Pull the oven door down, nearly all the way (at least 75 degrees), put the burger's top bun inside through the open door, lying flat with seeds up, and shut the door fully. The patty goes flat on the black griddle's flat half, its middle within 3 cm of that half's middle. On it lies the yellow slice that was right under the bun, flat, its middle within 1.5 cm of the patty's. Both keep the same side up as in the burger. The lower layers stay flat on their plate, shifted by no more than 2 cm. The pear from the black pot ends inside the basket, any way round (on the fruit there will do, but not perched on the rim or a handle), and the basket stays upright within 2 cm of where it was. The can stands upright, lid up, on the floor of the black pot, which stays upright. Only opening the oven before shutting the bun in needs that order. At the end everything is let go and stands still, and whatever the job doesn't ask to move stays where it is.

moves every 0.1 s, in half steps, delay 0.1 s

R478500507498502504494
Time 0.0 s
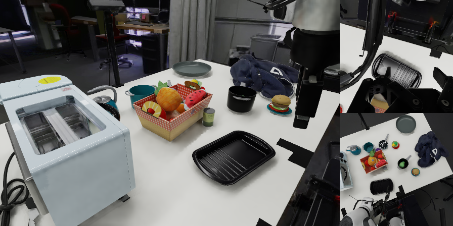C531 R566556336517598508451515414088e650454266

R453500514496504506494
R429500523492506510488
R411498528489510512493
R400498533485512511495
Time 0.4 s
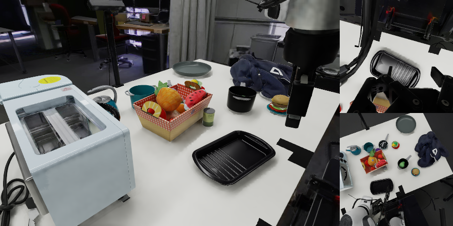C531 R560556337513599506450512414074e646452270

R398498537485512511500
R396500539486512509500
R396500539486512509500
R396500539485512511493
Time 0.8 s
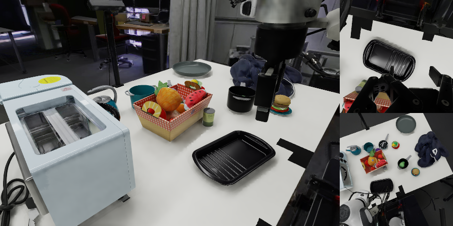C531 R547556341507600500446504416075e636448278

R396500539487514511493
R396498539487512511494
R396498539487512511500
R396498539487512511493
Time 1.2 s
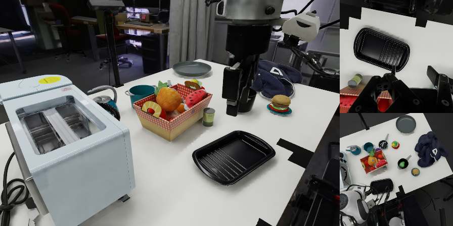C531 R533556345501600494442496419068e626446287

R394498539487512511493
R394498539487512513494
R394498537487512513500
R394498537487510513492
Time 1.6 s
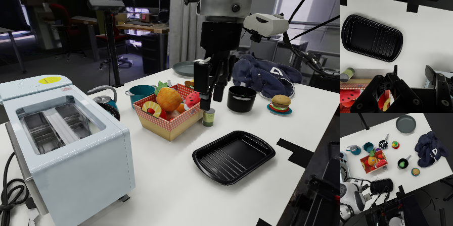C531 R520556349495599489438488422061e617446294

R394498537487510511493
R394498537487510513493
R392498539487510513500
R392498539487508513493
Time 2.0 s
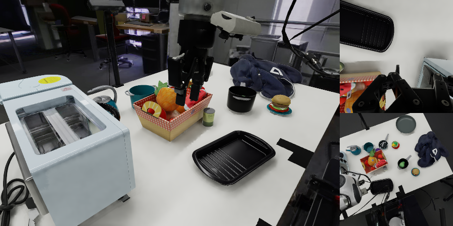C531 R507556353488598484435480427054e608448302

R394498539487508513493
R392498539487508513494
R394498539489508513500
R394498539489508513493
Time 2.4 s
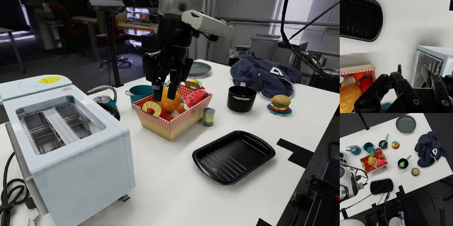C531 R494556358481596479433472431046e600451308

R394498539489506513493
R418498530492504510495
R423498526492504510500
R429496523492504510500
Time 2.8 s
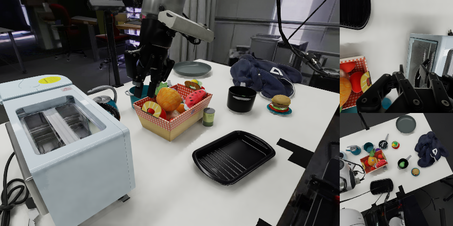C531 R483557362476594476432466435039e593455314

R431492521492504510500
R445492515494502506500
R451494512494502506500
R457494510494502506500
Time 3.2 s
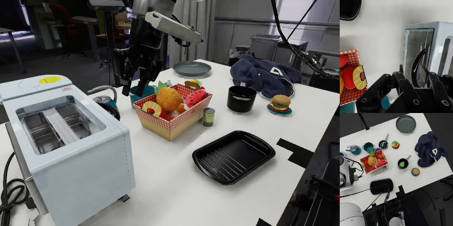C531 R476557365472593475432463437040e588458317

R460492508494502504500
R464492508494502504500
R466492506494502504500
R468492504494502504500
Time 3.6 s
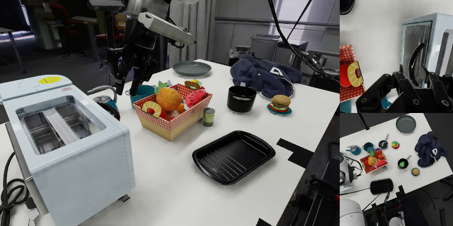C531 R472557366470592474433461438040e586460319

R468492504494502504500
R472490505494502502500
R478492503494502502500
R484492501
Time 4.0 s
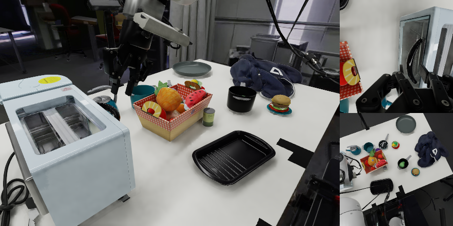C531 R469557367469591474433459438040e585461320

R488492499
R490490498
R492490498
R492492500
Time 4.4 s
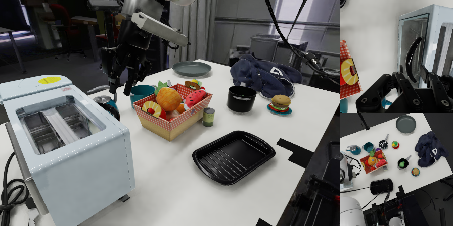C531 R468557367469591472433458439040e584461320

R496496500
R498498500
hold
hold
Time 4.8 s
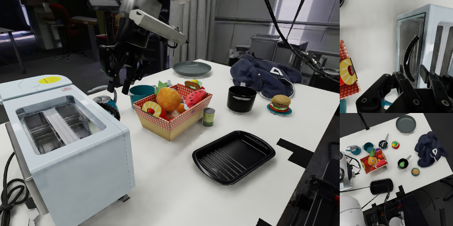C531 R467556367469591471432458440040e584462321

hold
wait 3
R500516504
R500532508
R496544506
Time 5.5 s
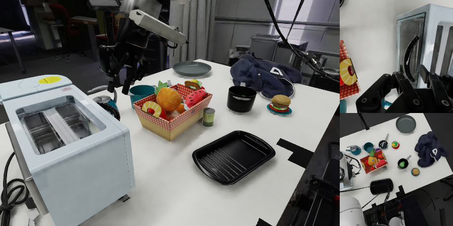C531 R468557367469591471432458440040e583462321

R490552504
R482552499
R478550495
R476550493506500504500
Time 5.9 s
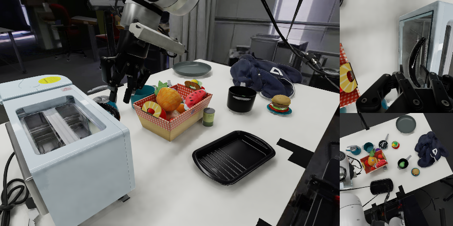C531 R467564366470590470431458441040e581465323

R476548493506500504500
R486544499506500504500
R498540508506498504500
R513530519506498504500
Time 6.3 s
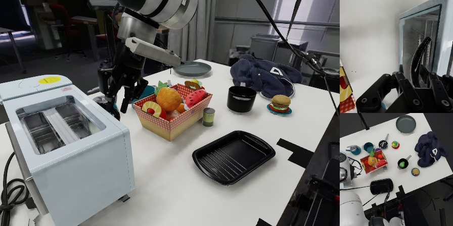C531 R465571365470590470431457442040e579467325

R525524527506498504500
R534504536506498502500
R540488538506498502500
R545466522506498502500
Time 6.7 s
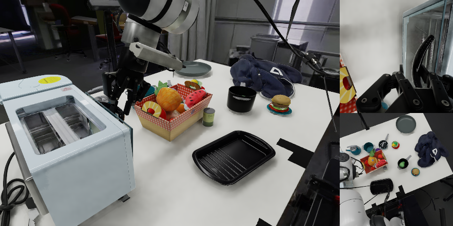C531 R467572369469590470431457442040e580467325

R550446502506496502500
R554446465506496502500
R559456435506496500500
R562470413504496500500
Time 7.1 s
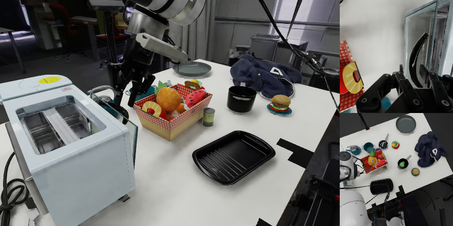C531 R471566369468590470431456442040e583464324

R561480405504496500500
R550488428506498500500
R547492438508500502500
R543494446508500502500
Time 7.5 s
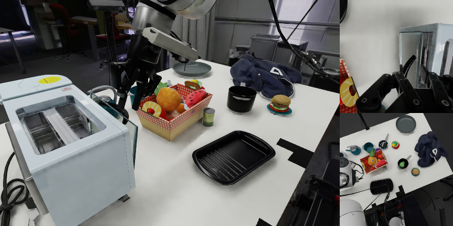C531 R475563357469590469432456441040e588458318

R541494448508500502500
R536494460508500502500
R532492465508502502500
R530494469508502502500
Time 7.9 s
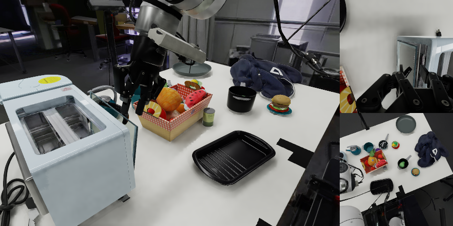C531 R478563351470590468432456441040e591455314

R527494473508502502500
R525494473508502502500
R523494475508502502500
R523494477508504502500
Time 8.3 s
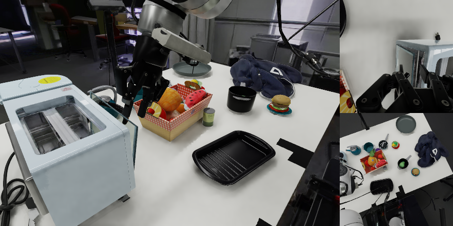C531 R480562348470590469433457440040e593454312

R523496477508504502500
R521496481506504502500
R521496485506504502500
R516496491506502502500
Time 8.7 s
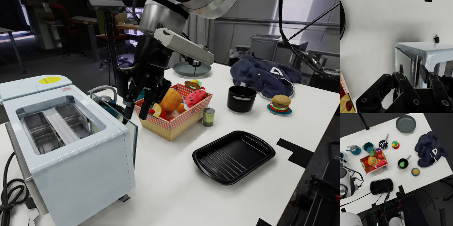C531 R481562345470590469432457440040e594453310

R516498495508502502500
R514498495508502502500
R514498495508502502500
R514498495506502502500
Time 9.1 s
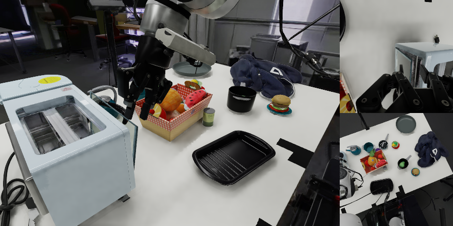C531 R482562345469590470432457440040e595452309

R512498497
R508498500
R504500504
R500500504
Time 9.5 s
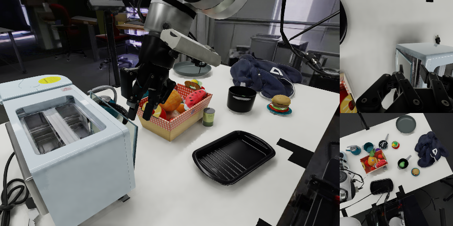C531 R483562344468591472432458440040e597451308

R496502504
R494502502
R494502500
R494502500
R494502502
R496502502
R496502502
R496502502
R496502502
R496502502
R496502502
R496500502
R496500502
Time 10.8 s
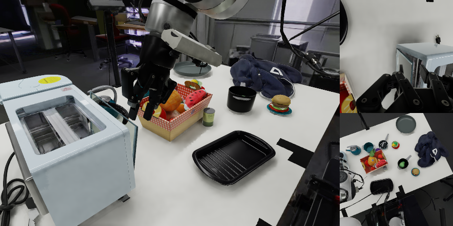C531 R483562344468591472432458440040e597451308

hold
hold
hold
hold
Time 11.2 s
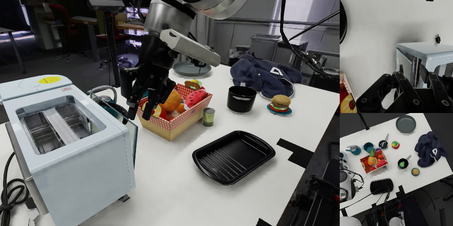C531 R483562345468591472432458440040e596452308

R500516498
R498534498
R498550498
R498560498
R513560511498500504500
R531554522494500508500
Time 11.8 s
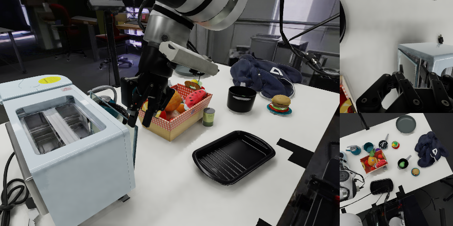C531 R482569345468590471432457440040e594453311

R548552534491500512500
R562550547491500514500
R566556549491500514500
R564560545489500513500
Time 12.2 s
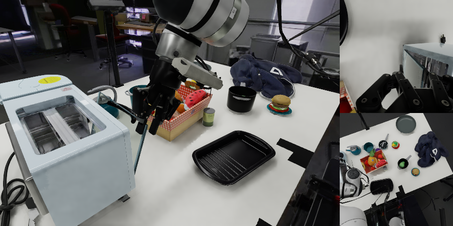C531 R488576351462586466435449443040e592455315

R558566537489500513500
R553570531489500513500
R537550516492498510500
R531548512492498510500
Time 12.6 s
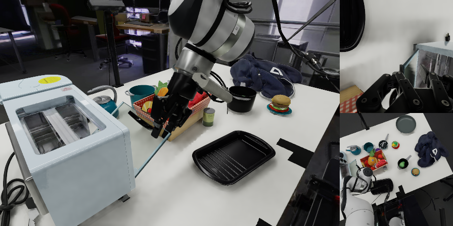C531 R495587357456581462439442447040e591458321

R524540505492498508500
R520532503492498508500
R522526505494498508500
R520520507494498506500
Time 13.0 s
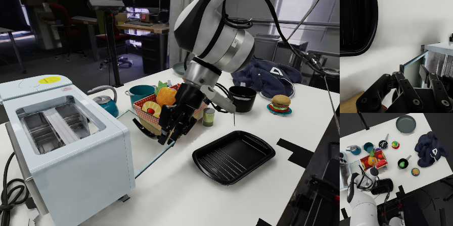C531 R498593359454579460441439448040e590460325

R520514507494498506500
R516508505494498506500
R514500505494498504500
R514496507
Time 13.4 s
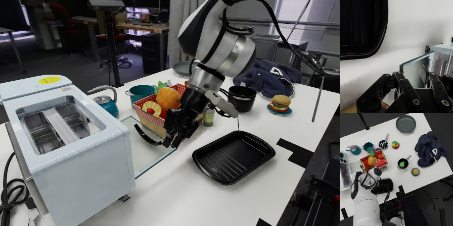C531 R501596361453578459442437449040e590462327

R514492507
R516492509
R518494509
R516494505
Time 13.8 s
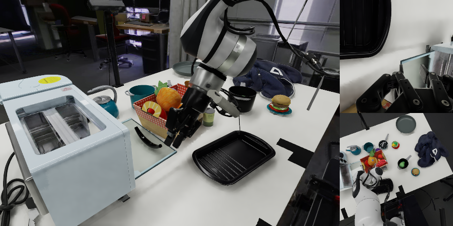C531 R502596362452577458442436449040e590462328

R514494501
R510494498
R510494496
R510494496
R510496496
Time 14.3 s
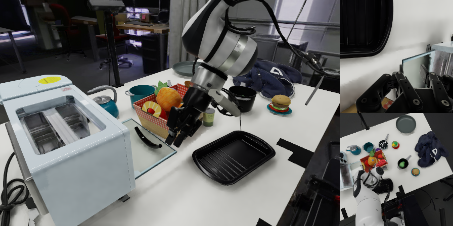C531 R502596363452577458442436450040e591462329

R510496498
R508496498
R506496498
R502496496
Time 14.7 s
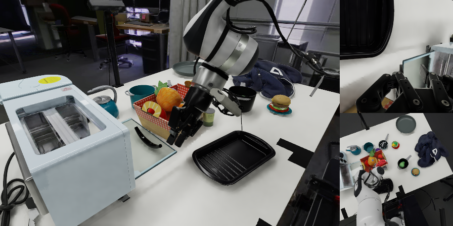C531 R503596363452576457443435450040e591462329

R500496496
R498496496
R498496498
hold
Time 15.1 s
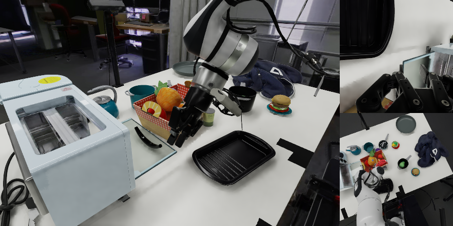C531 R503596362452576457443435449040e591462329

hold
hold
hold
hold
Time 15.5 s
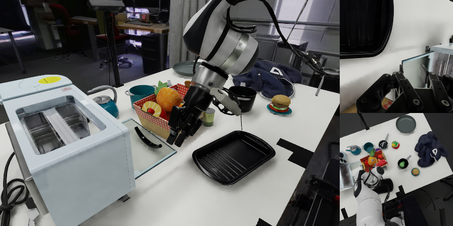C531 R503595363452576457443435449040e592461328

hold
R516484509
R527464519
R542450532502502500505
R556440539504504498505
R570446543506504498500
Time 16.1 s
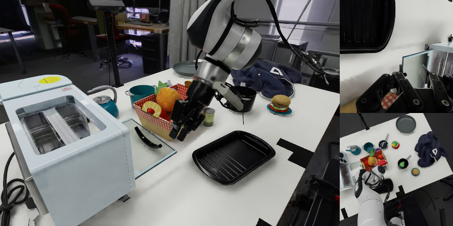C531 R506590367452577458443436448045e595459327

R576454542508506496500
R580466540510506496507
R582476538512506497507
R584486538514506497505
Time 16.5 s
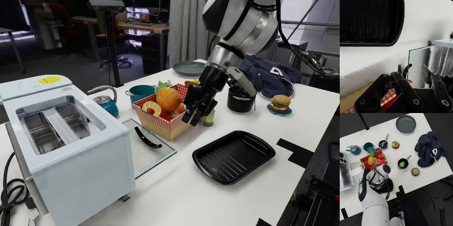C531 R517584375452580464440440447052e600456324

R584492540518506497500
R586496544520506497500
R586498546522506497500
R584498548524506497507
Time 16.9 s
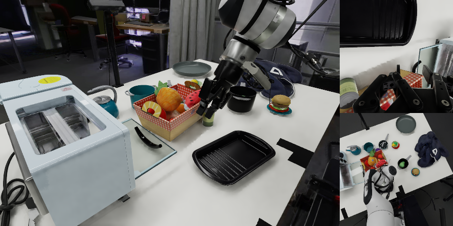C531 R529583382452583471437444446051e605453321

R584498548524506495507
R584498548524506495506
R584496548524506495500
R584496550524506497500
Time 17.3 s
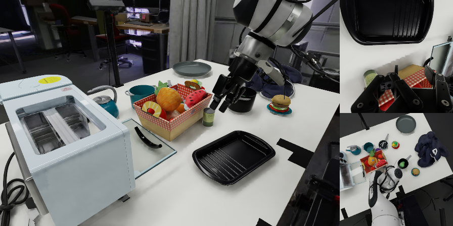C531 R540582390453586482433451443059e608451318

R586496550524506497500
R586498550524506497507
R586498550524506495507
R584496550524506495506
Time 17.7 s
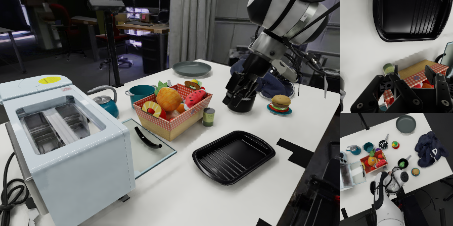C531 R552582398454588492430458442066e611450316

R582496550524506495500
R582496550524506495500
R582496552524506497500
R582496552524506497507
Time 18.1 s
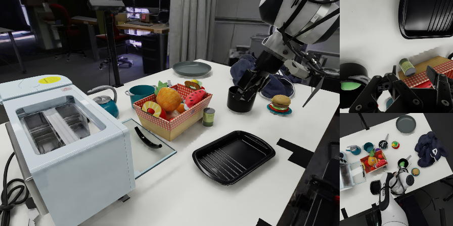C531 R564581406456590503427466441066e614449316

R582496552524506497507
R582496552524506497506
R580494552524506497500
R580494552524508497500
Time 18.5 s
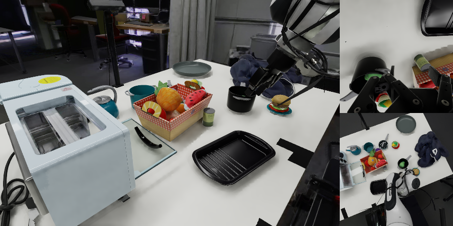C531 R576581414458590514424473440073e616449316

R581496554524508497500
R581498554524508495507
R583500554522508495507
R583502556522506495505
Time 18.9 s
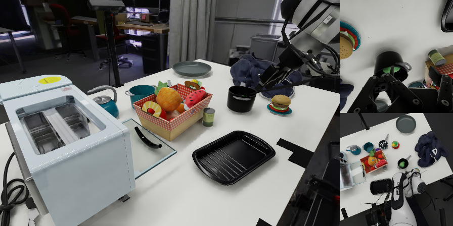C531 R587579421460588525421480442080e617449316

R583502558522506495500
R583504564522506493507
R583506568522508493507
R583510572522508493507
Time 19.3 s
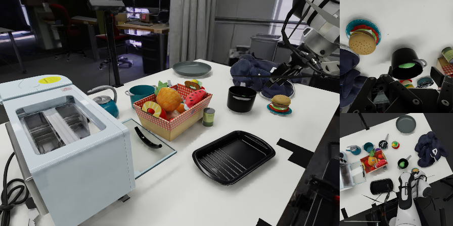C531 R599578427462586535419487443087e619450317

R583514572522508491500
R563516559516506493500
R557520555514504493500
R552520551512504493500
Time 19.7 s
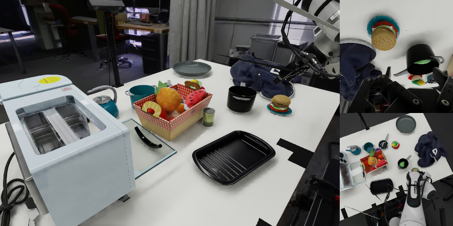C531 R608577434464583543417492445087e619451321

R552520549512504493500
R546520542510504492500
R538526538510504492500
R530530534508502492500
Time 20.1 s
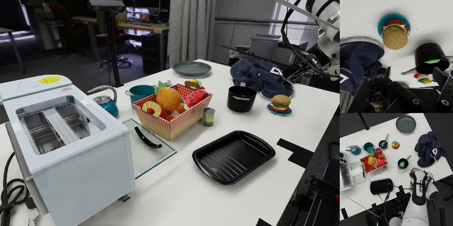C531 R614578438465581547416495446087e620452324

R527532529506502492500
R527532527506502492500
R527530527506502492500
R527530525506502492500
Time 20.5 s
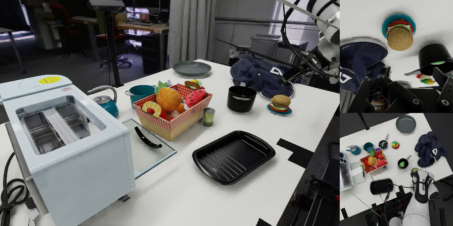C531 R615581440465580549416496446087e620453327

R527530525506504492500
R523526523504502494500
R519522521504502494500
R517518519502502494500
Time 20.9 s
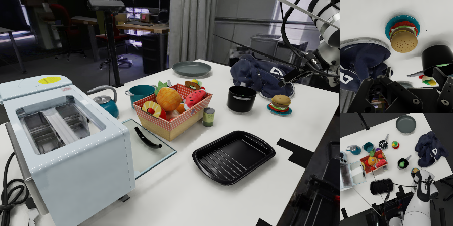C531 R617583441466580550415497447087e620454328

R513514517502502494500
R513514515502502494500
R513514515502502494500
R511514513502500494500
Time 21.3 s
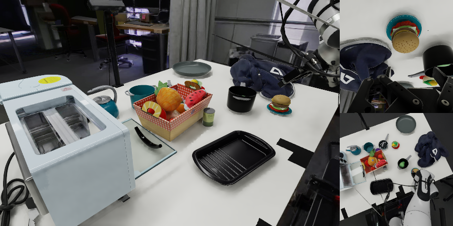C531 R618583442467580550415498447087e619455330

R510510508
R504506506
hold
hold
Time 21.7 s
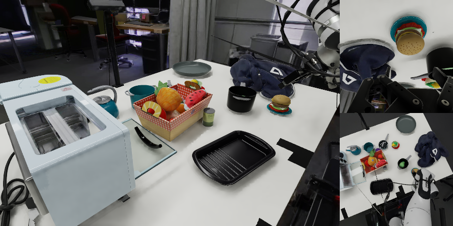C531 R619585443468580551415500447087e619456331

R496496498
R496496496
R498498496
R498498496
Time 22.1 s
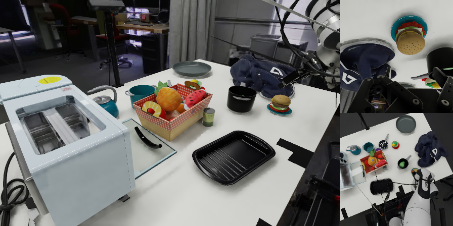C531 R619585443468580551415500447087e619456332

R500498496
R500498496
R500498496
R498498496
R498498496
R498498496
R498498496
R498498496
R498498496
R498498496
R498498496
R498522494
R500542494
R500546496
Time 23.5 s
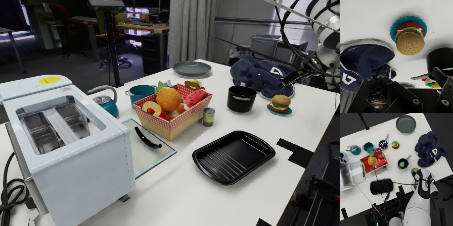C531 R619586442468580551415500448087e619456332

R500554500
R500556506
R498554510
R497548516
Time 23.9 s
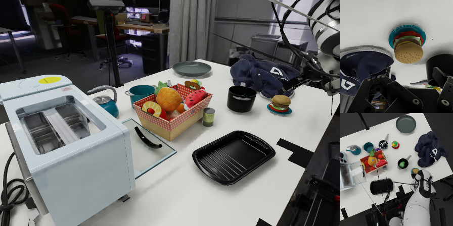C531 R619592440469580551415500448087e618457334

R495538520
R495532524
R495530524
R495532524
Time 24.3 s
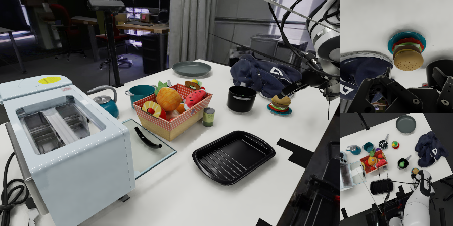C531 R619595439469581551415500448087e618459337

R497534522
R497534522
R497528522
R497522522
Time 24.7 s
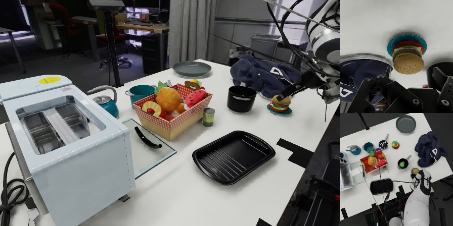C531 R619598439469581551415500448087e617460338

R497518522
R497514522
R499514518
R501512514
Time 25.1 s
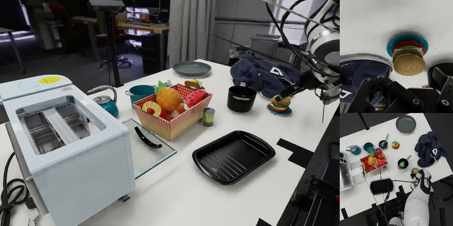C531 R618599441469580551415500447087e617461340

R504506508
R504502504
hold
R500496498
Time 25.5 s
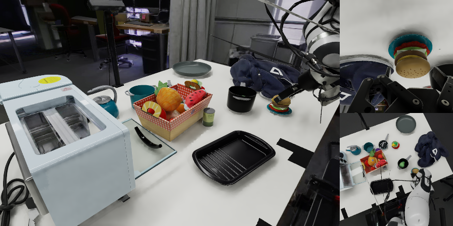C531 R619601443468580551415500447087e617463342

R498496496
R496496496
R498496496
R498496496
R500496496
R500496496
R500496496
R500496496
R500496496
R500496496
R500496496
R500496496
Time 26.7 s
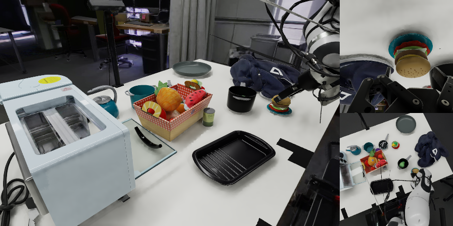C531 R619600443468580551415500447087e617463342

R500498494
R500500494
hold
hold
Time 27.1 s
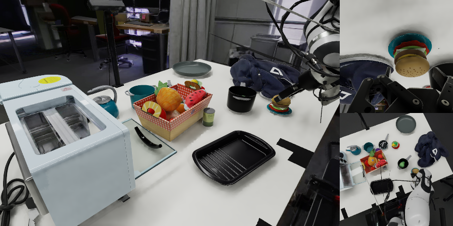C531 R619600442468580551415500447087e617462341

R500500500500500500460
R500500502500500500460
R500500502500500500460
R500500502500500500460
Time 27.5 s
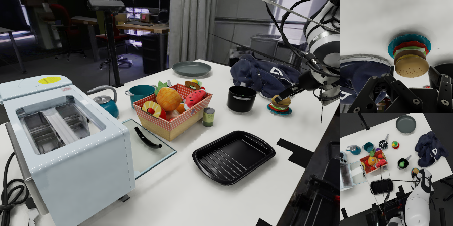C531 R619600442468580551415500447065e617462341

R500500502500500500460
R500502500500500500460
R500502500500500500460
R500502500500500500460
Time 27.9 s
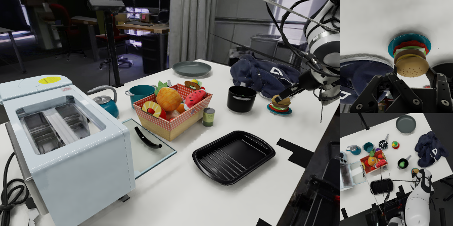C531 R619600442468580551415500447063e617462341

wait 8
R496478498
R492454496
R471436485500492500490
R451426474498488500490
R430432459498482502490
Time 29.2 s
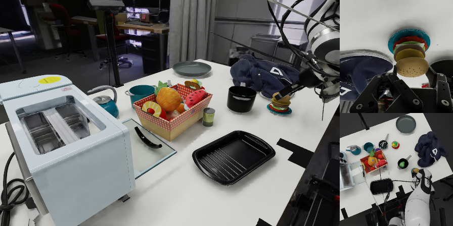C531 R617595442467579551417501444063e617460338

R418444448498480502490
R413460442498478502490
R413470442496476502490
R413474442496474504490
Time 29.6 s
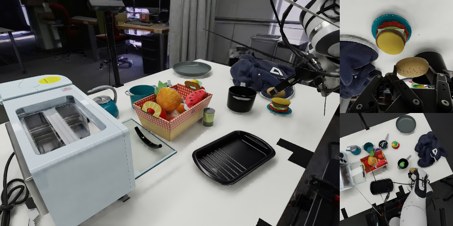C531 R605589436461579547424501435063e617455330

R413474444496474504490
R413472446498474504490
R413472446498474504490
R413472446498472502490
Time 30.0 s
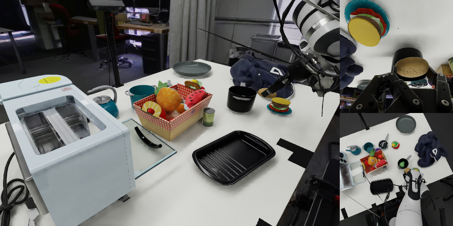C531 R592586429454579541433499426063e616453326

R413472446498472502490
R415472446498472502490
R415472446498472502490
R415474446498472502490
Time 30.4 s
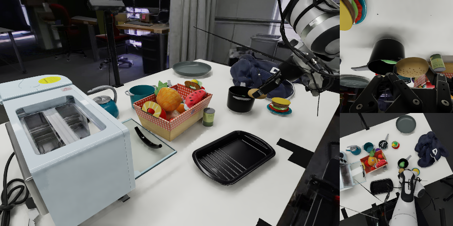C531 R579584422447578534445499416063e615451322

R415474446498472502490
R414476448498472502490
R414476448498472502490
R416478448496470502490
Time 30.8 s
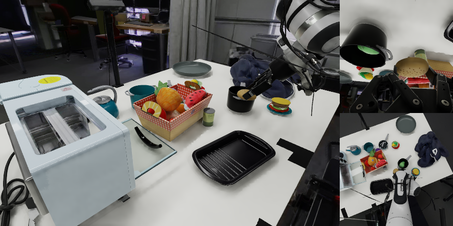C531 R566582415442577526458499409063e614450319

R416478448496470502490
R416478448496472502490
R416480450498472500490
R414480450498472500490
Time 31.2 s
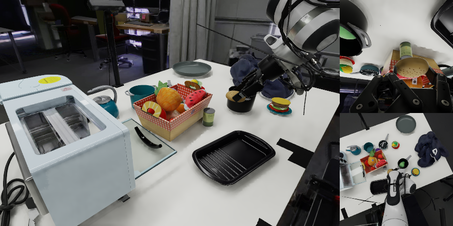C531 R554580408437576516473498404063e612450317

R414480452498472500490
R414480454498472500490
R414480458498472500490
R412480462498470502490
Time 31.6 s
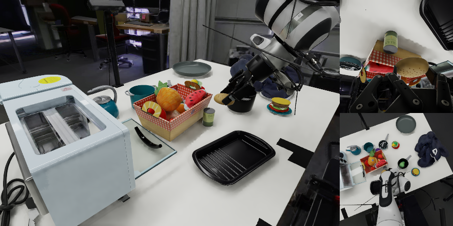C531 R541579399435576506488498401063e611450315

R410482462498472502490
R410486464498472500490
R410492464498472500490
R408496465496470498490
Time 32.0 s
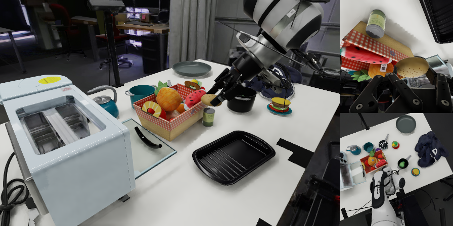C531 R529575392433574497504499400063e609450315

R407500467496470498490
R405502469496472498490
R405504469496472498490
R403506467496472498490
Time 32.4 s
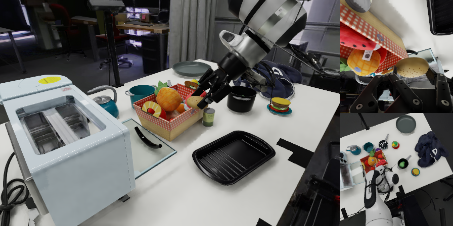C531 R517574385434574487519499402063e605451316

R403506467496472498490
R403506467496474500490
R403506469496474498490
R403506469498474498490
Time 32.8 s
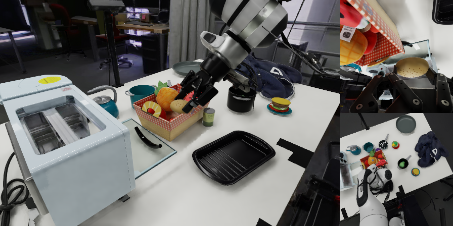C531 R504574378436573477533500406063e601453319

R403506469498472498490
R401506467496474498490
R401506467496474498490
R401506467496474498490
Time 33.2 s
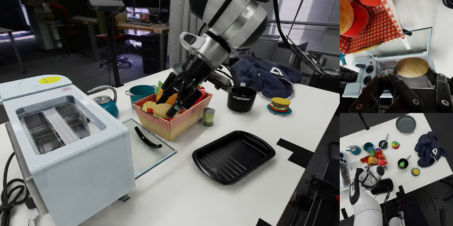C531 R492574371439572468547501412063e596456322

R401508467498474498490
R401510467498476498490
R401514467496478498490
R404524465496480496490
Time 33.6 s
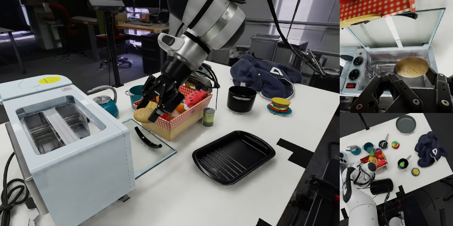C531 R480574364443572461558502419063e590460325

R404532465496482496490
R410542466498486496490
R412550466498490496490
R421556470498494496490
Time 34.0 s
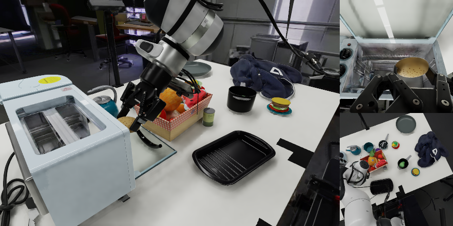C531 R469578356447571455566501425063e584465328

R427560476
R435562481
R437562483
R439562483
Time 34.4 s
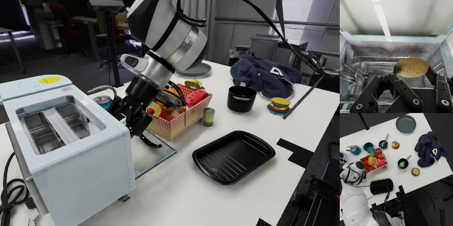C531 R462585351448571453568500426063e578471330

R441558483
R450546492
R454540494
R458532498
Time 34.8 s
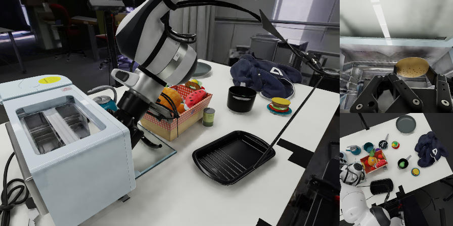C531 R457592347449572453568500427063e573476331

R460530498
R462528498
R466522500500506498490
R468522502500506498490
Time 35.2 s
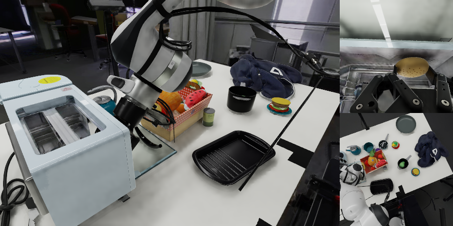C531 R455595345449572453568500427063e571478331

R470522505500506498490
R470524505500506498490
R470526503500506498490
R472522503500506498490
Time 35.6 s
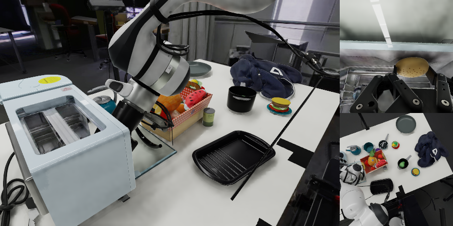C531 R454597345449572452568500427063e570480332

R474518505502506498490
R476512507
R478508507
R478506507
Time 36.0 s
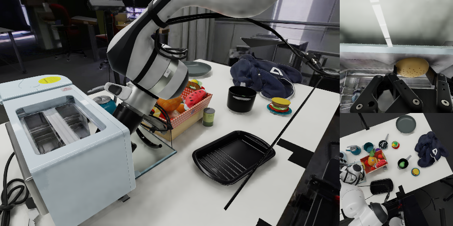C531 R453599344449572453568500427063e569481332

R480506507
R482508505
R488508503
R494506504
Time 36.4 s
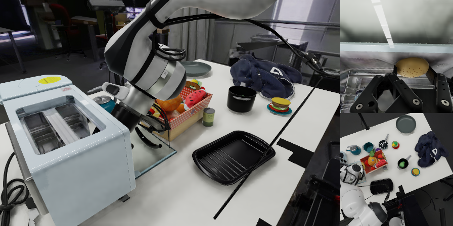C531 R451599345448572454566500425063e569482332

R500506502
R502506502
R504506500
R504506500
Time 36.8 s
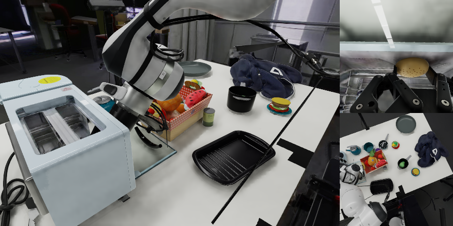C531 R450599345448572454566500425063e568482332

R504506500500500500516
R504504500500500500516
R504504500500500500516
R504502500500498500511
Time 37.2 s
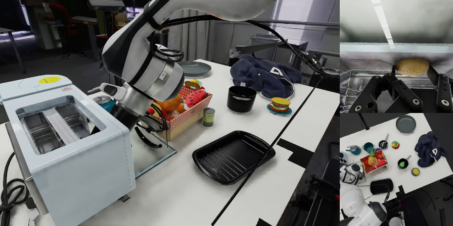C531 R450600345448573455566500425077e568483332

R502494500
R500490500
R500490500
R500490500
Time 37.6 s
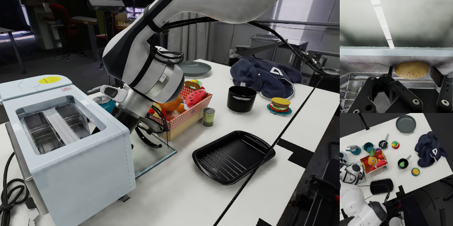C531 R450601345448573455566500425079e568483333

R500490500
R502492498
R502494498
R504494496
R504494496
R504494496
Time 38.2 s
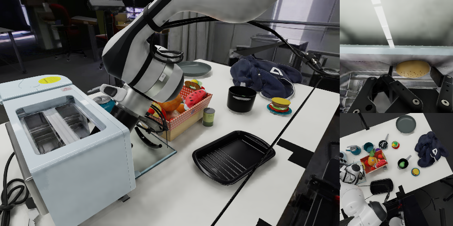C531 R450600345448573454566500425079e568483333

R504496498
R504496500
R504498500
R504500500
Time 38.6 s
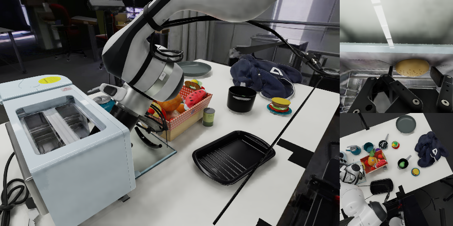C531 R450600345448572454567500425079e568483333

R504500500
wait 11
R513484513
R525466523
R538446534
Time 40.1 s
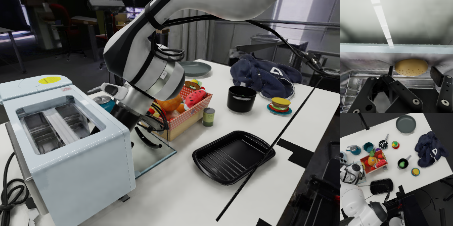C531 R451598346448572454566500425079e570481333

R550432540
R558428541500502498500
R560428539
R567434529494508492500
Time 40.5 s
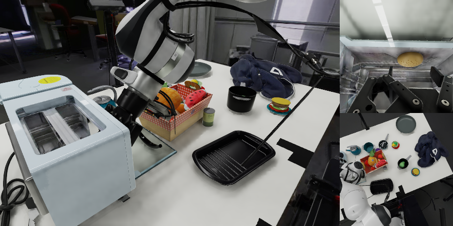C531 R458588353447572454566501425079e576475332

R573438520491514488500
R578450504483524481500
R580458492479534477500
R575470480475540473500
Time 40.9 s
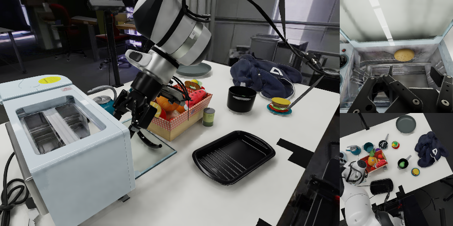C531 R469581357448572454559492420079e583467329

R569478471473544473500
R562486467471544473500
R555490471471546475500
R551496478471546475500
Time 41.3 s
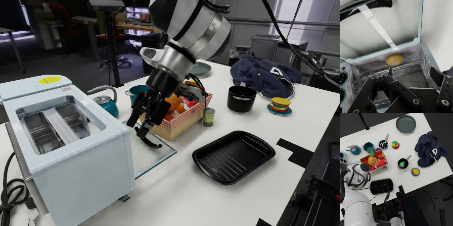C531 R479579352450574455541474412079e588461324

R547498486471548473500
R542500496473548473500
R540502502473548473500
R536504508473548475509
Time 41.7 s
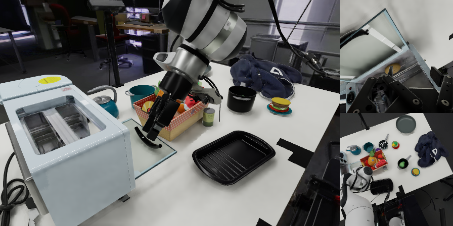C531 R487580350451574455518458411079e591458321

R533506512473548475509
R531508520473548475507
R531510526473548475500
R529514531473548475500
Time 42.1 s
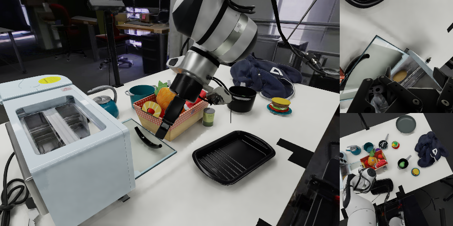C531 R494583352451575456493446416088e593457320

R528516535471548475500
R526520537471548475500
R524524539469546474500
R518534537467546476500
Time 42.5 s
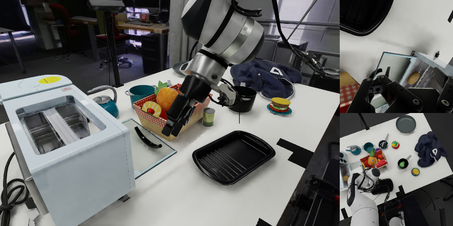C531 R500585357451576457468439428088e594457322

R512546535465544478500
R495562522465538486500
R478570509464532494500
R460566500470522503500
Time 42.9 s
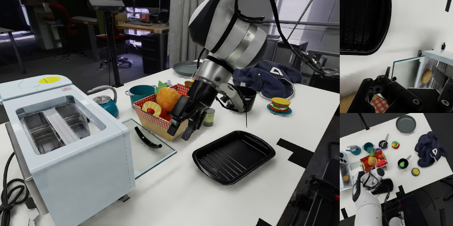C531 R505592359449573455451432445088e593459325

R448560497476514507500
R450540504486508507500
R455524510492504508500
R461512514496504506500
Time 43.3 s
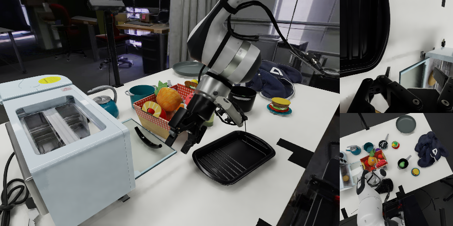C531 R502599356447569451449428454088e590463330

R467504516496504506500
R462504508498504504500
R454506500498504504500
R454502492
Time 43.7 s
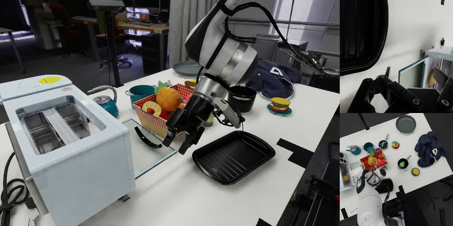C531 R500598356446568451450426455088e589464331

R456498490
R464482496
R472468503
R474448503
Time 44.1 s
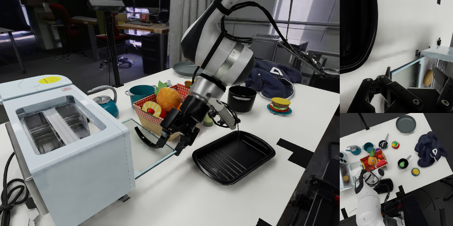C531 R497596354445567450451425455088e589464330

R474430499
R468410490
R465398480
R460396468
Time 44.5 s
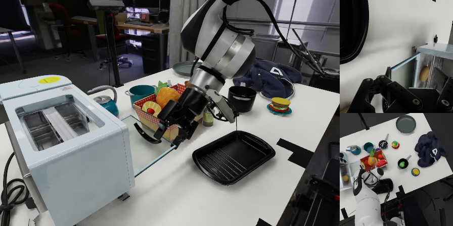C531 R495588355444567451451425455088e591461327

R456400458
R452410450
R453418446
R451428444
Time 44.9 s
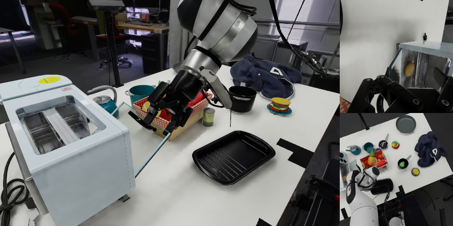C531 R488575351443566451451425455088e594457321

R449436441
R443444439
R439452441
R452468458
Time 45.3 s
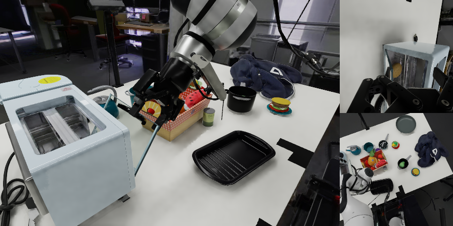C531 R482566343443566450452424455088e595454316

R452476462
R454482466
R457486472
R457488472
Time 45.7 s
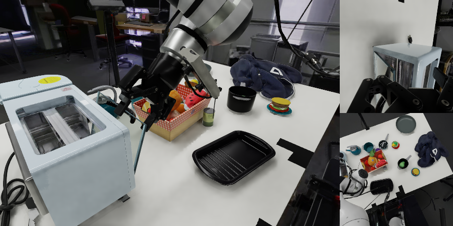C531 R477563338444566449452425455088e594454314

R459492476
R461494478
R463494482
R465496484
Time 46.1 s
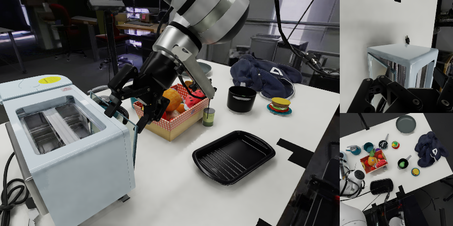C531 R474562334444566450452425455088e594454313

R465498486
R465498486
R463500488
R466500492
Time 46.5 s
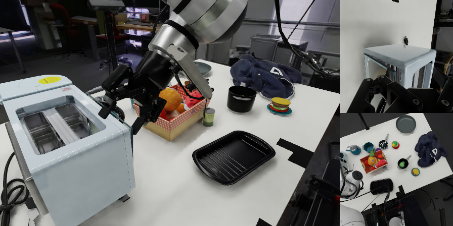C531 R472561332445566450452425455088e593454312

R470502497
R474504499
R474504501
R474504501
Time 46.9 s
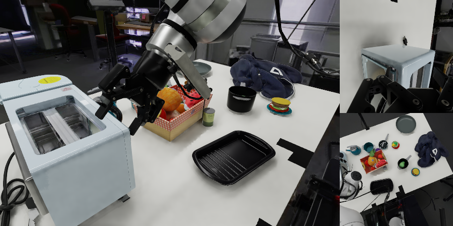C531 R471561332444566450451425455088e593454312

R478506501
R484506503
R492506504
R494504502
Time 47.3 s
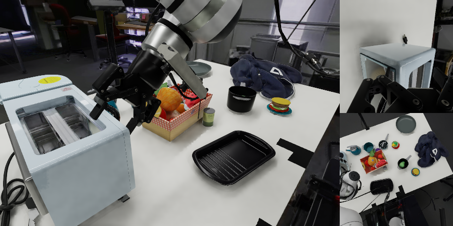C531 R469561332444567451449426456088e592454312

R496504500
hold
hold
hold
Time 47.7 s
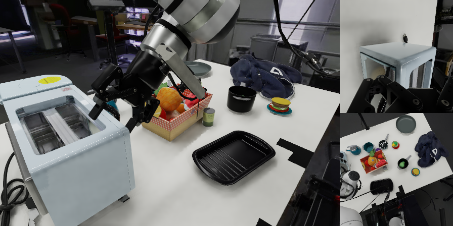C531 R468561332444567451449426456088e592455313

hold
R513486511
R527470523
R546462542500502498500
R567456555498504496500
R587458560498506492493
R597464563498510490493
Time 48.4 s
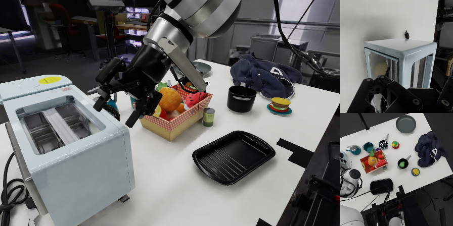C531 R471559340444569454447427456086e593454313

R603476559499512488495
R608488551499514486500
R610496547499514484500
R610500547499514482500
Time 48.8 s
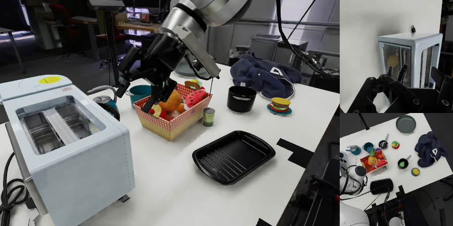C531 R480558351445573459440431459081e597452313

R608502547499516482500
R608502549499516482500
R606502547499518484493
R606502549499518484493
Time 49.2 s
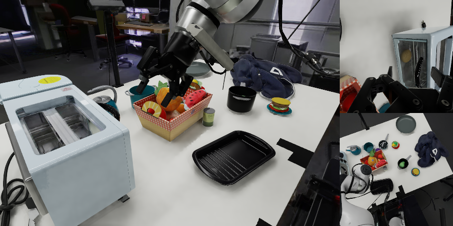C531 R491560361448578465431437464080e600451312

R606502549499518484494
R606504549501518482500
R604504547501518482500
R602504547501520482500
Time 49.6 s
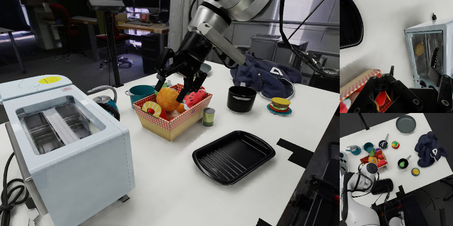C531 R501562371452582470423444469074e602451313

R600504547501520484500
R600504549501520484500
R602506549501520484500
R602506549501520482500
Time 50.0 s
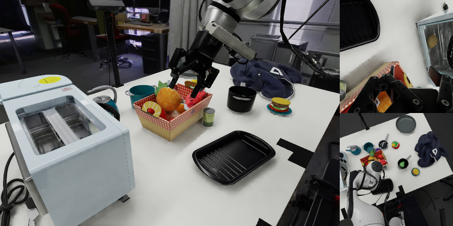C531 R511564381456586475416451476074e604451314

R600508549501520482493
R598508549503520482493
R594508549503522484494
R594510551501522484500
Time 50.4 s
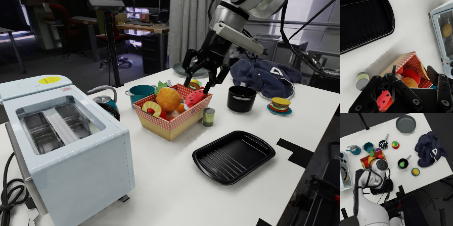C531 R522566391462590482410459484067e605451315

R594512551501520484500
R594514553501520482500
R591516554501520482500
R587516556499520484500
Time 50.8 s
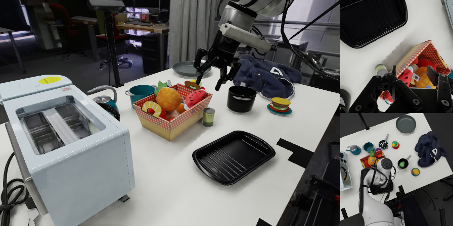C531 R533568400468594487406467492067e606451317

R585516558499520484500
R585516560499520484500
R585516562499520484500
R583516562499520484500
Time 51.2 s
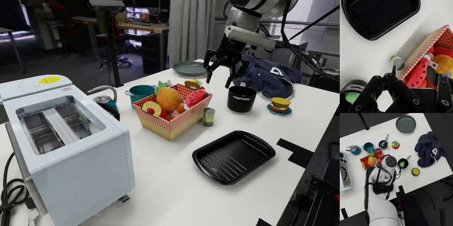C531 R543570410474596492403474501067e606452320

R585516562499520484493
R585516560499520484493
R585516560499520484494
R585516560499520484500
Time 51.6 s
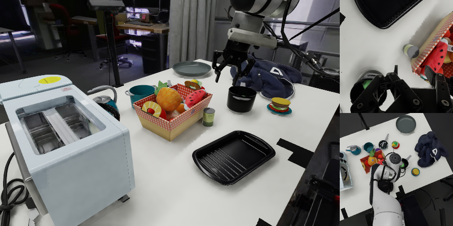C531 R552573420482598496402482510060e605454324

R585516560499520484500
R585516558499520484500
R587518558497520484500
R585520556497520484500
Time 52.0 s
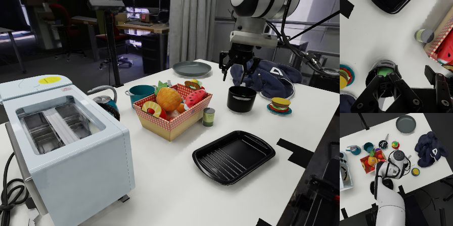C531 R562575430489599500402489518059e604457329

R568514537497514488500
R563516531494514490500
R559514525494512490500
R559514525494512490500
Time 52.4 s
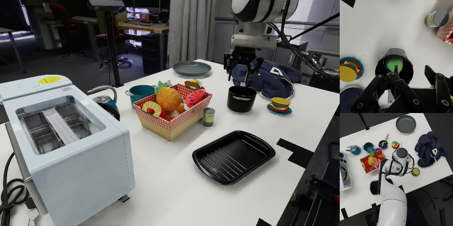C531 R568578438495600502403494525059e603460333

R553512517494510492500
R548514508492508494500
R544516502492506496500
R540516500492506496500
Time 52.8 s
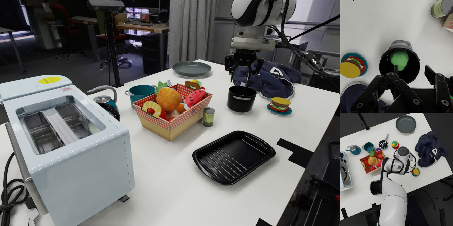C531 R572581441498600502404497528059e601462336

R540514498494506498500
R538514498494506498500
R538512498494506498500
R536512500494504498500
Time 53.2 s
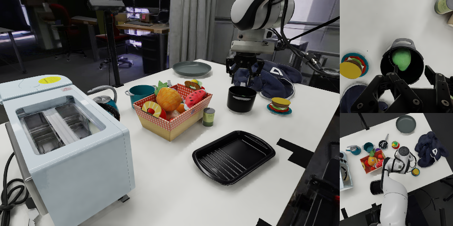C531 R573583442499600502404499529059e601464338

R534510498496504498500
R532506496
R530500493
R530498493
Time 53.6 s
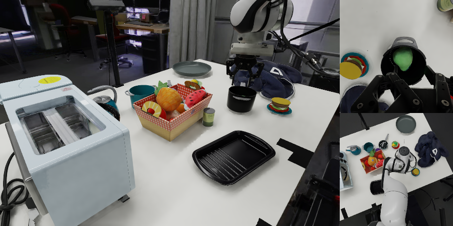C531 R574585443500600502405499530059e600464339

R530496493
R526496491
R519496489
R509496486
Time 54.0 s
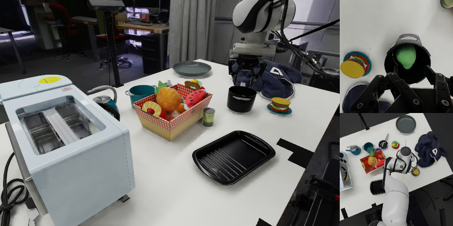C531 R578585444500600501405500532059e601464339

R501496484
R499494486
R496494490
R496494492
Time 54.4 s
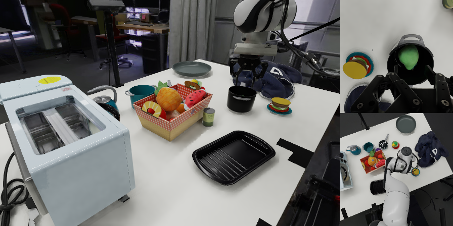C531 R578585443500600500405500532059e601464339

R496496492
R498498494
R500500496
hold
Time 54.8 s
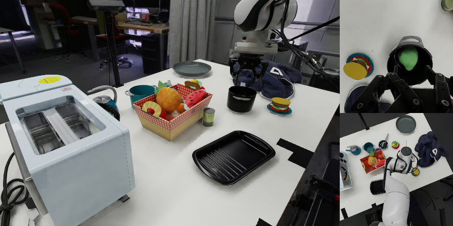C531 R578585442500600500405500531059e602464339

hold
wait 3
R496520502
R494542502
R494560502
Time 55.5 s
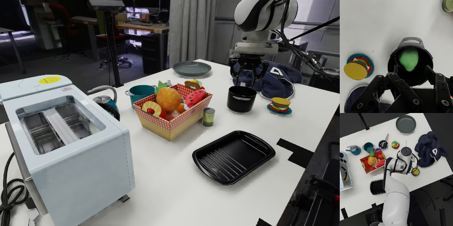C531 R578585441500600499405501531059e602464339

R494570508
R495564512
R495558516
R495550518
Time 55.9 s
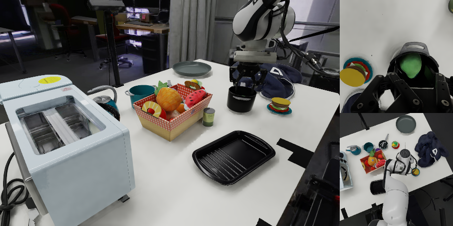C531 R578593440501600499405502530059e600466341

R493544518
R493540516
R493532516
R493530516
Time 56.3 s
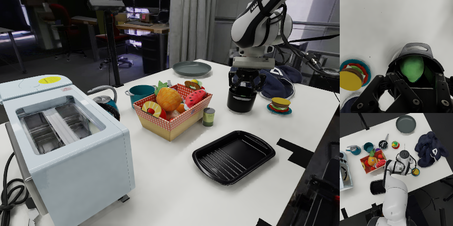C531 R578597440502600499405502530059e599468342

R493530516
R493532516
R493534516
R495530516
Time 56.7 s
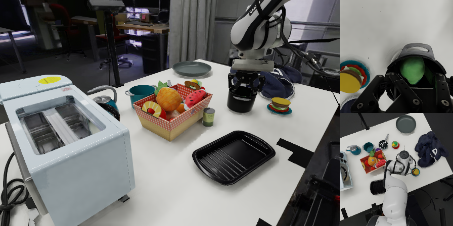C531 R578599440502600499405502530059e599468343

R495524516
R495520518
R493516518
R493516516
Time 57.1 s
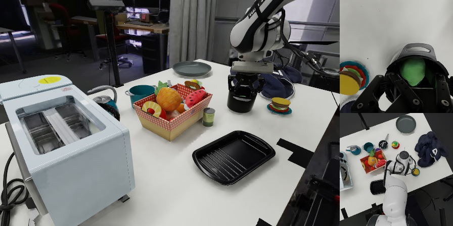C531 R578600440502600499405502530059e599469344

R495514516
R497512514
R497506512
R498502508500500500460
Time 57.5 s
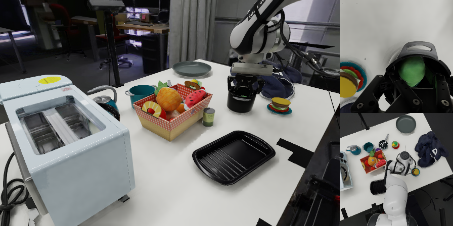C531 R577602441500600500405500531059e599470345

R498502504500500500460
R498502502500500500460
R498502502500500500460
R498500500500500500460
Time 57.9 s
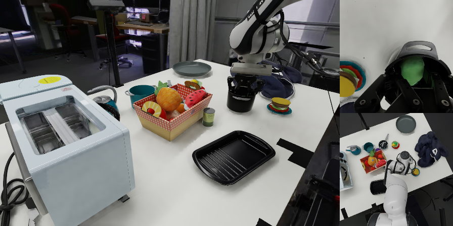C531 R577602442500600500405500531047e598471345

R500500500500500500460
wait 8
R500476498
R500452498
R500424498
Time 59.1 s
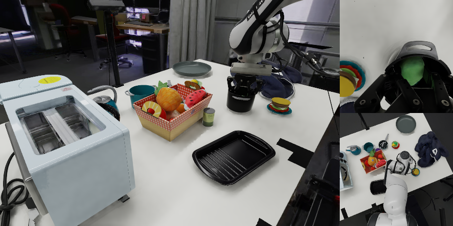C531 R577602443500600501405500531047e599470345

R502400494
R501384488
R501378484
R491384480
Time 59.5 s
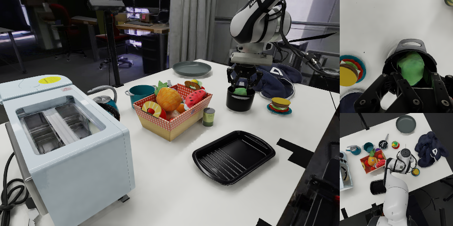C531 R575590444497600501405497531047e600467342

R483390477496502494490
R465404476496504494490
R453414476496506492490
R441428475498506492490
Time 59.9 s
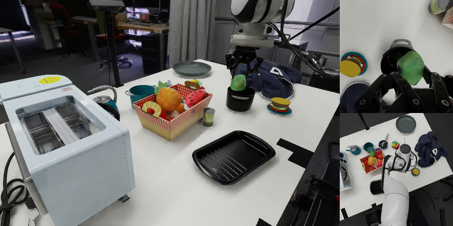C531 R569576443496600500405496530047e601463337

R435438475498506492490
R431444475498508492490
R429448477498508492490
R429450479498508492490
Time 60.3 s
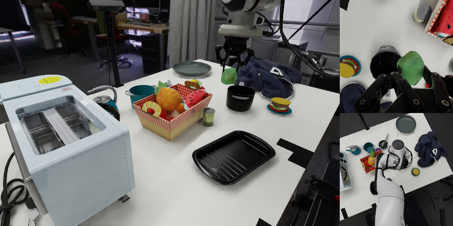C531 R557570441496600500405497531047e599462335

R427450480498508492490
R427454482498508492490
R427458486500508490490
R424466488500508490490
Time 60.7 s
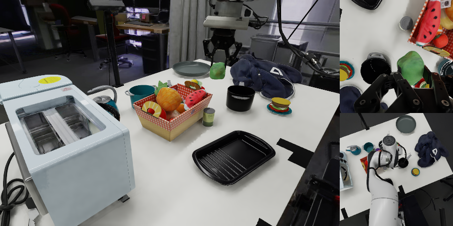C531 R544563438496600500406496533047e596463334

R424470490500508490490
R422476492500508490490
R420478492500508490490
R420488494500510490490
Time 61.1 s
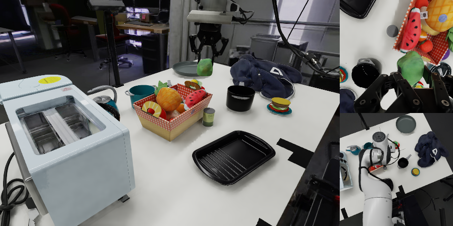C531 R531560436496600499406496534047e592465335

R418494494500510490490
R422512496500510490490
R426528496500508490490
R436546497500508490490
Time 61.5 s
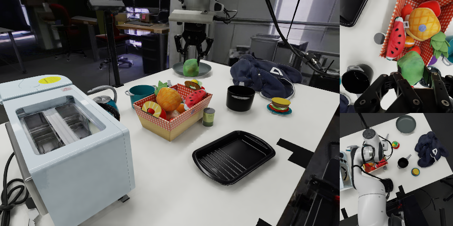C531 R518561434496600499407497536047e586470337

R444558499500508490490
R462568500502508492490
R478572505502506492490
R488552507504506494490
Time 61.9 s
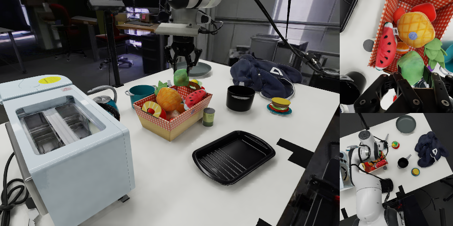C531 R511573433498600497407499537047e581476340

R494544508504506496490
R496536508506506496490
R496526506504506496490
R498526502504504496490
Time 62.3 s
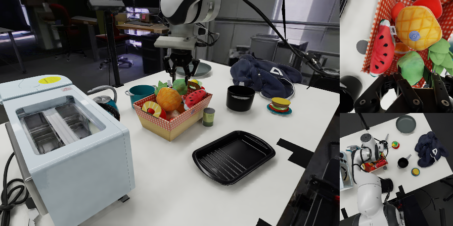C531 R511580434499600498407500538047e579480341

R498522500504504498490
R496520500504504498490
R498514498504504498490
R498512498504504498490
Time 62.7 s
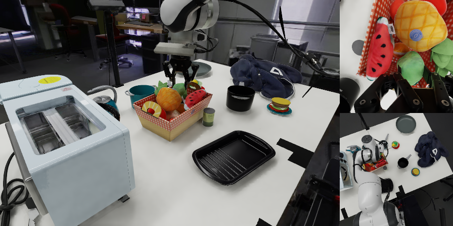C531 R511585434499600498407500538047e578481342

R500510496504504498490
R500512496502504498490
R500514494
R500512494
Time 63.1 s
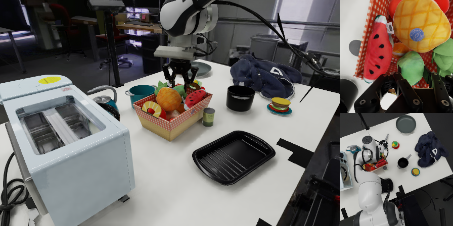C531 R511587435499600498407500537047e578482343

R500506496
R500500496
R500500496
R500500494
R500500494502504498516
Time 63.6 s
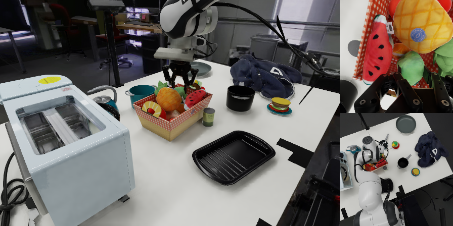C531 R511588435499600498407500538047e578483343

R500500494502504498516
R502500494502504498516
R502500494502502498510
R504496496
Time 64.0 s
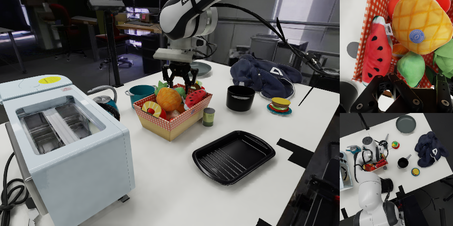C531 R510589434499600499408499539063e577483343

R504492500
R506490500
R508490502
R506492500
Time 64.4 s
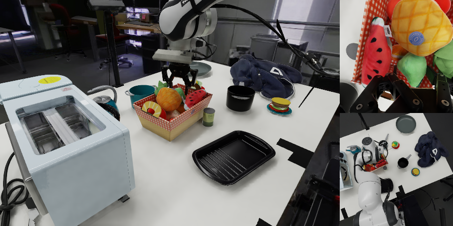C531 R510589434499600499408500539063e577483343

R506494500
R504496498
R504500496
R502500496
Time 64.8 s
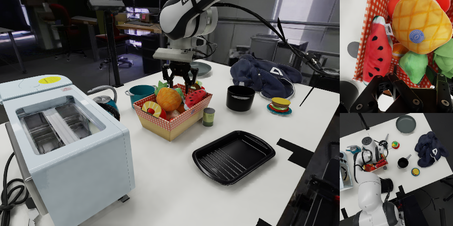C531 R511588434499600500408500539063e578482342

hold
hold
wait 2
R502476500
R502452498
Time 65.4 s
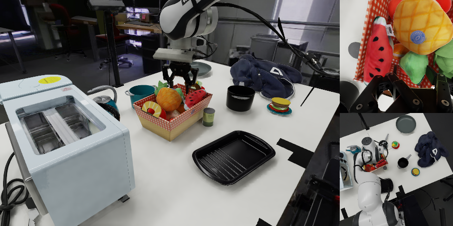C531 R511588434500600500408500539063e578481342

R512434491502486500500
R521422483502474500500
R533436472504460500507
R542452464504452500507
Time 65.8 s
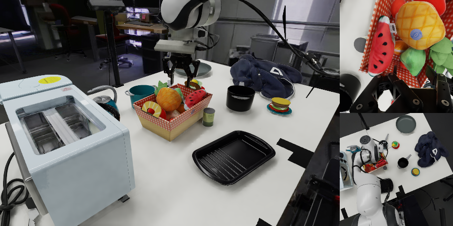C531 R512578434499600503405499532064e580476339

R544472460504446500506
R542486462506444502500
R540494462506444504500
R540498464506444504500
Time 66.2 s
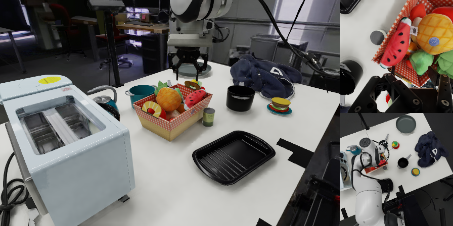C531 R519574429500600505400500507070e586469334

R540500466508442506500
R540500470508442506500
R540500470508442506500
R540500470508442506500
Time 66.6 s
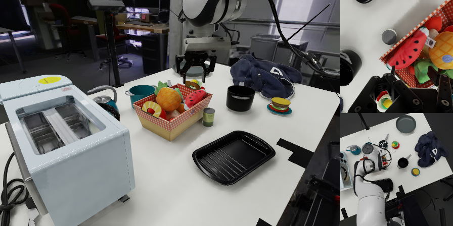C531 R525575425497600507402499481070e591463330

R537500472508442506500
R537500472510444504500
R537504474510444504500
R537508474510444504500
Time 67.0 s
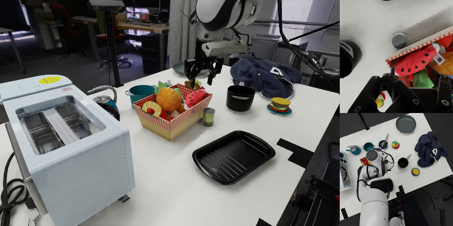C531 R531577420494599509411499455070e596459327

R537516476510444506500
R535520480510450506500
R527518485508458506500
R514518491506472506500
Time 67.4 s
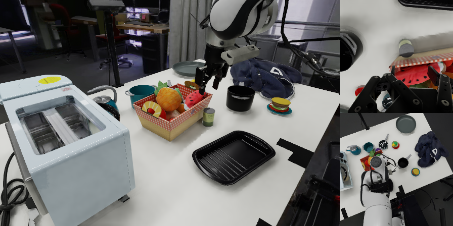C531 R537581416492599511424501435070e599456325

R502516498504482506500
R494514504502488506500
R492514508502490508500
R489514512502492508500
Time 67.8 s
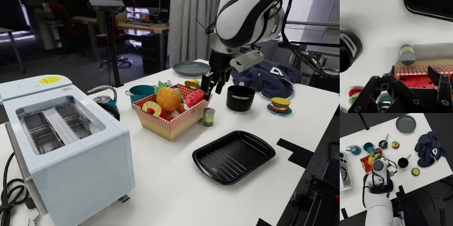C531 R539584413491599511429501430070e600456325

R491516514502494508500
R491518516502494506500
R489516517502494506500
R485512519502496506500
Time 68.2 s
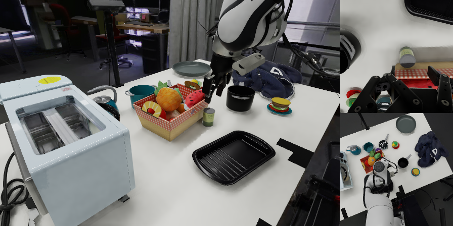C531 R540586413491599511430501428070e601456325

R485508519502496506500
R485506521502498506500
R485506521502498506500
R485504521502498506500
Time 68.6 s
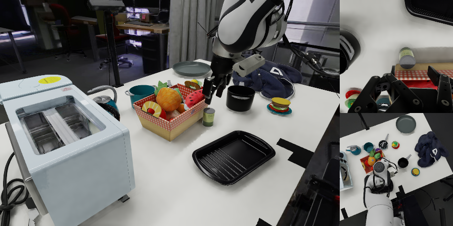C531 R540586413490599511431501428070e600456325

R487506519
R489504517
R489502513
R492500508
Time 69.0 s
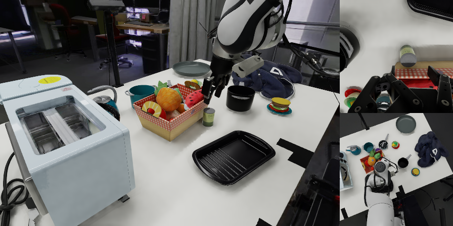C531 R539587415488599512431500427070e600457327

R494498504
hold
hold
R502498496
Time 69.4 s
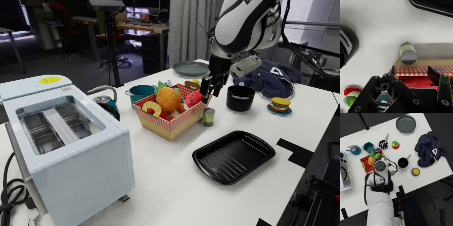C531 R538587416487598512431500427070e600457327

R504500496
R504500496
R504500496
R504500496
R504500496
R504500496
R504500496
R504500496
R504500496
R502498496
R502498498
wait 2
R502522498
R500540498
R500544500
R496550506
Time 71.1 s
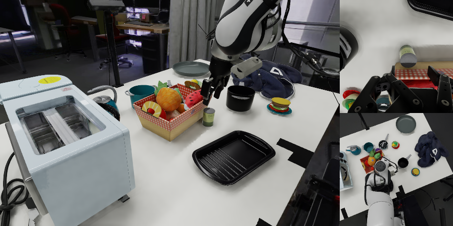C531 R539590414489599510431500427070e599458328

R492548510
R491546512
R491540512
R489530512
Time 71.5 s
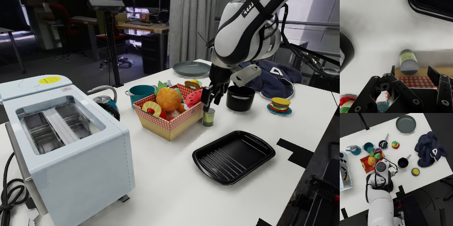C531 R539596414489599510431500427070e598460331

R489526512
R489522512
R489524512
R489526512
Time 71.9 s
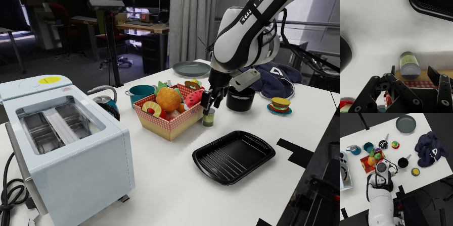C531 R539599414489599510431500428070e597461332

R489524512
R489518512
R487514511
R487508511
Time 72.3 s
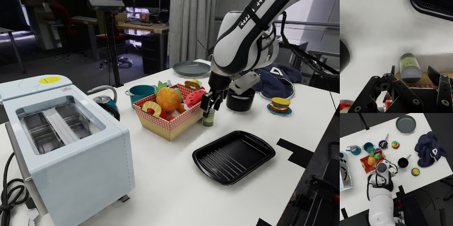C531 R539601413489599510431500428070e596462333

R487506513
R487506513
R487506513
R490506510
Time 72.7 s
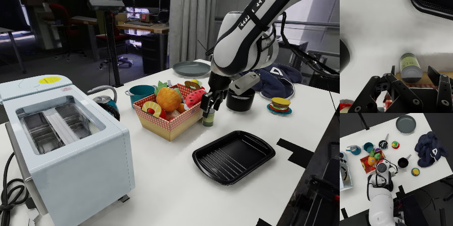C531 R539601414489599511431500428070e596463334

R492506508
R492504504500498502460
R494500504500498502460
R496498502500500500460
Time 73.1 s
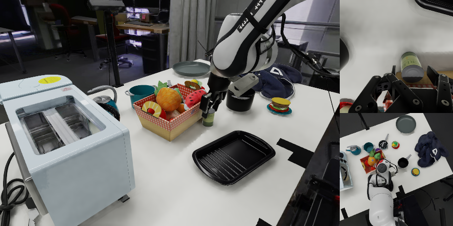C531 R538602415488599512432500427057e595463334

R498498502500500500460
R500500500500500500460
R502500498500500500460
R502500498500500500460
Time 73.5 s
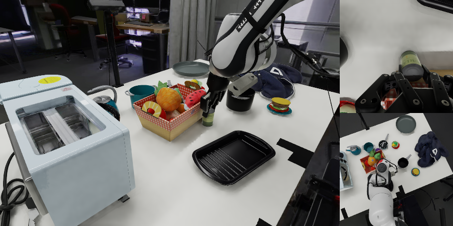C531 R538602415487598512432500427044e595463334

R502500498500500500460
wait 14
R508476494
R514454491
R527430489
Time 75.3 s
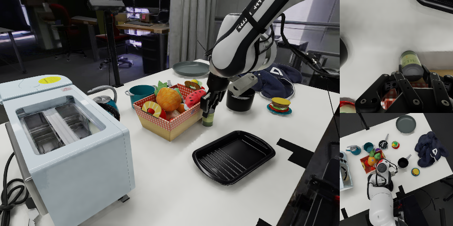C531 R538601415487598512432500427044e596462333

R539410488
R553402489
R563402489
R570410491
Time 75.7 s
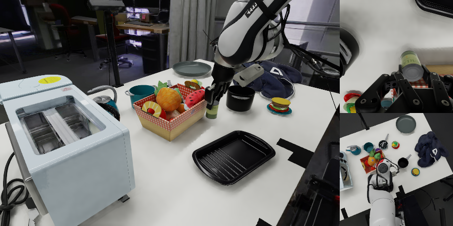C531 R543591416487598513431501427044e601458329

R574418494
R576426496
R576430498
R574434506
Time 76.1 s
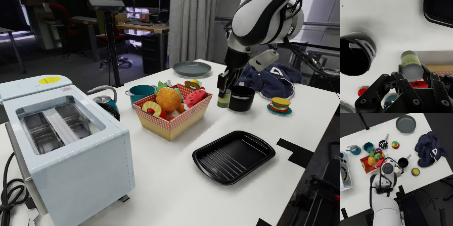C531 R554581418488598514432502427044e607453323

R572434511
R569440521
R565446531
R554456547
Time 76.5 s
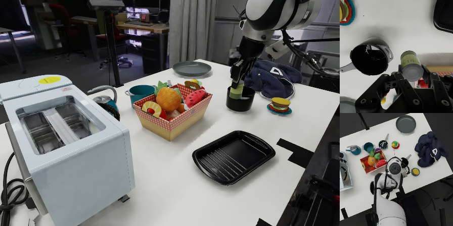C531 R565574422488598514431502427044e611451319

R545464562
R532476576
R522488585494500502490
R507498568494500502490
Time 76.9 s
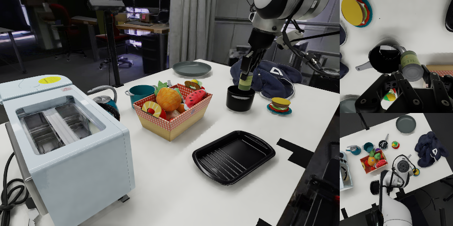C531 R573569431488598514431503427044e613452321

R501508566494500502490
R497510562494498502490
R497508562494498502490
R497504552494498504490
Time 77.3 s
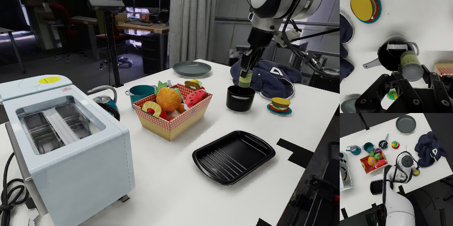C531 R575571439489598514431503427044e612454327

R496506544494500504490
R494508536494500504490
R494508532
R493508530
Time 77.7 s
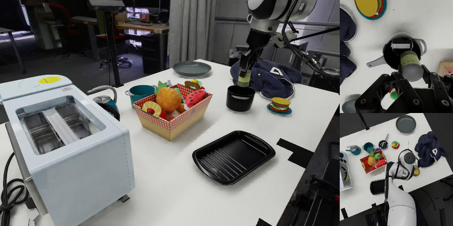C531 R576573443489598513431502428044e611457331

R495506528
R495506526
R495506526
R493504522
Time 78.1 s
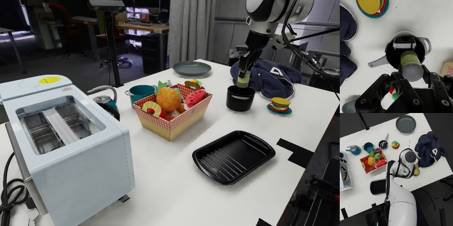C531 R576575446489598513431502428044e610458334

R491500518
R491496514
R492494510
R492492510
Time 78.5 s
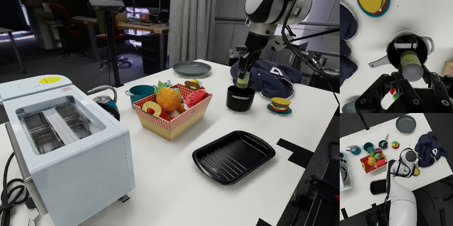C531 R576576447488598513431501428044e610459335

R492494508
R494496506
R496500504
R496502500
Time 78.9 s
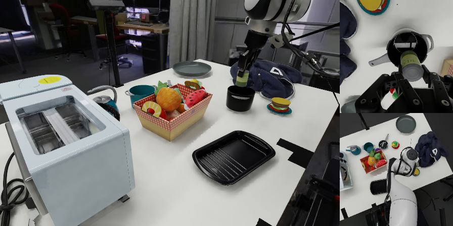C531 R576575448487599511431499427044e610460336

R496502498
hold
hold
hold
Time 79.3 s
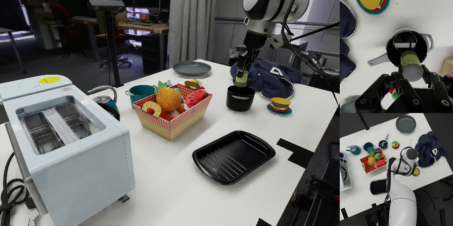C531 R575575448487599511432499427044e609460336

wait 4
R502522502
R502546504
R502568504
R502582506
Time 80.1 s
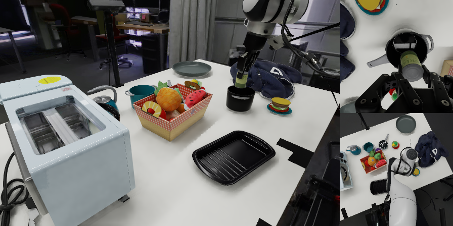C531 R575579448487599510431498428044e609461338

R500588508
R500582506
R498560504
R496548504
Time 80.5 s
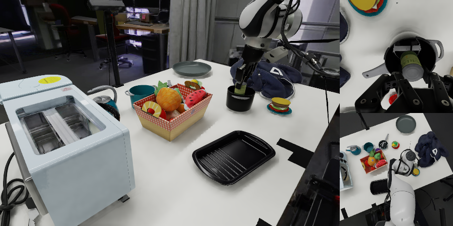C531 R576591448488599509431499428044e607465343

R494538504
R494534504506498502490
R496532504
R496526502
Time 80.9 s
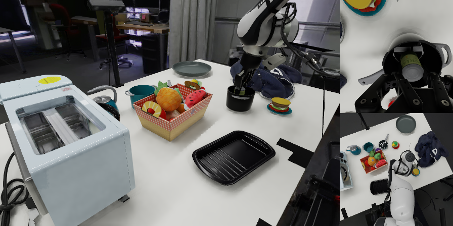C531 R576595448488599510431499428044e606467345

R496524500
R496522500
R496522500
R498524500
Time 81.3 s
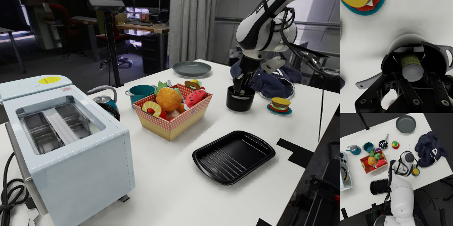C531 R576598448488599510431499428044e606469346

R498522500
R498516502
R498510502
R496506502
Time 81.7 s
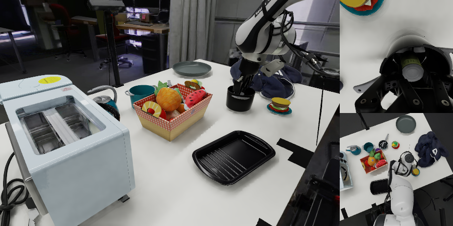C531 R576600448489599510431499428044e605470347

R496504502
R496504502
R498504500
R502504498
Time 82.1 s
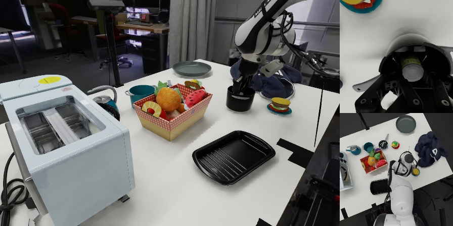C531 R575601449488599511431500427044e605470347

R504502498
R502500498500500500514
R502500498500500500512
R500500498500500500512
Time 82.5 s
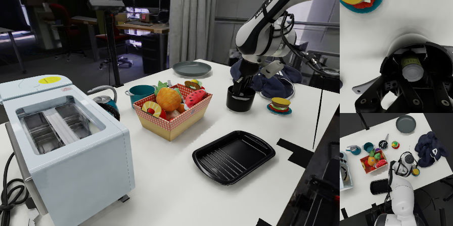C531 R575601449487598512431500427049e606470348

R500500498500500500507
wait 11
R500474500
R500450500
R510426496498500498500
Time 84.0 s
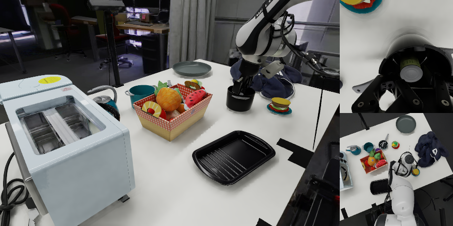C531 R575599449487598513431500427056e606469346

R518412491
R543414482492498494510
R561424477492496492510
R581444472490496490508
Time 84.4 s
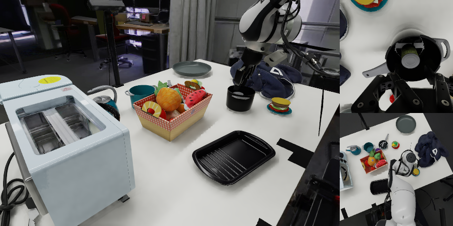C531 R577587450486598513432500427066e609464342

R594462468489494487500
R602478467489494487507
R602488467489494487507
R602492467489494487513
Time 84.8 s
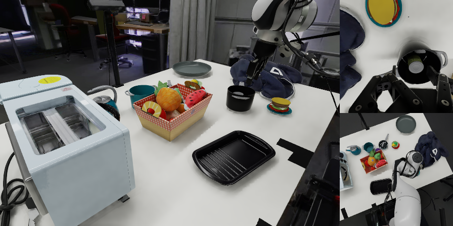C531 R590583448490599509433500426073e612461339

R600494467489492487507
R598494467489492487506
R596494467491492488500
R571494473492494490500
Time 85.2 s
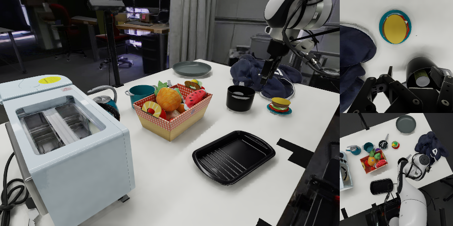C531 R604583445493600505435500424080e615460337

R565496473492496490507
R559498475490496490507
R557498475490496490506
R549498478492496492500
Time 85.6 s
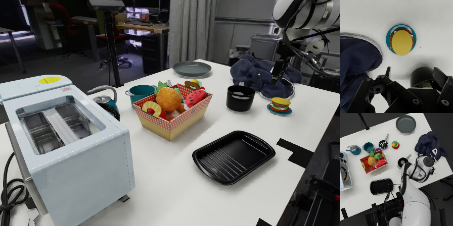C531 R612583443496600503436500423087e617459337

R543504482494496492500
R535508482494496492500
R531510483494498494500
R527512485494498494500
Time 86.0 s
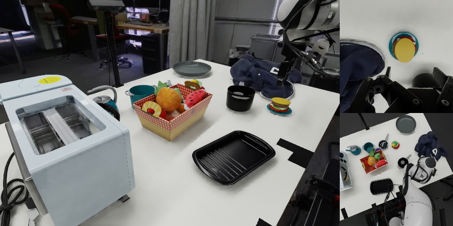C531 R616584442497600502437500422087e618459337

R529512489496498494500
R528514491496498494500
R528516493496498494500
R524514497496498494500
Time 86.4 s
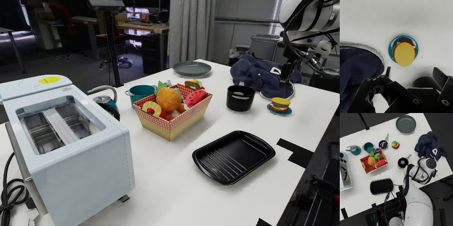C531 R617585440497600501437499422087e618459337

R520512499498498494500
R516510501498498494500
R516508503498498494500
R516508503498498494500
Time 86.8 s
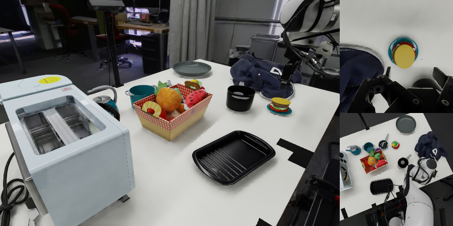C531 R618586440497600500438499422087e619459337

R516508503498498494500
R514506503
R508504504
R504502506
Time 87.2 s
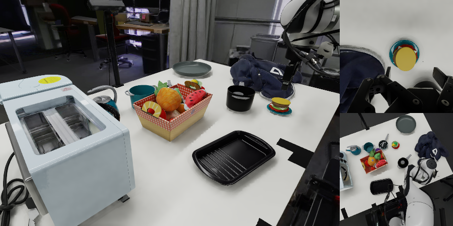C531 R620587439499600500439499421087e619459338

R500500506
R498498506
R498498506
R498498504
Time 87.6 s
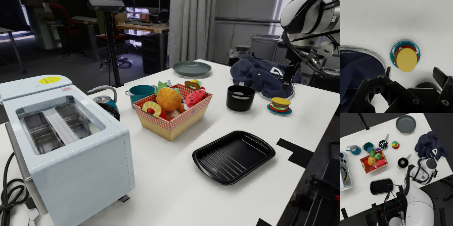C531 R620587440500600500439500421087e619460338

hold
hold
hold
hold
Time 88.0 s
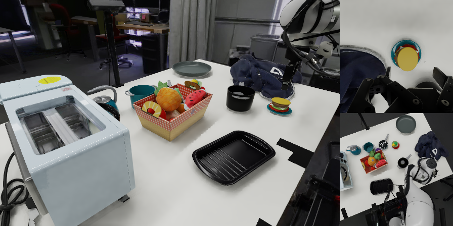C531 R620587440500600500439500421087e618460338

hold
hold
hold
hold
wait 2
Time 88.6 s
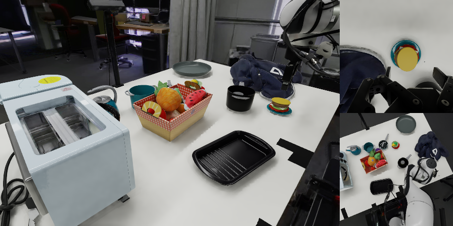C531 R620587440500600500438500421087e618460339

R500522502
R500542504
R500562506
R500570510
R497560514
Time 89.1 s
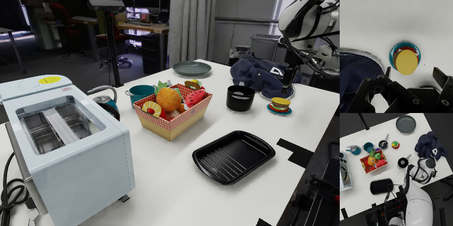C531 R621593439501600497438499421087e618462341

R495552514
R493542514506500502500
R491534514506500502500
R489530512506500504500
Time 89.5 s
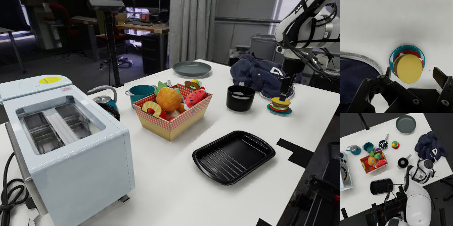C531 R621600439502600497438499421087e617465345

R489522512506502504500
R489520512506502504500
R489520512506502504500
R489522512506502504500
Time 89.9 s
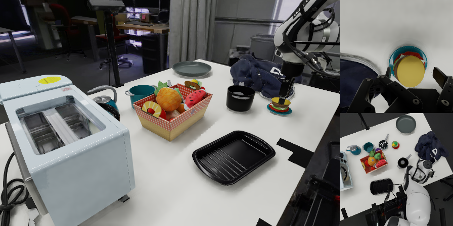C531 R621602439502600497439499421087e617466346

R489524512506502504500
R489520512506502506500
R490514510506502506500
R490508510506502506500
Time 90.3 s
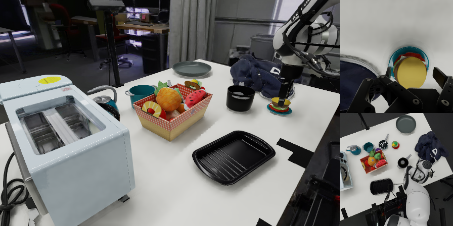C531 R621605439503600497438499421087e617467347

R490506510506502506500
R490504510506502506500
R490504510506500506500
R494504508504500504500
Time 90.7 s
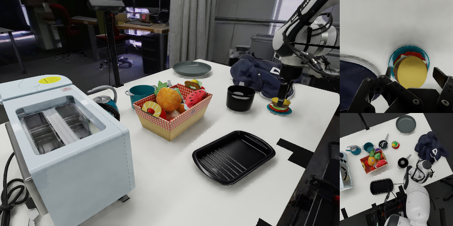C531 R620605440501600499438500422087e617468348

R498504504
hold
hold
hold
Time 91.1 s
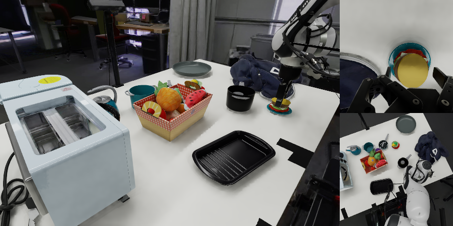C531 R620606441500600500438500422087e617468348

hold
hold
R498498498500500500460
R498498498500500500460
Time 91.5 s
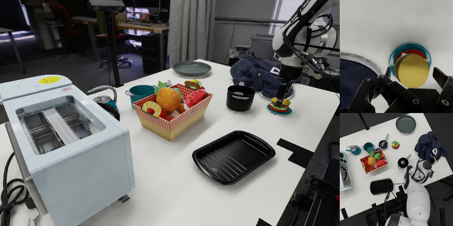C531 R620606441500600500438500422085e617468348

R500498498500500500460
R500498498500500500460
R500500498500500500460
R500500498500500500460
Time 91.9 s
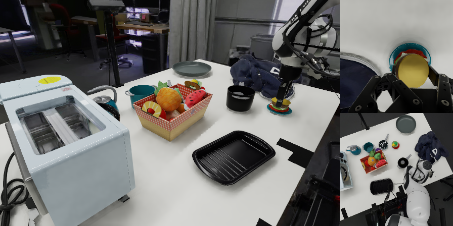C531 R620606441500600500438500421068e617468348

R500500498500500500460
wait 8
R496474494
R494450490
R477436471500496500490
R462428450498492500490
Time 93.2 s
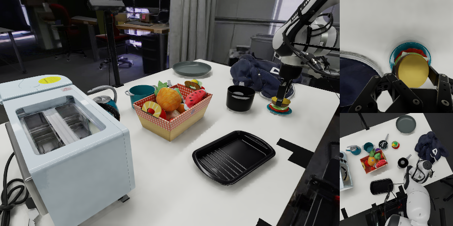C531 R620603442500600501438501421068e617466346

R446438425496488498490
R438450413496486498490
R437464405496486496490
R441474405496486496490
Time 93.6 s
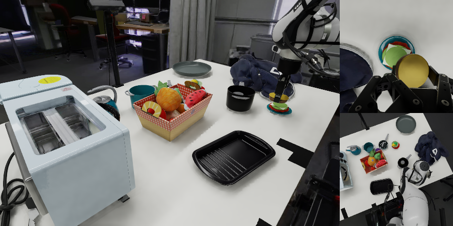C531 R610597433498600500443499418068e616461339

R442478409498488496490
R444480413500488496490
R444480417502490496490
R444478417502490494490
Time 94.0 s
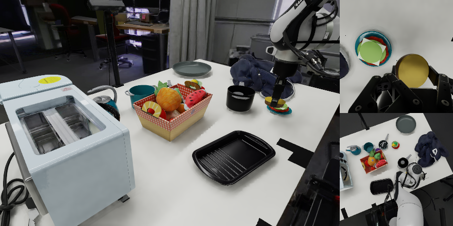C531 R601596421498600498450498413068e615456331

R444478419504490494490
R442476419504490496490
R442476419504490496490
R444476419502490496490
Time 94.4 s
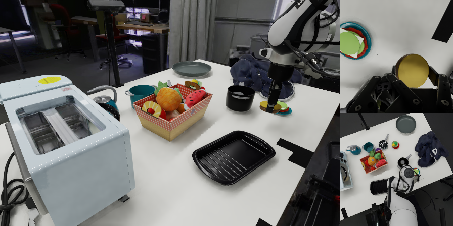C531 R591595410498600498456498410068e614453325

R444478421502490496490
R444478423504490496490
R444478423504490496490
R444478423504490496490
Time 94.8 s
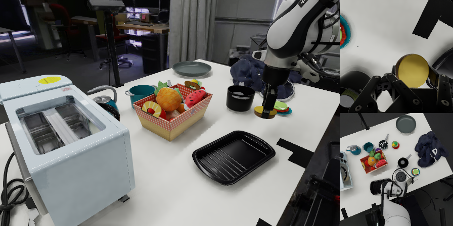C531 R581594398499600498463498407068e613450318

R444478423504490496490
R444480425504490496490
R443482427504490496490
R443482429504490498490
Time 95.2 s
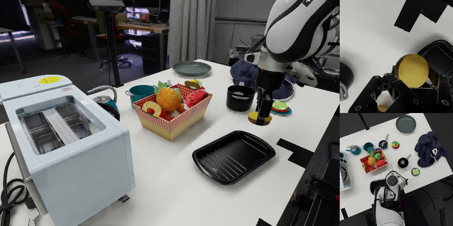C531 R572593387499600498469498405068e613449312

R462484450504494498490
R466488454504496498490
R470490460504496498490
R468492460
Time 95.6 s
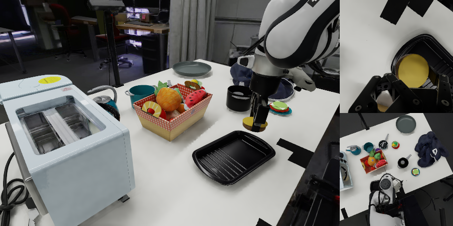C531 R566593379499600498474498403068e612448308

R471492469504498498490
R477496475
R483500481
R487504485504500498490
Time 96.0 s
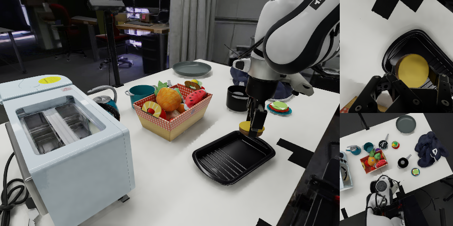C531 R562594375499600498476498403068e612448307

R489506487
R488508489
R486510491
R486512491
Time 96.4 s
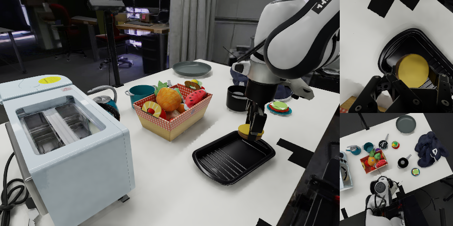C531 R561595373499600499477499403068e611448307

R486510495
R490508498
R492504502
R494502504
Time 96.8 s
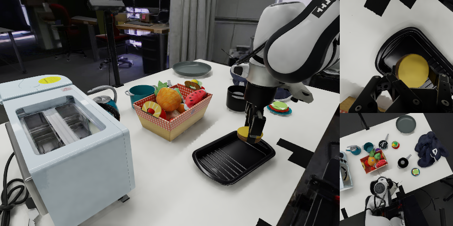C531 R560596372499600499477499403068e611448307

R494502504
R494502504
R494502504
R494500504
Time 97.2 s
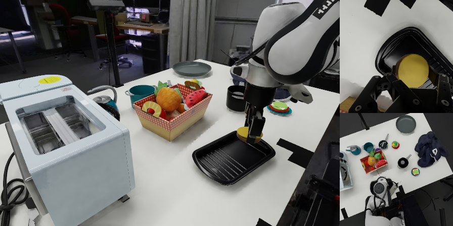C531 R560596372500600500477500403068e611448308

R496500504
R498500506
R498500506
R500500506
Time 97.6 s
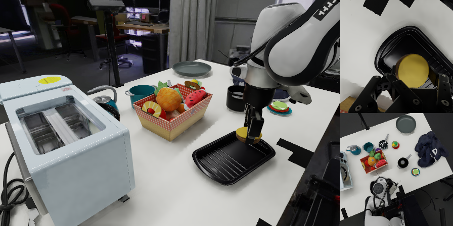C531 R559596372500600500476500403068e610448308

hold
hold
hold
hold
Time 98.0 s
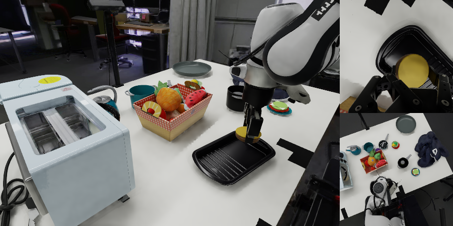C531 R559596372500600500476500403068e610448309

hold
R500518500
R500536502
R500554502
R500560502
R498552502
R496546502
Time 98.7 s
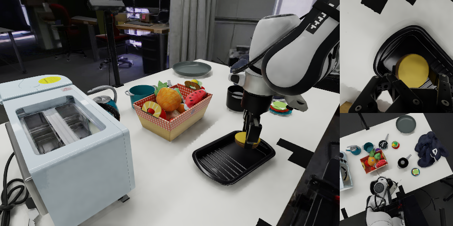C531 R560604372501600500477500403068e607450314

R496536504
R496530504
R496524504
R496522504
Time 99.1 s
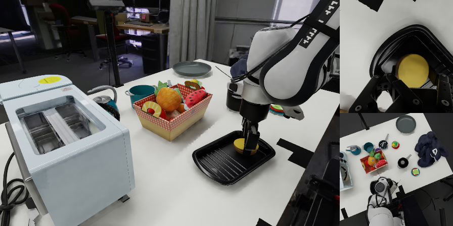C531 R560609372501600500477500403068e604452319

R496520502
R496520502
R498518502
R498512502
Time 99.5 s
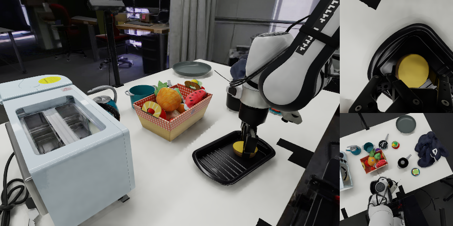C531 R560611372501600500477500403068e603454321

R498508502
R496504502
hold
hold
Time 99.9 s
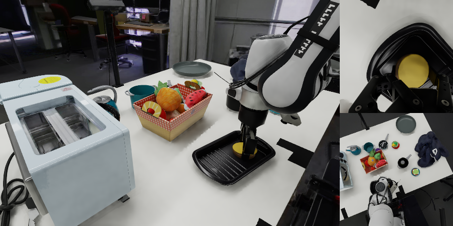C531 R560612372501600500477500403068e602454322

hold
hold
hold
hold
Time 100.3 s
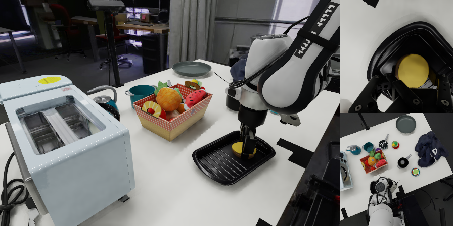C531 R559612373500600500476500403068e602454322

hold
R502502498500498500514
R502502498500498500510
R502502498500498500510
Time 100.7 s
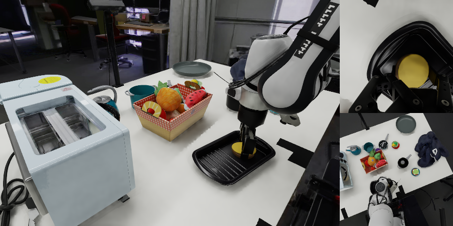C531 R559612373500600500477500403073e602454322

R502500498500498500505
hold
R502494502
R500492502
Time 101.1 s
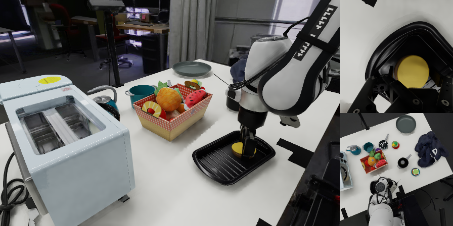C531 R559613372500600500477500403078e601455323

R502492502
R502492502
R502492502
R502492502
R502494500
R502496500
R504498498
R504500496
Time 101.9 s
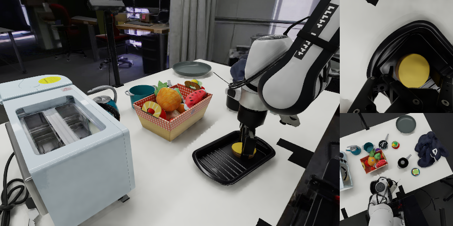C531 R559612373500600501477501403078e602455323

R504500496
R504500496
R504500496
R504500496
R502500496
hold
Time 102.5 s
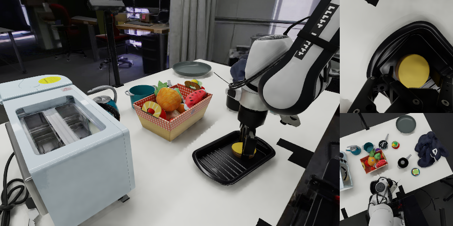C531 R559612373500600500478500403078e602454322

hold
R500474500
R500450500
R500424498
R500408496
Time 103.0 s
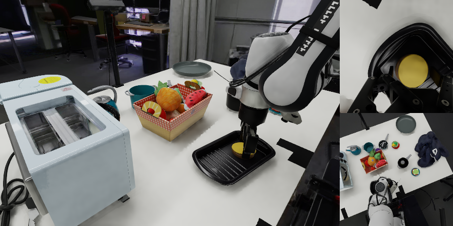C531 R560608373501600500478500402078e604452318

R505400488500502502510
R509400480500502502510
R515402473500502502508
R520406467
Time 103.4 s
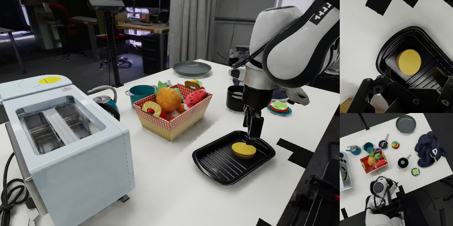C531 R561594372502600500478500403088e612448306

R520410465
R520412465
R511438473
R503462480
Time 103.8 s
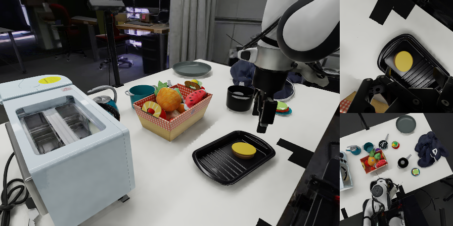C531 R564582368502600500477501403088e619445294

R497484488
R492498492
R488502493
R488504495
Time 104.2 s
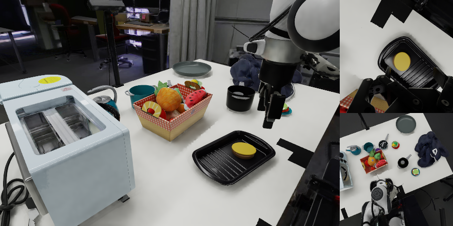C531 R565580367501600501477501403088e622445289

R488502497
R492502500
R494502502
R496502504
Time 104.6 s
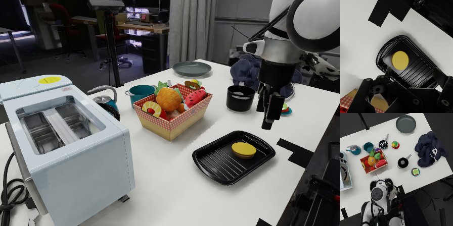C531 R564580366501600500477500403088e622445289

R498502506
R498502506
R498502506
R498502506
R498502506
R498502506
R498500506
R498500506
hold
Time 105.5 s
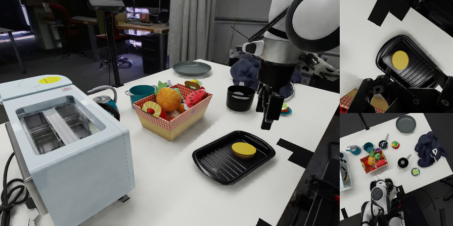C531 R564580366500600500477500403088e622445289

hold
hold
hold
hold
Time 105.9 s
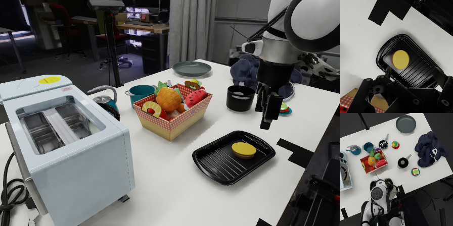C531 R564580367500600500477500403088e622445290

hold
hold
hold
hold
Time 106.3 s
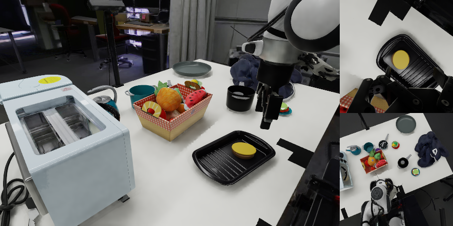C531 R564580367500600500477500403088e622445290

hold
hold
hold
hold
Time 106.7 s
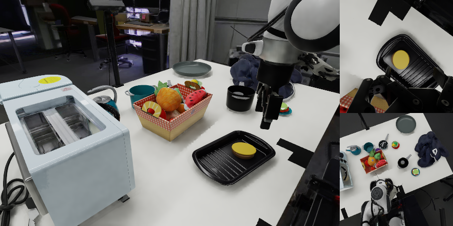C531 R564580367500600500477500403088e622445290

hold
hold
hold
hold
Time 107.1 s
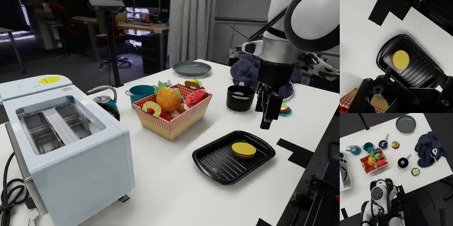C531 R564580367500600500477500403088e622445290

done
